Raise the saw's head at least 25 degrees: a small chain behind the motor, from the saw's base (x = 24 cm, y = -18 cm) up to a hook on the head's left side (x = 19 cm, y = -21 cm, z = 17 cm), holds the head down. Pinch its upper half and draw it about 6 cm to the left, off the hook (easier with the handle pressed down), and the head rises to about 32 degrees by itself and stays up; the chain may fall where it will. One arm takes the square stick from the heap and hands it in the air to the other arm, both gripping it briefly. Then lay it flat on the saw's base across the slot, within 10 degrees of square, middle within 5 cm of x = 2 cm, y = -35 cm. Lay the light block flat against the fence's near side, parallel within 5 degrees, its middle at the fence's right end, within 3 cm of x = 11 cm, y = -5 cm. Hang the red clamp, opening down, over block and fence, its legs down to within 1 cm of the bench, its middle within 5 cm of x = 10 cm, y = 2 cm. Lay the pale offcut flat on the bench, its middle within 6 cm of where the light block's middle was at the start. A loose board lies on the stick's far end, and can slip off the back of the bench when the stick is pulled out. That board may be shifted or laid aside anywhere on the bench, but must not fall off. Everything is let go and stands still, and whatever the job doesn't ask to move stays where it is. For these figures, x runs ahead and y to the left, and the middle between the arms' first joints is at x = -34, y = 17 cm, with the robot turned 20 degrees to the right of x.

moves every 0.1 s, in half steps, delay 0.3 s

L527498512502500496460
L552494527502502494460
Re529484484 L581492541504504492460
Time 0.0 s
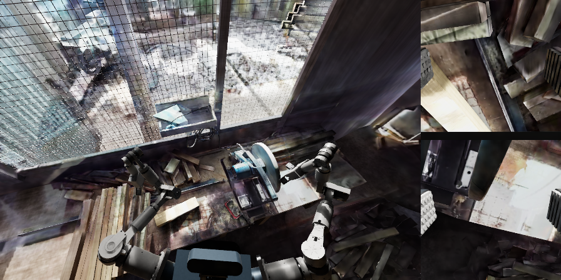C552 R615725356501596529581483556083e651708331 L403766354500600503505497600083e443742338

Re537476480 L601490550505504488480
R506500500 L613488553505506486500
L615488555505506486505
Re535474478 L616490557503506488500
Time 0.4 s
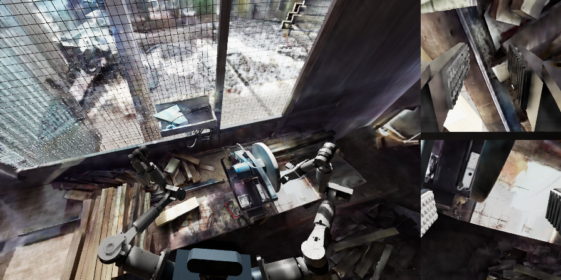C552 R614725356500596529580483557082e653707330 L415765361505600506504494600029e451739336

Re543468473 L605494554503506490500
R506500498 L605492552505504490500
L605492554505504490500
L607492554503506488500
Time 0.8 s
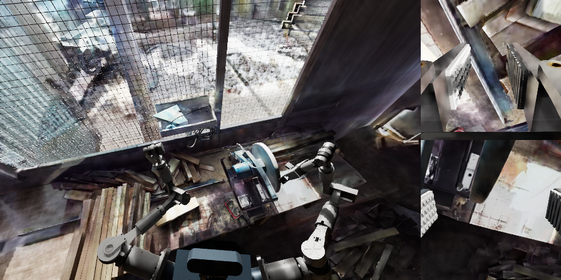C552 R614725357500596529580482557082e656704328 L441763374518598509505490599030e457738332

Re529476480 L607492554503504488500
R492500492494488500460e523474483 L609494554505504486500
R487500487490478499460 L609496552507504484500
R469498482484466499460 L609500548507504482500
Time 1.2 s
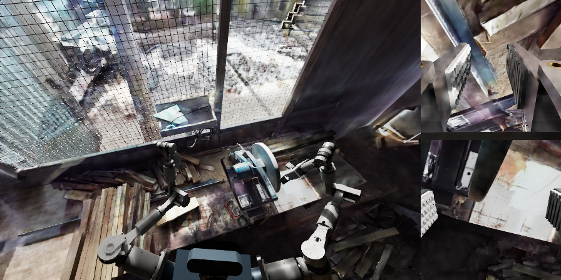C552 R614725357500596529581483557082e658702326 L465762386528595512506486599030e456739332

R461498478480456499460 L611502548509506479500
R454500475480454499466 L613506544510506471500
R450502473478454499480e475482515 L612512540512506467500
R444508475482464501500e475486513 L602524528516508459500
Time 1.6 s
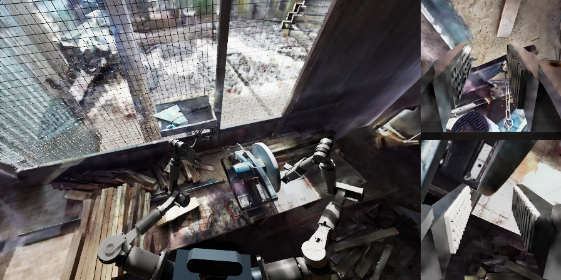C552 R611725353497598519567488573027e658699326 L490760398543589517505479598030e455739332

R445514477488476501500 L593532517517508453500
R449520479494488500500 L570542504517508453500
R451522483 L554546493517508453500
R471514490 L553550489515508453500
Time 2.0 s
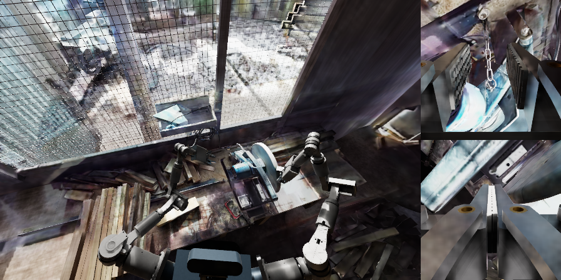C552 R601726348495600504543498590000e651698330 L516760406568569524501466594030e451748329

R490506495e512490493 L557554489515508453500
R498502498e519486491 L572554498512506461500e468534474
L584554505508504471500
L575544508503504488500
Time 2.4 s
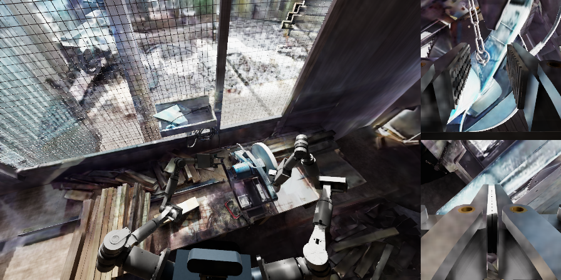C552 R593730345495600502539500592000e645700334 L530766406590534527491454588030e441765319

L559526511
L530510506
L508506498
L500504498
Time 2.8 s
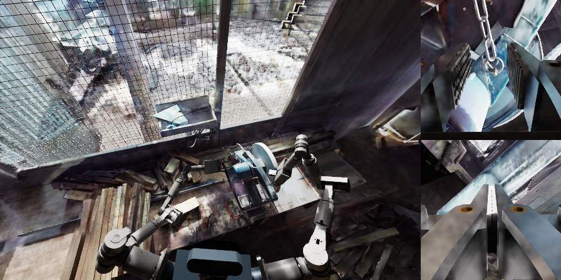C552 R593730345495600502539500592000e647699333 L546776406595517526485452587030e440767317

L498506500
L498506498
L498504498
hold
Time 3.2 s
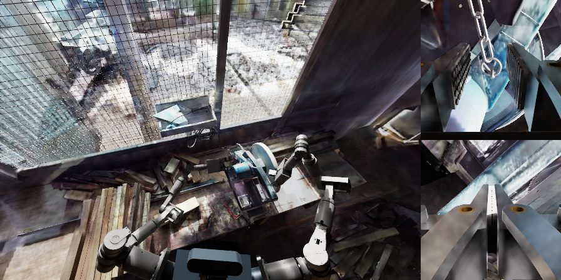C552 R593730345494600502539500592000e647699332 L549775407595516525485452587030e441765319

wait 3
R500510502 L520506503
R500520502 L540512504
R500522498 L542512506
R500518498 L540508506
R500514498 L532506506
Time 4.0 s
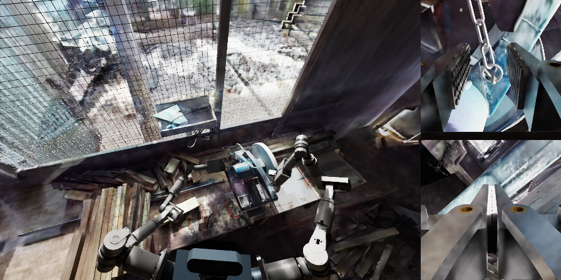C552 R593731345494600502539500592000e647699332 L550777408595517526485452586030e442764320

R502512498 L528502506
R502512496 L518500505
R502512496 L510498503
R502508498 L506500502502500500470
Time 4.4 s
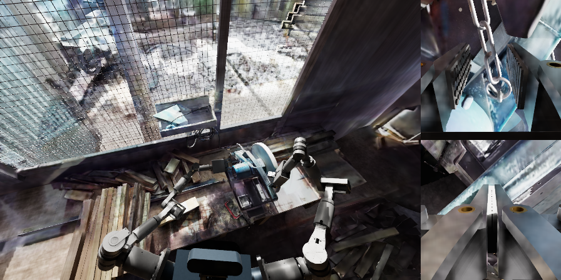C552 R593734345494600502539500592000e648702332 L558779409595517525486452586030e445759324

L504500500502500500470
L502500500500500500480
L502500498500502500487e492496506
L500500500502502500487e492496506
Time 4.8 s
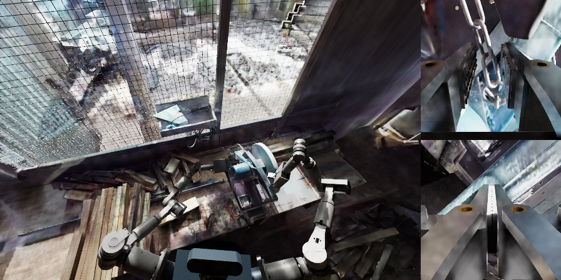C552 R593736344494600502539500592000e649703331 L560779410595517526485452586017e446756325

L500502500502500502487
L502500498
L500502498
hold
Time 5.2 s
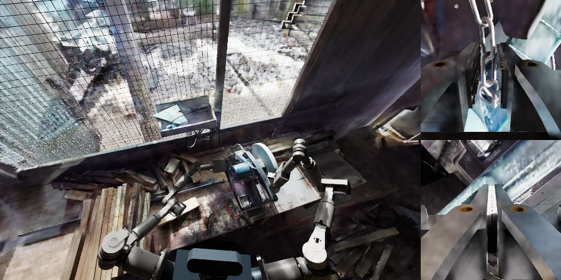C552 R593736344494600502539500592000e649703331 L560779410595517526485452587013e445756326

hold
hold
hold
R502514494
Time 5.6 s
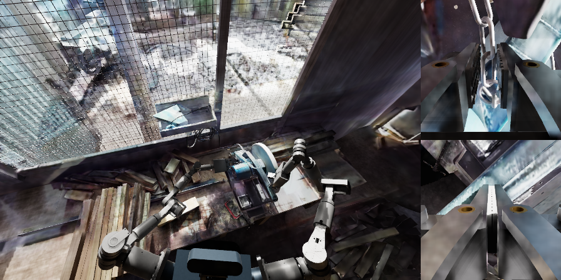C552 R593736344494600502539500592000e649703331 L560779410595517526485452586013e445756326

R503530486
R505536484 L482500499
R505534484 L464500496
R504520492 L454504497
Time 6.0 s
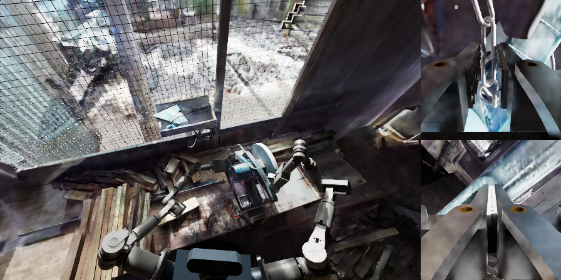C552 R593738344494600503539500592000e650704331 L560779410595517526486451586013e445757326

R502506498 L448508497
L448512497e448526495
L448514499e446522497
L466514500500500502524
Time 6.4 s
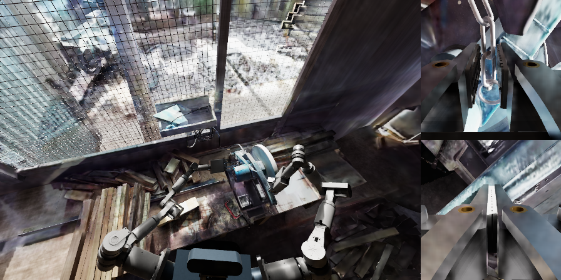C552 R594743341494600502539500592000e652708329 L554779408595517525486451586013e440761324

L488506501498500500524
L498502500498500500522
L498500500500500500507
hold
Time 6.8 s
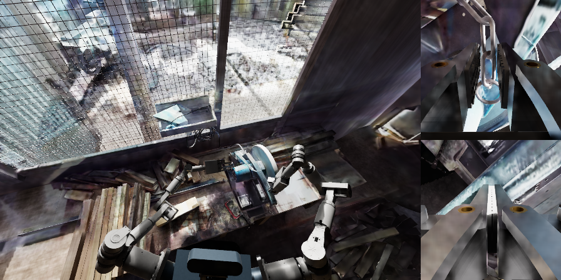C552 R594743341494600502539500592000e652708329 L545781408595517525486451586021e432765323

hold
hold
hold
L498496500502502502500e494496504
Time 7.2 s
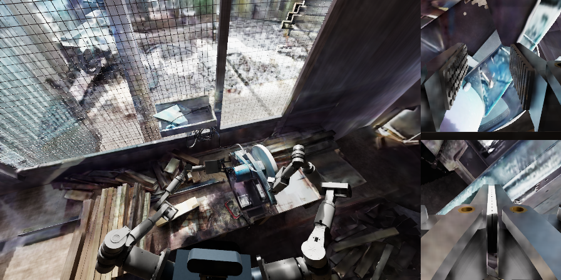C552 R594743341494600502539500592000e652708329 L546781408595517525486451586035e432765323

L488490503512508507500e479484521
L474486506523514515500e460468542
L457486511529520520500e445450557
L439494518531522524500e436436564
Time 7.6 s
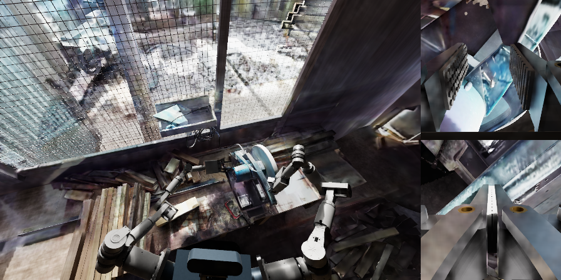C552 R594743341494600502539500592000e652708329 L545781408596518524488449585035e431763324

L421498527532520526500e429430560
L410504531530518526500e431430552
L408508533523512523500e438434542
L422506531517508519500e452448529
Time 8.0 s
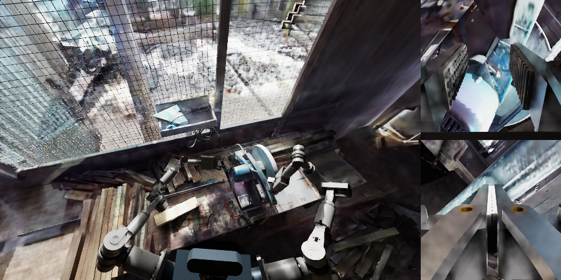C552 R594743341494600502539500592000e652708329 L536778410595527514509432573035e420754335

L447506521511504513500e473466518
L479500511e488486507
L496502500
hold
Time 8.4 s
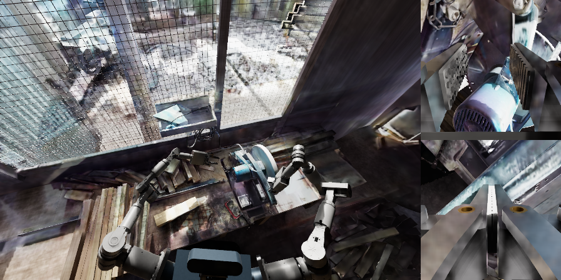C552 R594743341494600502539500592000e652708329 L519779416591540511525424560035e408742343

hold
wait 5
R503480512 L486502503499494510540
R507460524 L472502504497488520540
R519454525 L454502505498482534535
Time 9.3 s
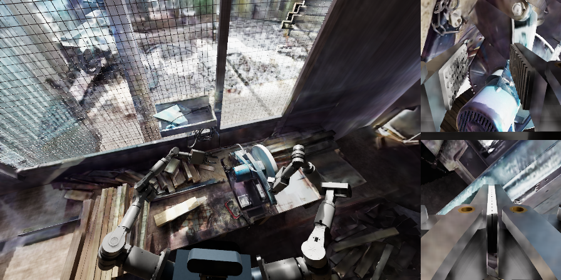C552 R594743341494600502539500592000e652707329 L518779416591541512527424559035e406740344

R531456524 L444504505496476542516
R563464522 L434502508497472550506
R591472519 L424504508495470558500
R601476518 L422496511498468560500
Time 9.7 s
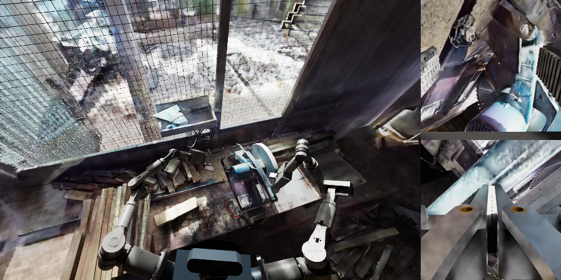C552 R596736345494600502539500592000e653703329 L511780417580557520532432566076e399733346

R599474518 L427492512497468558500
R579480513 L428492510495468558500
R561486508 L432492508495468556500
R530492504 L442492507497472550500
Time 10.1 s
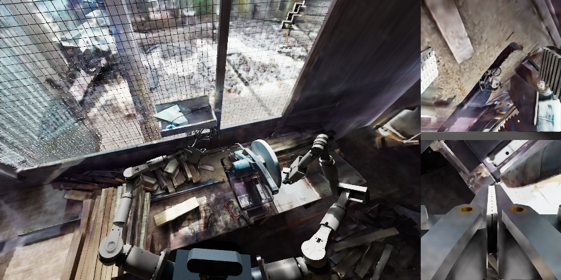C552 R614730350494600502538500592000e663698322 L495782418543585531539452578078e400715351

R508496502 L452494507496476542500
R500500500 L466496504498482530500
L474498502499486524500
L486500501499494512500
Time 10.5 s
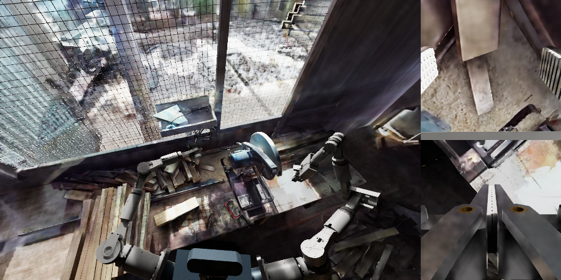C552 R625727351494600502539500592000e670695316 L480781420498595532536471589078e420704352

hold
hold
hold
hold
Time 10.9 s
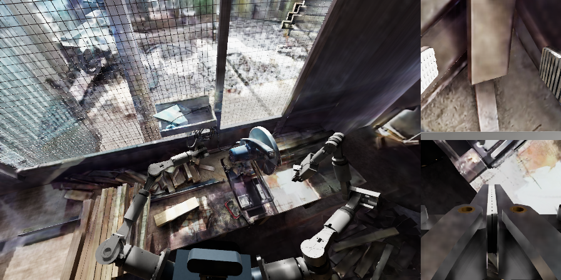C552 R625727351494600502539500592000e670695316 L475782420483594530533477592078e432703350

L492520504500498502500
L483540511
L483544511
L484542507
L488536509
L493536510
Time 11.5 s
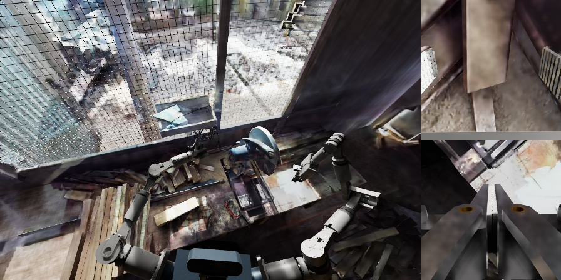C552 R625727351494600502540500592000e670695316 L473785422482594530532476592078e432705350

L494528506
L496520504
L498510502500500502460
L500506500500500502460
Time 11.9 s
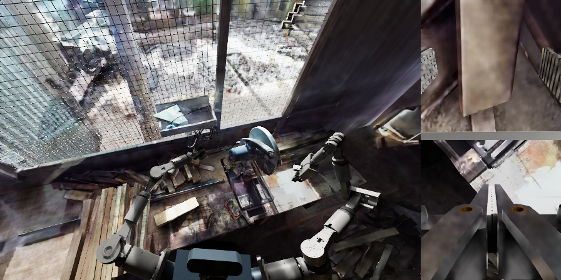C552 R625727351494600502540500592000e670695316 L471793424482594530532476592078e433710349

L500502500500500500460
L500500500500500500460
L500502500500500500469
L500502498500500500474
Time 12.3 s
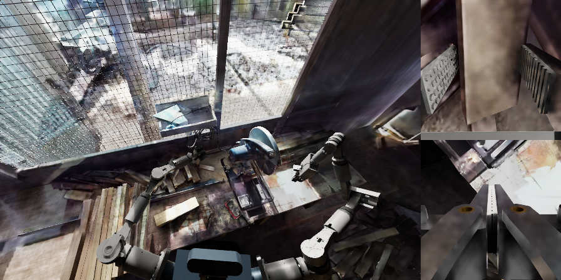C552 R625727351494600502540500592000e670695316 L471795425482593531532476592041e434711349

L498500500500500500474
L500500500500500500474
hold
L502482496
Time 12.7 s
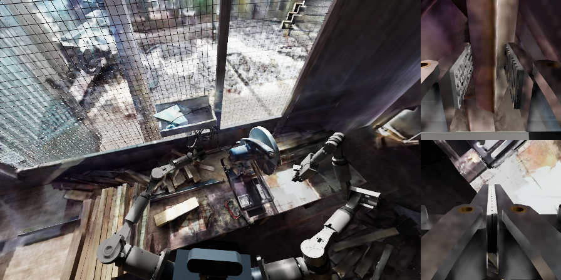C552 R625727351494600502540500592000e670695316 L472795425482593531533476591026e434711349

L504462494
L512456493500502498490
L519458491500504496490
L537472484501514488490
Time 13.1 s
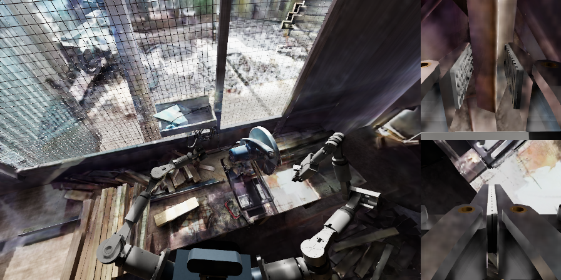C552 R625727351494600502540500592000e670695316 L471793424481593530533477592025e433710349

L553488479501524480490
L559498475499528478490
L561506474499528478490
L562508472501530476490
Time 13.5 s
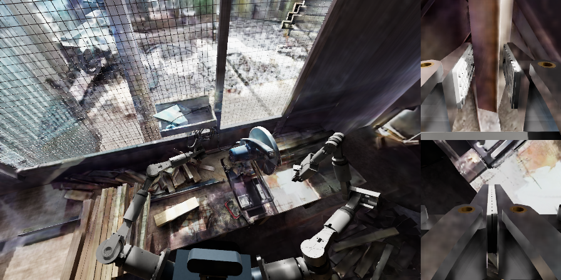C552 R625727351494600502540500592000e670695316 L477787420489594531538474589024e428706351

L560508470501530476490
L560508470499530476490
L562508472499528476490
L560508472499528478490
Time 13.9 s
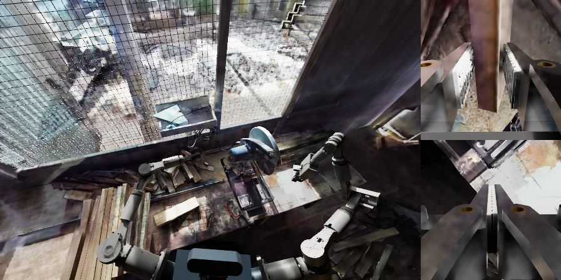C552 R625727351494600502540500592000e670695316 L491788415513594531551467579024e418708352

L562510470499530478490
L555508475499524480490
L545506479499520482490
L523502489499512490490
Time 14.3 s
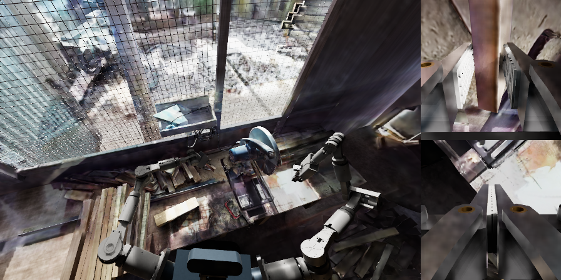C552 R625727351494600502540500592000e670695316 L504789408535590525561458567024e412714352

L506500498
hold
hold
hold
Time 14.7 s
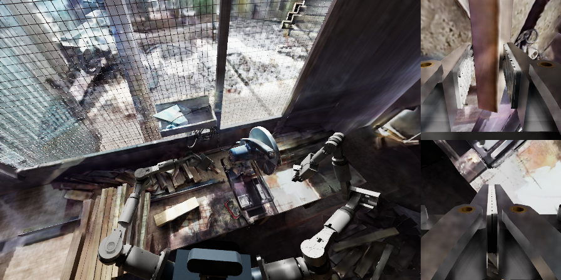C552 R625727351494600502540500592000e670695316 L511791404546587519564453560024e410719351

L504514500508500496490
L506530498512500491490
L502536494508500492490
L500532496506500496490
L502524498
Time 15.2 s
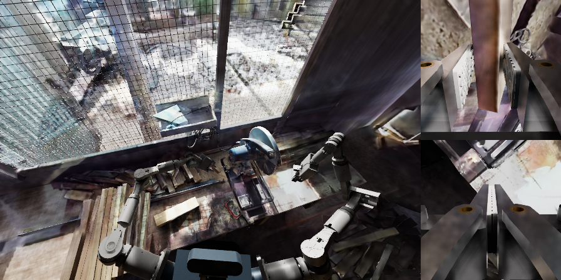C552 R625727351494600502540500592000e670695316 L513791405549584522563448558024e409720350

L502520498
L500512500500500500540
L500504500500500500540
L500502500500500500540
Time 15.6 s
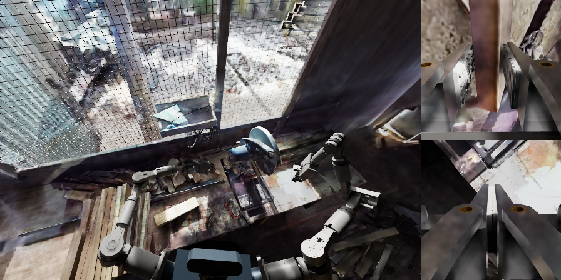C552 R625727351494600502540500592000e670695316 L512799404551582525561445557024e406726349

L500500500500500500527
L500500500500500500512
L500500500500500500506
hold
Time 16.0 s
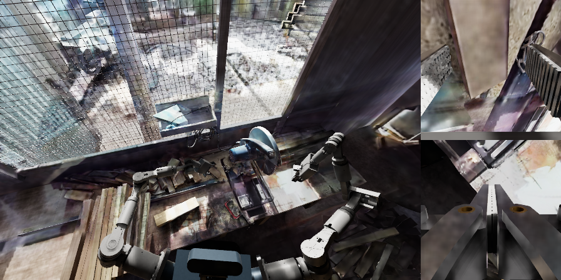C552 R625727351494600502540500592000e670695316 L513799404551582525561445556063e406726349

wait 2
L486474493
L469448484
L454440469502512502510
L449440457504522506510
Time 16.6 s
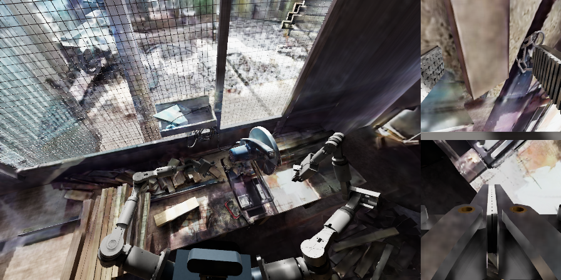C552 R625727351494600502540500592000e670695316 L512799403551582525562445556070e405725349

L446460441507540512509
L448478425509558518500
L445486415511566519500
L445488409511570519500
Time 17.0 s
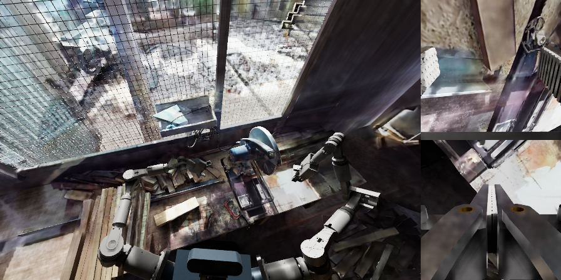C552 R625727351494600502540500592000e670695316 L503788395551584520570446546077e394720349

L440494407511572521500
L442496407511572521500
L442502407511572521500
L444506407513572521500
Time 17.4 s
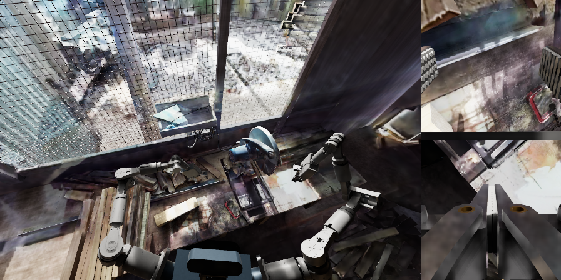C552 R625727351494600502540500592000e670695316 L491786376543590502590457499078e387714349

L444512405513572521500
L442518405511572521500
L449518419509562519500
L456516430509554518500
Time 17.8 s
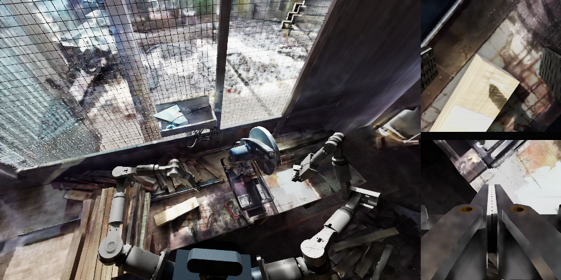C552 R625727351494600502540500592000e670695316 L479786356526596492581474447078e386710349

L469512448507542512500
L478508461504530508500
L489504481502514504500
L498500494e504510500
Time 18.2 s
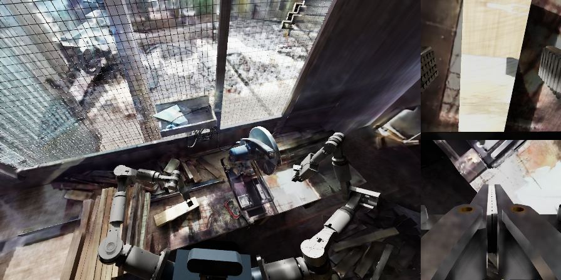C552 R625727351494600502540500592000e670695316 L468790339509599491552488415078e388709350

Le502510500
hold
hold
hold
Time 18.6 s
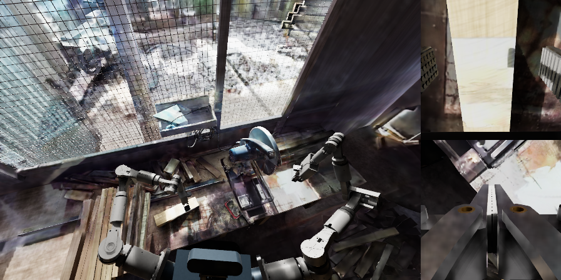C552 R625727351494600502540500592000e670695316 L466790336505600492544491411078e390709350

L488520495502498498500
L473542490504498496500
L469548488502498496500
L473546488502498496500
L484544493e477552481
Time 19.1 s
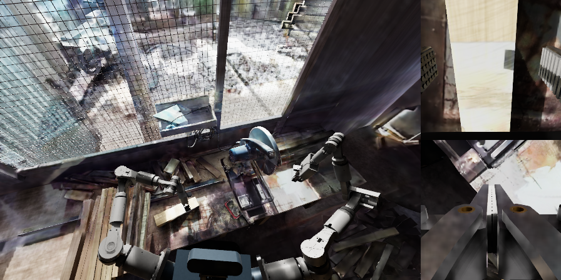C552 R625727351494600502540500592000e670695316 L465793335507600494544491411078e388711349

L492542494e491554484
L498532494
L500522496
L500512500500500500460
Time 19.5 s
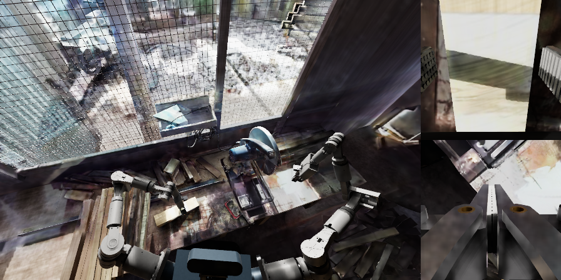C552 R625727351494600502540500592000e670695316 L460803334508600496545492411078e381719346

L500506500500500500460
L500502498500498500460e500520494
L500500500500500500460e500518494
L502502498500500500460
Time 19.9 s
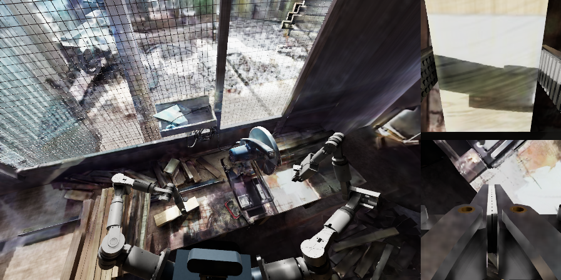C552 R625727351494600502540500592000e670695316 L461806334509599495545492411070e380723345

hold
hold
hold
hold
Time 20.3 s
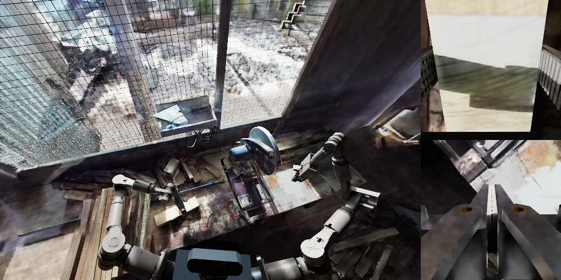C552 R625727351494600502540500592000e670695316 L461806334509599496545492411070e381725344

L506472506
L515442509
L531432518
L548426527
L579454543504506498490e575486522
L606482558506510498490e597502518
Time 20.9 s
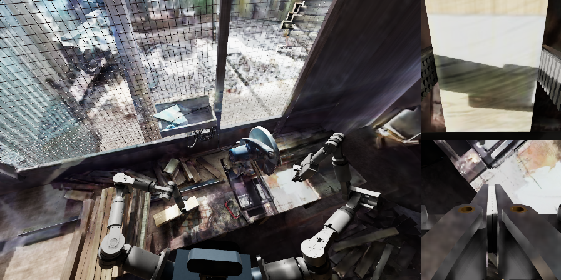C552 R625727351494600502540500592000e670695316 L461800334508600494545492411070e384722346

L618498559504510498490
L618500561506510498490
L618500563506508498490
L618502561506510498490
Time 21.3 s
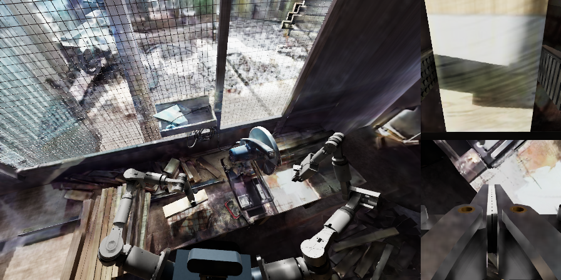C552 R625727351494600502540500592000e670695316 L479792344509600497541493409070e400718350

L618502563506510498490
L616502561506508498490
L610504558506508498490
L603506552504508500490
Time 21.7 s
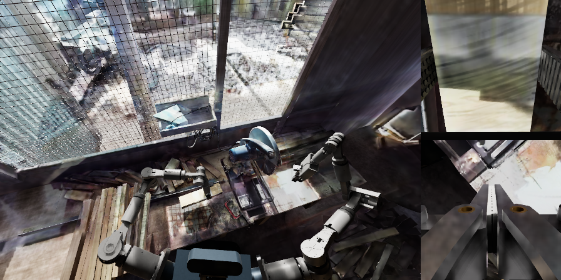C552 R625727351494600502540500592000e670695316 L504793358510599500534497406070e423716350

L578520537
L560532527502502500490
L541544518
L531546512
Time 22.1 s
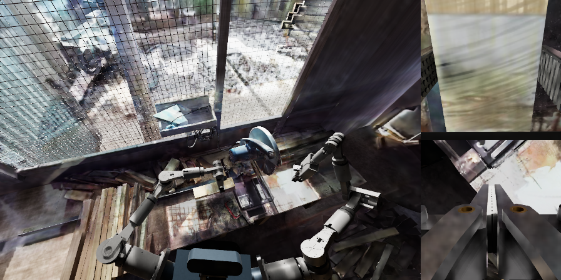C552 R625727351494600502540500592000e670695316 L525795370511599503528499404070e447714344

L516528503e531506478
L504508498
hold
hold
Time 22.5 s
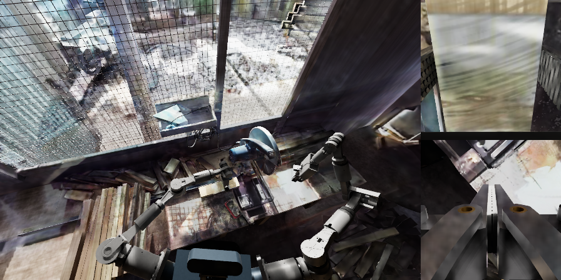C552 R625727351494600502540500592000e670695316 L534803374512599503527500404070e461717335

hold
hold
L504508508502500496490
L511516517504500494490
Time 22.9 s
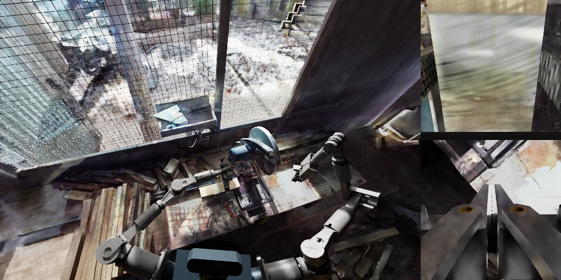C552 R625727351494600502540500592000e670695316 L534804374512599503528500404070e462716335

L507514518502500494490
L505508516
L501504512
L498500508e504492500
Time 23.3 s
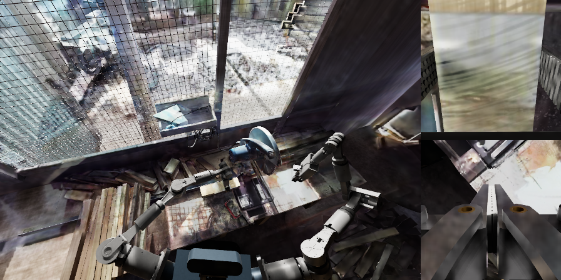C552 R625727351494600502540500592000e670695316 L535805376515599505528500404070e462717335

L498500504500500500514e498490504
L496500508502502500512
L498500504502502500511
L498500502500500500507
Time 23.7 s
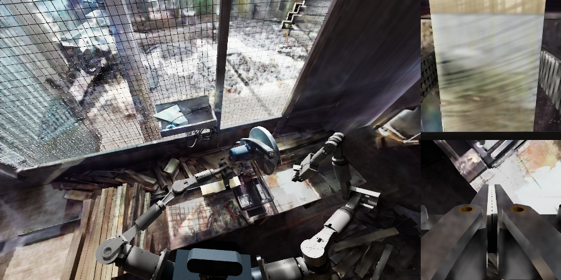C552 R625727351494600502540500592000e670695316 L536805378516599504528499404070e463717333

hold
hold
hold
hold
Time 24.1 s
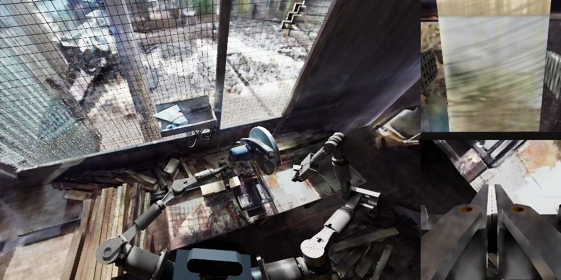C552 R625727351494600502540500592000e670695316 L536805379517598505527500404078e463716334

R472506494500504500536 L496472498
R443514485500508500536 L494442498
R409522477500508500531 L476426507502494500500
R386528473500512498512 L461422510502488500500
R376534469498512498500 L419446521502476500500
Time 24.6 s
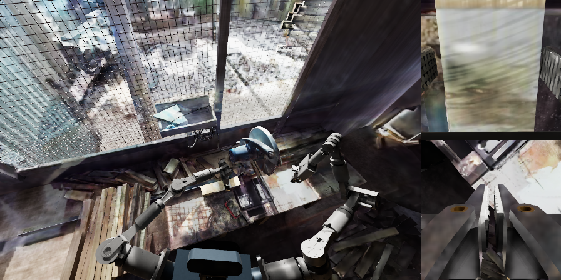C552 R621728350494600502543500591014e667696318 L535802378516599504527500404078e460714336

R372536467498512500500 L387468529502464500500
R374544467500512498500 L372480532502462500500
R378550467500514498500 L370482530504460500500
R382560465498514498500 L370482530502460500500
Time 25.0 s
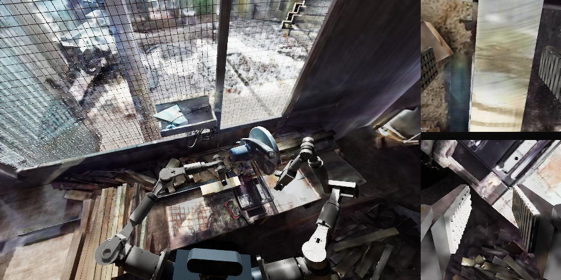C552 R598735344496600502553501585035e652701329 L524788381516598508541501409078e444705346

R386568465498514498500 L370482530502462500500
R396582466498516498500 L370482530502460500500e386478505
R406592467498518498500 L371482528502460500500
R426608468498518498500 L372480532504460498500
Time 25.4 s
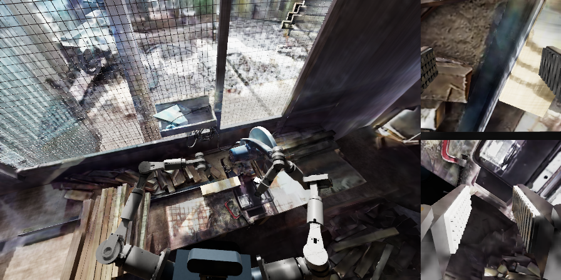C552 R573746338498600502563500577035e632709338 L496785387512598514566503425078e418701352

R440618469498516498500 L372482530504460498500
R450618471496516498500 L370490534502464500500
R452614473496516498500 L372496538502470500500
R465590478498514498500 L382510545500482500500
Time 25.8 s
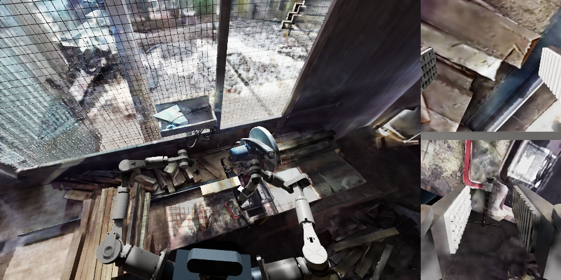C552 R555767332499600502574499568035e616723338 L469781393508598519585503448078e395698351

R475566481498510498500 L393524548500492500500
R487534491 L416524539
R496508496 L438520528
L471510514
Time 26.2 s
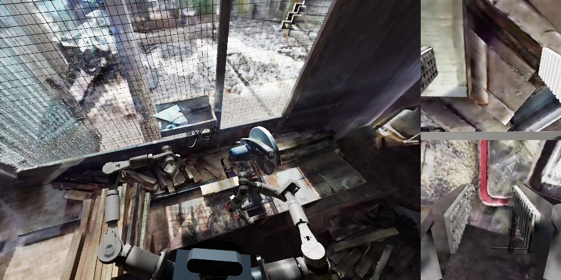C552 R546788328500600501581499559035e611737334 L444781402505598521593503463078e379698347

Re506492504 L492504502
Re506492504
hold
hold
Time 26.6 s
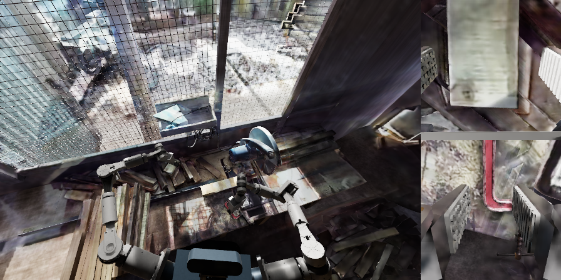C552 R545791327500600500582500558035e610739333 L433784407504598522594504465078e373699345

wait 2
R500528500 L494516506498500498500
R502558498 L491534513498498494500
R504562496 L493538510
R502556496498502500500 L494534506498500498500
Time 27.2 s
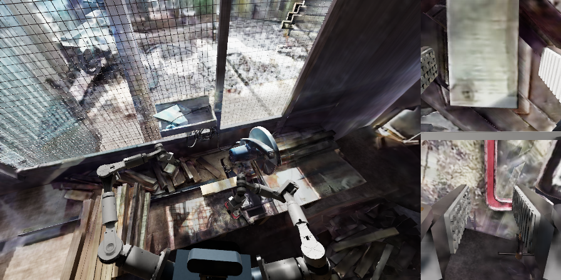C552 R544792327500600500582500558035e610739333 L434785407505598521593503465078e373700345

R502546498 L500532506
R502540498 L500530504
R500530498 L500524502
R502524498 L500518502
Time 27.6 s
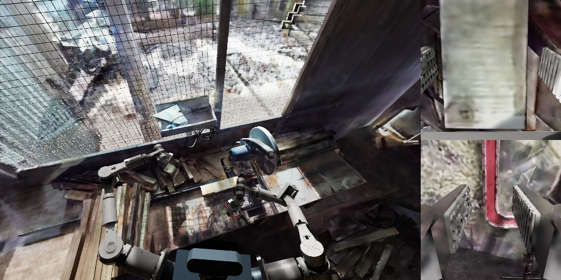C552 R545803327500600500582500557035e613744329 L433791410508598520594500465078e372703345

R500514498500500500465 L500510502500500500460
R500506498500500500465 L500506500500500500460
R500500500500500500476e504488506 L502502500500500500460
R500500500500500500485e504488506 L500500500500500500460
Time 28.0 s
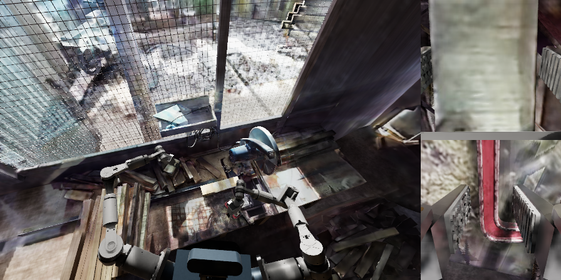C552 R545809327500600500582500557029e614747328 L433796410508598520594499465075e373706345

R502500502500500500485 L500500500500500500460
R500500500500500500485
hold
hold
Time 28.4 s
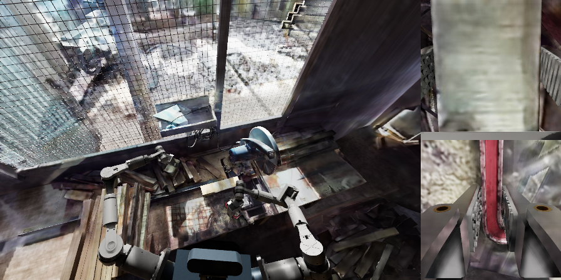C552 R545809327500600500582500557016e614746328 L434796410508598520594500465073e373706345

hold
hold
R500474500 L500476492
R500448500 L499452482
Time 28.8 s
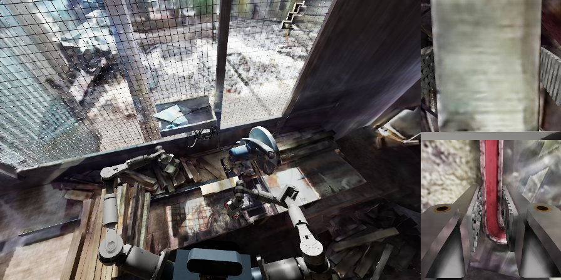C552 R545809327500600500582500557016e614746328 L434796410508598520594500465073e373706345

R489434511499506510490 L506450462500490500490
R479428521495514518490 L517456443500480500490
R472440530492520529490 L529478412498468502490
R464452536490524535490 L540492393498458504490
R466460536490526537490 L545496383498456504490
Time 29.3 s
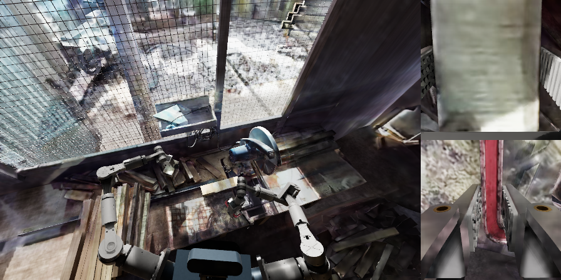C552 R544799327496600498584505554016e615743330 L433790403506598519596500471073e371702344

R464462536490526537490 L545496383498456504490
R466464536488526537490 L545496383498456504490
R464464536488528537490 L547496383498456504490
R464464536488528535490 L547498381498458504490e569526522
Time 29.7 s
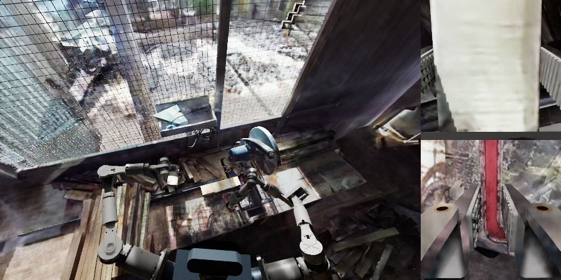C552 R536789334470595494587530538016e623744328 L441788380497598518600503505073e374701345

R464464534488526537490e528532468 L547500381498458502490e579534519
R466464534488524537490e526536464 L544520393498464500490
R468466532490524535490 L535540410498474502490
R472472528492520529490 L522562439498486502490
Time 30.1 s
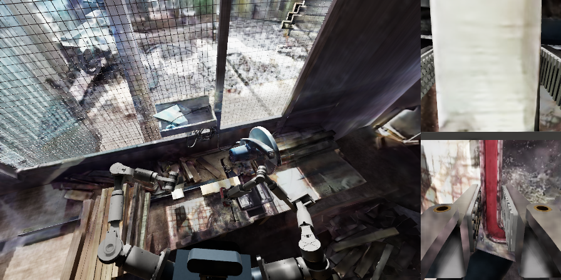C552 R527781341444582494581556517016e630751322 L450787355488598514592506540073e387703350

R479478519491516523490 L512576461e523580491
R489488511495508510490 L503562478e507578488
R496498502 L503548482
L502536494
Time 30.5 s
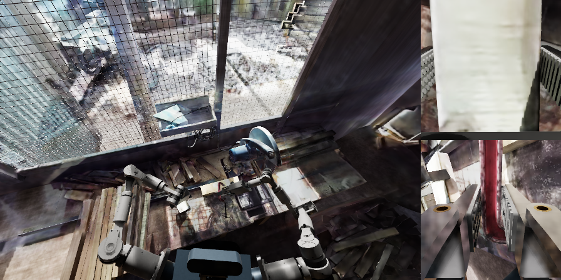C552 R521775348426567500567574501016e633758315 L457796339486598511584506554073e399712351

L498530498
L498518500500500500514e497538488
L500506500500500500508e499538488
L502504496500498500508
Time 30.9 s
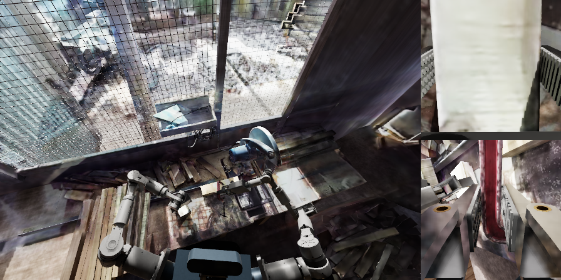C552 R520774349424565500565576498016e633760314 L457806337486598511584506554073e400723349

L502500500500500500506
hold
hold
hold
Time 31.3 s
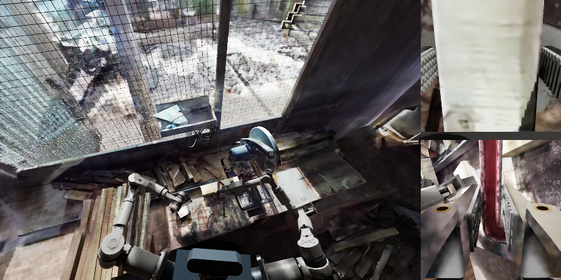C552 R520774349424565500565576498016e633760314 L457808337485598511584507555077e399728348

hold
L506470498
L512440495
L539422512501510486462
L558418525503518476462e490480505
L577416542504524466470e474490500
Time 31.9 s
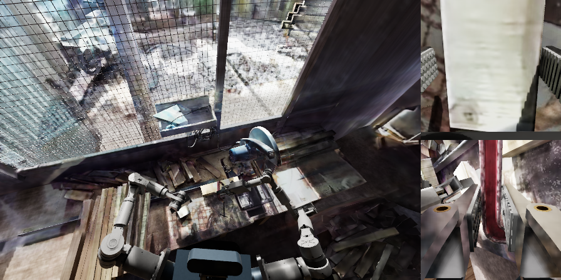C552 R520774349424565500565576498016e633760314 L457804336484598510583508555078e400726348

L595418549504532458490
L591418557504532458507
L591418557502532458505
L594418559503530456500
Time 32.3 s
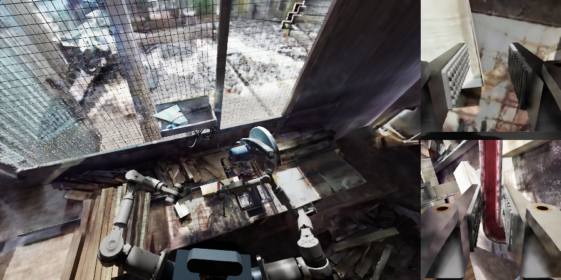C552 R520774349424565500565576498016e633760314 L471787341507599512591489540034e398721349

L593420557503530456500e481520491
L595440551502530460500e502532492
L603458546500528460500
L584486531500520470500
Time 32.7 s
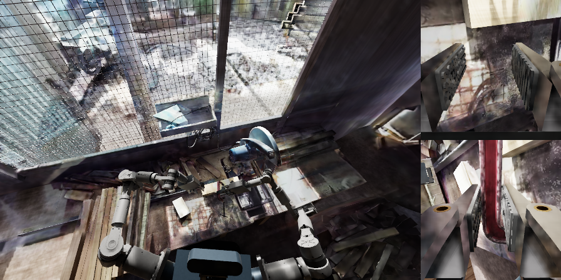C552 R520774349424565500565576498016e633760314 L492769353541591509590458515038e391720349

L563508520499514482500
L533508508500508492500
L508504502
hold
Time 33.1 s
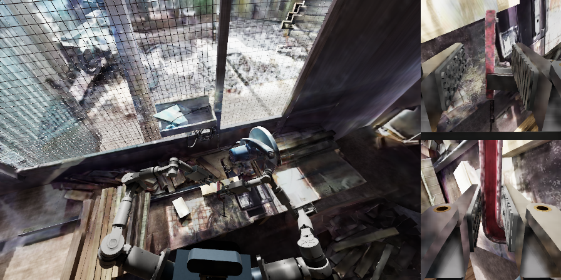C552 R520774349424565500565576498016e633760314 L511762362563578500578437499038e393727347

hold
hold
L510518499
L520538499
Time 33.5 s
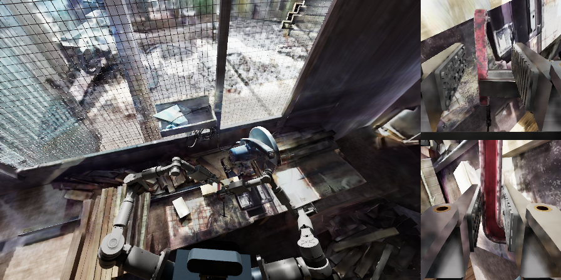C552 R520774349424565500565576498016e633760314 L514763362564576498576435497038e395729347

L522544499
L520542499
L518534499
L518528497
L516520497
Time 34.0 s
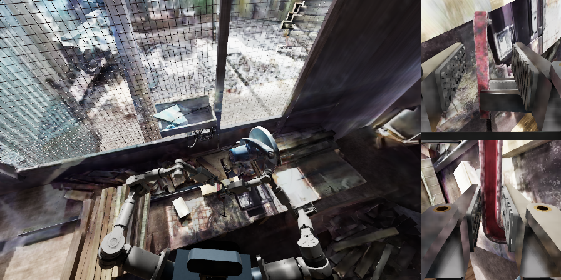C552 R520774349424565500565576498016e633760314 L517769363565576499576435498038e398732346

L512516497
L506508500500500500461
L502504500500500500461
L500502500500500500472
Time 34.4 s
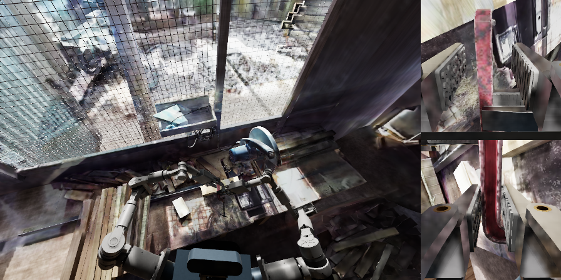C552 R520774349424565500565576498016e633760314 L521774362565576499576435498038e400735345

L502500500500500500489
L500500500500500500489
L500500500500500500489
R502498500502500500521
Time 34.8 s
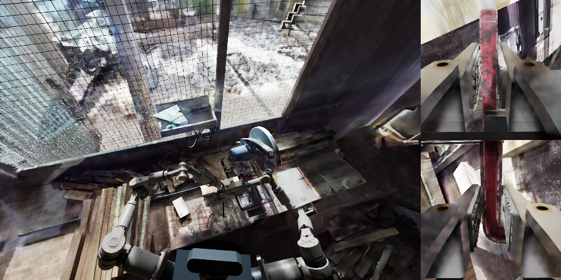C552 R520774349424565500565576497016e633760314 L521776362565576499576435498012e401735345

R502498498502500500521
R502500498500500500519
R502500500498502500507
R522484501
R542470500502500502500
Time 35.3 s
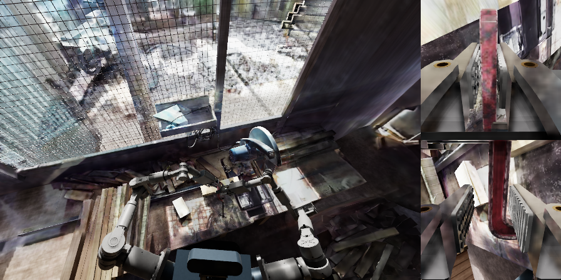C552 R520773349424565501565576500032e633760314 L521777362564577498577436498012e401735345

R550472495516494507530 L494502506499496512490
R549482487529488512530 L489504515497490524490
R539494488525490511522 L487500521498486534490
R527502490516492507505 L483500525496484542490
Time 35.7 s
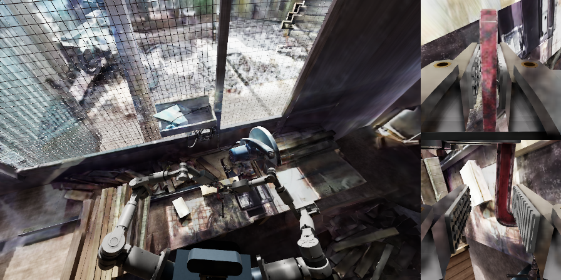C552 R525768348422563502563578504038e637759313 L520778362562578498578438499012e402734346

R512502495506496504500 L483498525497482544490
R504504500 L484498527497482544490
L482500529496484542490
L482502531496482542490
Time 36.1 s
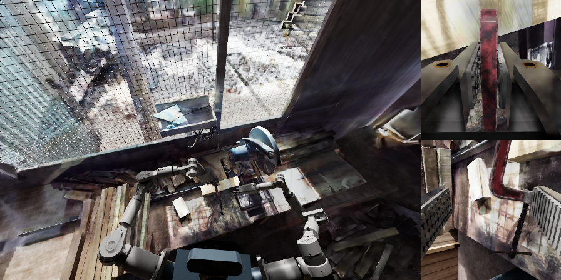C552 R531766346418556505556580522064e646761305 L516779367539592502591461511012e415722350

L484506531496486534490
Re510492501 L486508531498490526490
Re510492501 L491506517499496514490
L498502504
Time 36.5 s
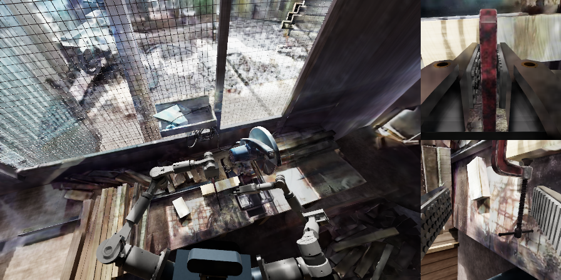C552 R532767346417556505556580522064e646762304 L511780373509600501596491525012e436710349

hold
hold
hold
L498522504
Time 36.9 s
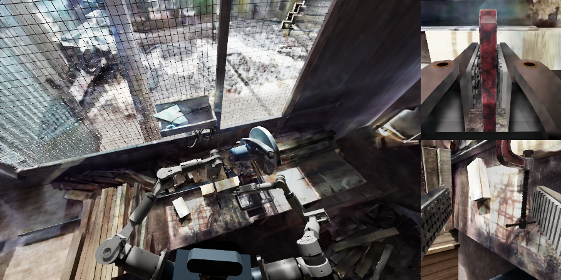C552 R532766346417556505556580522064e647761305 L510781376500600500596500528012e445708346

L498544508
L498548504
L498544500
L498540500
L498538500
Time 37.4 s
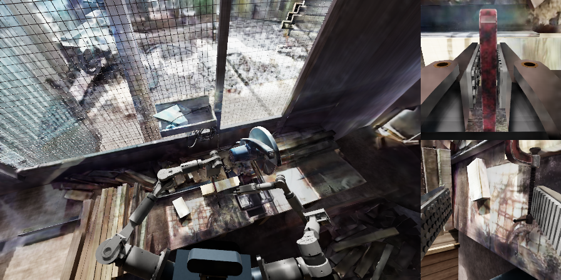C552 R532766346417556505556580521064e647761305 L510786378500600501596500528012e445710345

L498528500
L500520500
L500512500500500500514e498494502
L498506498500500500511e496490504
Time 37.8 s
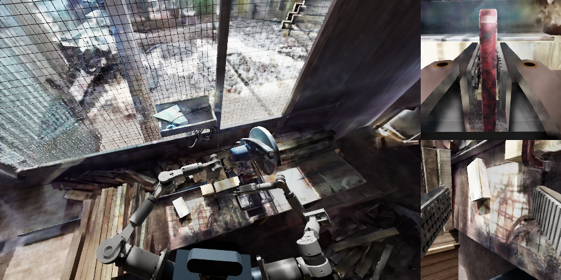C552 R532766346417556505556580521064e647761305 L510794377500600500596500528012e445715345

L498500502500500500510
hold
hold
hold
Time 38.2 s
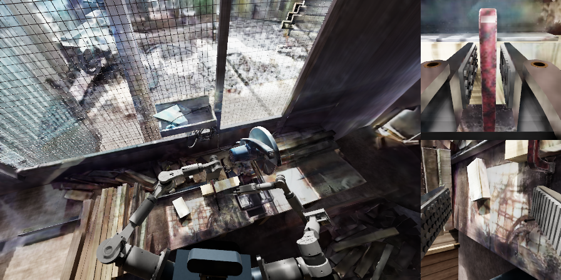C552 R532766346417556505556580521064e647761305 L510796377501600500596499528020e445715345

hold
L500470500500500500513
L500442500500500500513
L481432515502496504526
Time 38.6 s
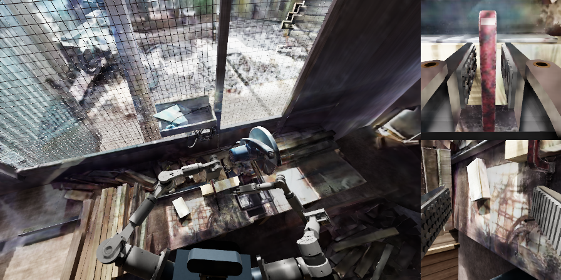C552 R532766346417556505556580521064e647761305 L510796377501600500596499528020e445714345

L457434527502492508519
L425458546503486512513
L397482560501482518500
L388492565501480520500
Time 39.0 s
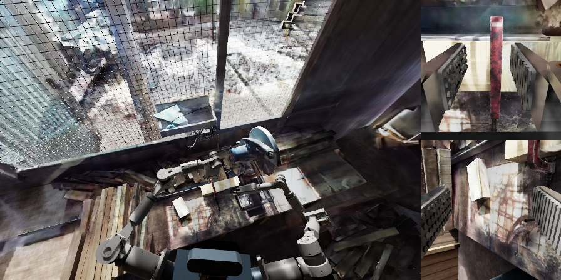C552 R532766346417556505556580521064e647761305 L506786379498600500596502529041e444709346

L388494565503480520500
L392500564501484516500
L397506562501488512500
L423512547500492508500
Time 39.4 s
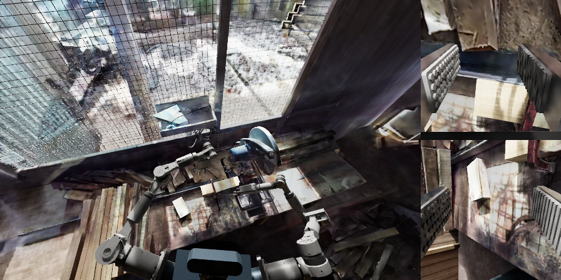C552 R532766346417556505556580521064e647761305 L486781391485599501590513541048e440705348

L446516533
L473510518
L492502504
hold
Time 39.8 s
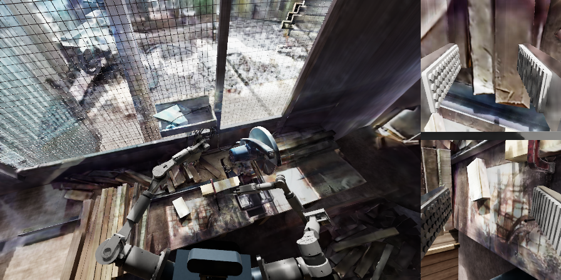C552 R532766346417556505556580521064e647761305 L467782403478597500586519548048e438705348

Le492496502
Le490496503
hold
hold
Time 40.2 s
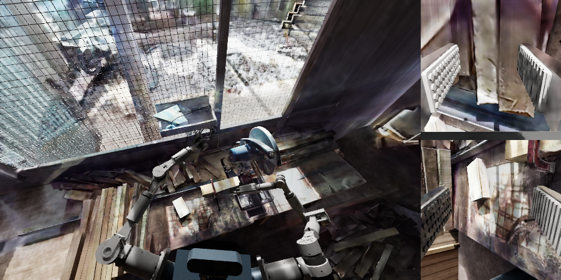C552 R532766346417556505556580521064e647761305 L465783404478597499585520548048e438706348

hold
hold
hold
hold
L492524500
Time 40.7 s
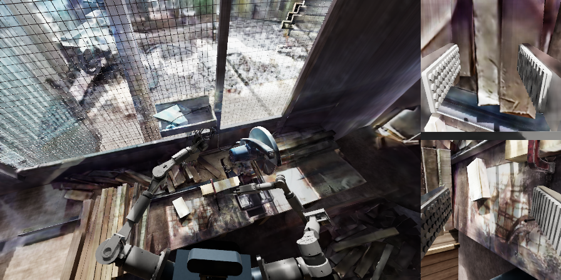C552 R532766346417556505556580521064e647761305 L465783404477597499585520548048e438706348

L484546501500498498500
L480552499
L482548499
L486542499
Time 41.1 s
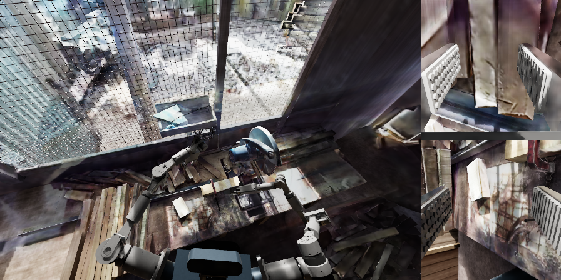C552 R532766346417556505556580521064e647761305 L465786404478598500585519548048e437707349

L490538499
L492528498
L494520498
L496512498500498500460
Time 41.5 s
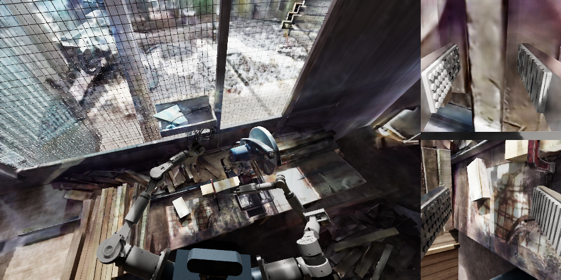C552 R532766346417556505556580521064e647761305 L461795404479598500585519549048e433712349

L500506498500498500460
L494510496500500502462
L498500498500500500470
L498502498500500500470
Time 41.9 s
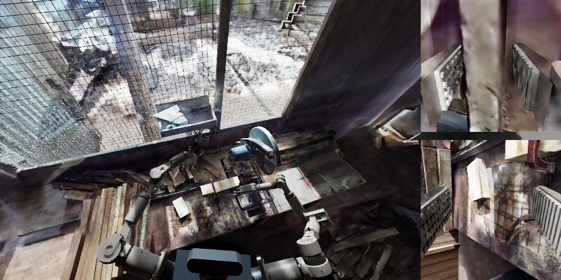C552 R532766346417556505556580521064e647761305 L461797405479598500585518549034e432713349

L498502500500500500470
L496502500
hold
hold
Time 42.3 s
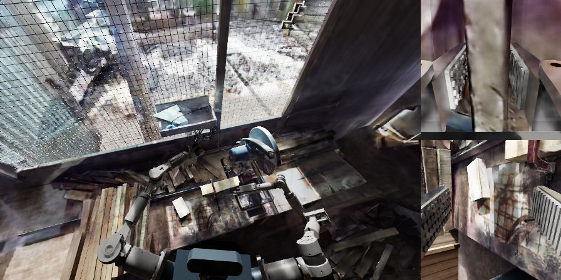C552 R532766346417556505556580521064e647761305 L461797405479598501585518549030e431713349

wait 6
L500480492
L503456486
R480506507507498490492 L507442482500500498490
R461512514515496477492 L511434479500500496490
R433506522522494467494 L516434469501498488490
R416502529528492460500 L524432461501496482490
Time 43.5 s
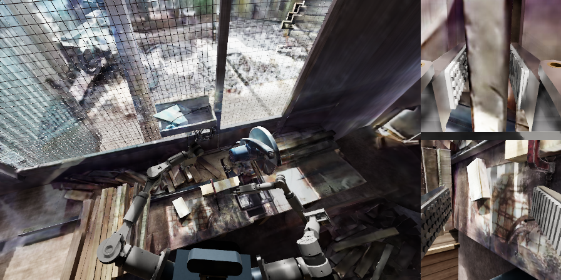C552 R531767347419558506557579522063e645760307 L460793402478598499585520549030e427711350

R400486534530490458500 L525434454501498480490
R392478536529490456500 L527436452501498478490
R386460537529490456500 L522448461501498482490
R386450537528490458500 L516458471501498486490
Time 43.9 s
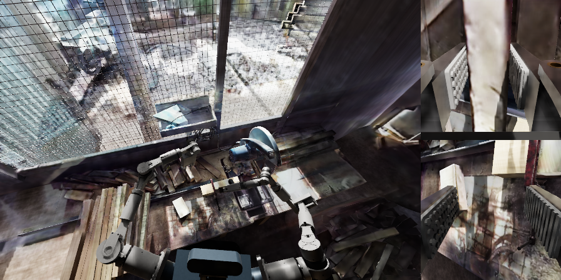C552 R518770352436576514575556535054e627748323 L465780394487599499585511551030e417704352

R392446534526490462500 L509480483502500492490
R402450530522492465500 L502494496
R423460523516494473500
R443470513513496479500
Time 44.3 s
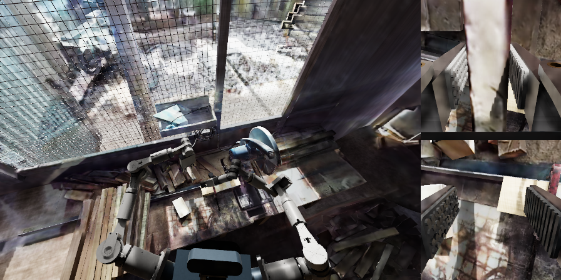C552 R496763362462588528585522548054e592725337 L469770386499600500585501552030e408701353

R470486506507498490500
R490494499
hold
hold
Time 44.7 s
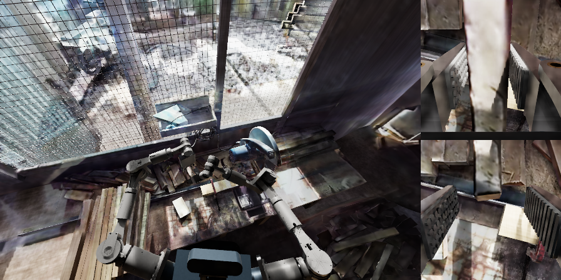C552 R482755366477590537585500552054e569709334 L469769386500600500585500552030e407701353

hold
R497524510498498498500
R493548520
R493554522496498498500
R493550518
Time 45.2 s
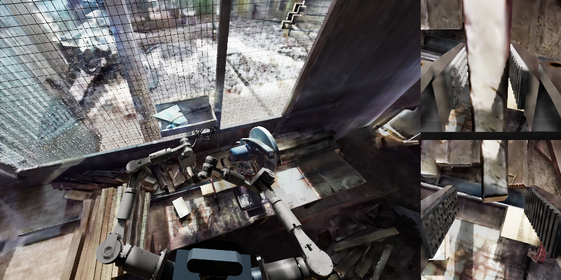C552 R481755366477590538585499553054e567708333 L469769386500600500585500552030e407701353

R493542516
R493538512e502502500
R494528508e502494502
R498518508
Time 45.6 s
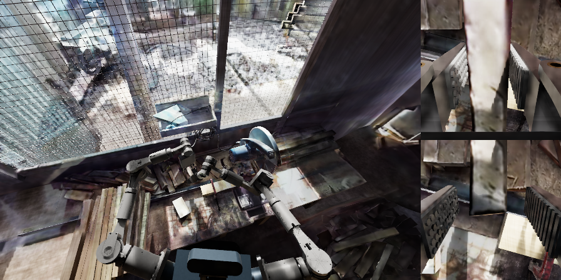C552 R480766371478591536584499554054e567712333 L469769386500600500585500552030e407701353

R498508504500500500460
R500504502500500500460
R500502500500500500460
R500500500500498500471
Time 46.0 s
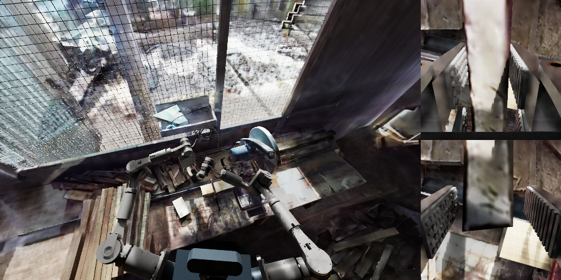C552 R479771373478591535584499554049e567713332 L469769386500600500585500552030e407701353

R500500500500498500471
R500500500500500500471
hold
hold
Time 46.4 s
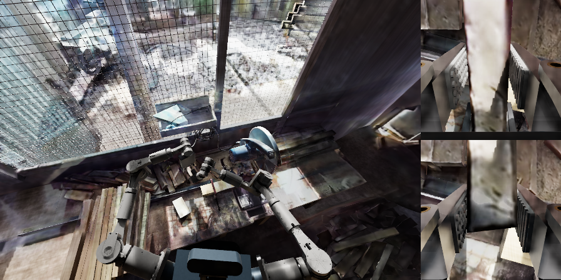C552 R478771373477591535584500554030e567713332 L469769386500600501585500553030e407701353

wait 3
L498500500500500500531
L500498500500500500531
L500498500500500500529
L500500500500496500511
L494482502
L488462505
R516500491500512500490 L486448507
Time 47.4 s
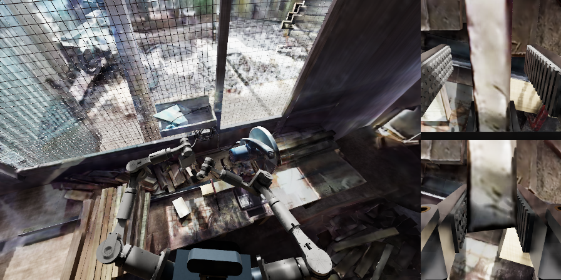C552 R479772373478591535584499554030e567713332 L469769386500600500586500552059e406700353

R531500484502524498490e510488505 L484442507
R551500473502538498490e510488505 L488448507
R568500466504552500490 L490456505
R580504463504560500490 L494476502
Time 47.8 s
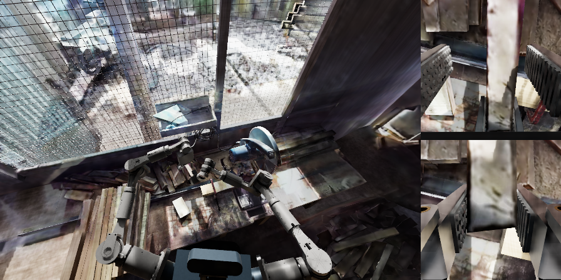C552 R481772371480591536588500548030e568713332 L466761387499600500585500552059e406697353

R588506461504562498490 L498494502
R592512467504564498490
R594516470504564500490
R601520476502566498490
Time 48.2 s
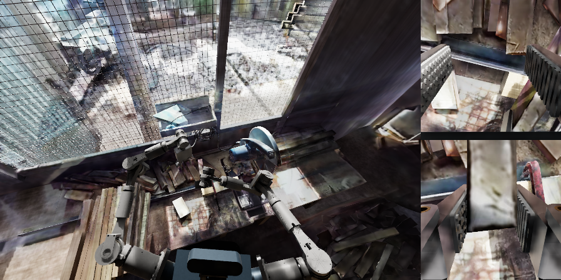C552 R497772364498590543600498508030e569713333 L465754388500600501585500552059e405692353

R603524480502566498490e520520503
R609530488504566498490e534526506
R618532495504566498490
R618538499502566500490
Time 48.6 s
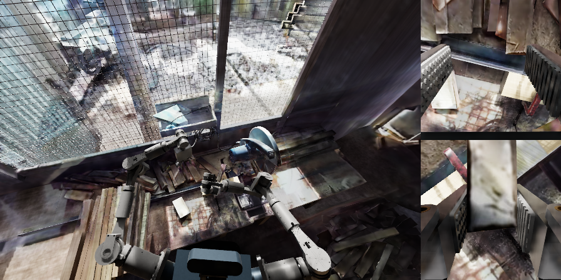C552 R518776358521589541591498459030e571719333 L465754388500600501585500552059e405692353

R620540503502566500490
R621542507502556498490
R617542511500546498490
R607544520500534500490
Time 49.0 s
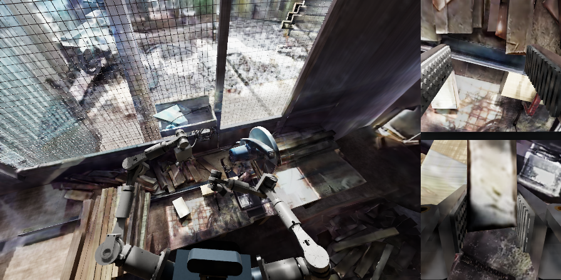C552 R542782357539588528560499420030e581726334 L465754388500600501585500552059e405692353

R602544524502524500490
R598544528500512498490
R596546534
R580540531
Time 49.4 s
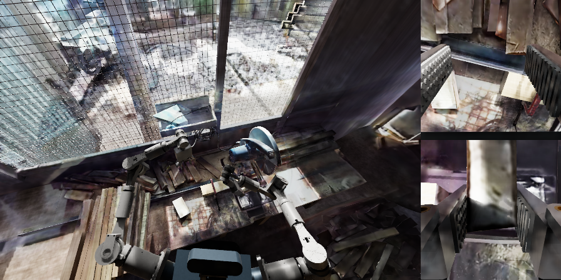C552 R565791360546587516533500406030e597733335 L465754388500600501585500552059e405692353

R566532524
R541528514e533518488
R524524507e517520489
R512524501
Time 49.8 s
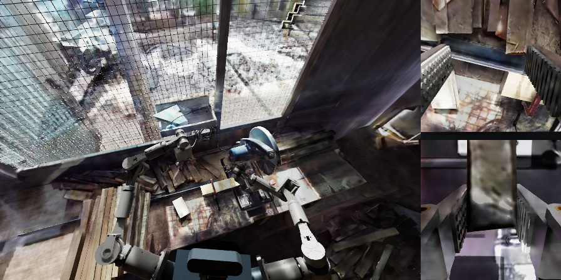C552 R583800367547587514530499405030e612736334 L465754388500600501585500552059e405692353

R508524502
R504514500500502500519
R502506498500502500519
R500502500500500500518
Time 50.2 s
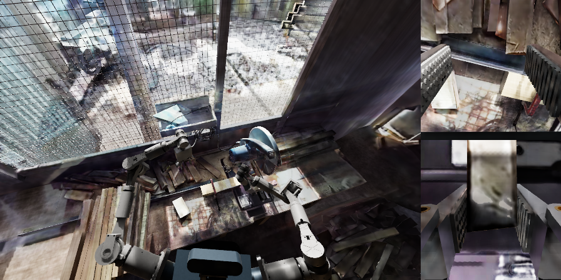C552 R588805368547587514530499404030e616739332 L465754388500600501585500552059e405692353

R500500500500500500508
hold
hold
R490482497
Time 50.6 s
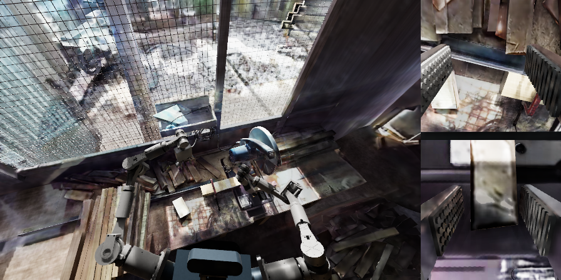C552 R588807368547587514529500404046e616740332 L465754388500600501585500552059e405692353

R480462495
R470448494
R467442492
R470448494
R474456496
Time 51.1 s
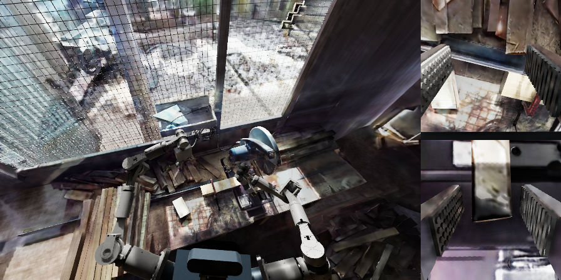C552 R586802367548587513529499404047e614738333 L465754388500600501585500552059e405692353

R486478497
R496494500
hold
hold
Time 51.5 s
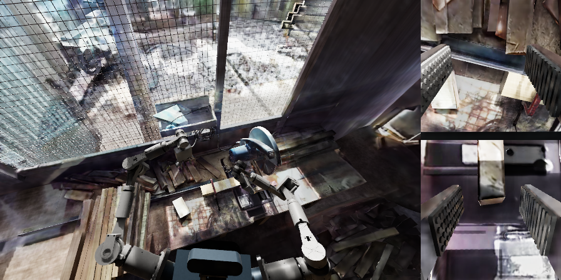C552 R580792366547587514529500404047e609734335 L465754388500600501585500552059e405692353

hold
hold
hold
hold
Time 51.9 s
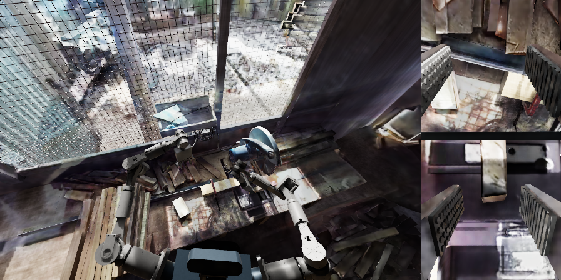C552 R580791366547587514529500404047e609733335 L465754388500600501585500552059e405692353

hold
hold
hold
hold
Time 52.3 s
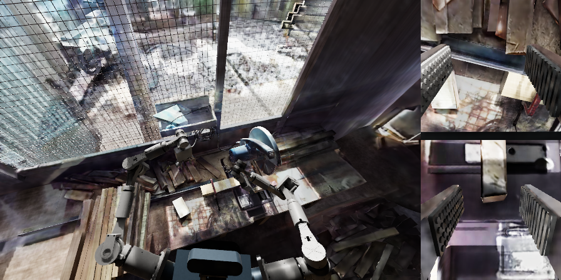C552 R580791366547587514529500404047e609733335 L465754388500600501585500552059e405692353

hold
hold
hold
hold
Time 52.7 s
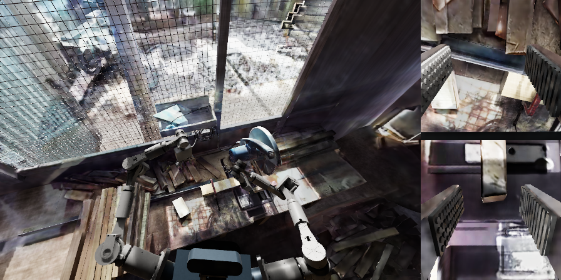C552 R580791366547587514529500404047e609733335 L465754388500600501585500552059e405692353

done
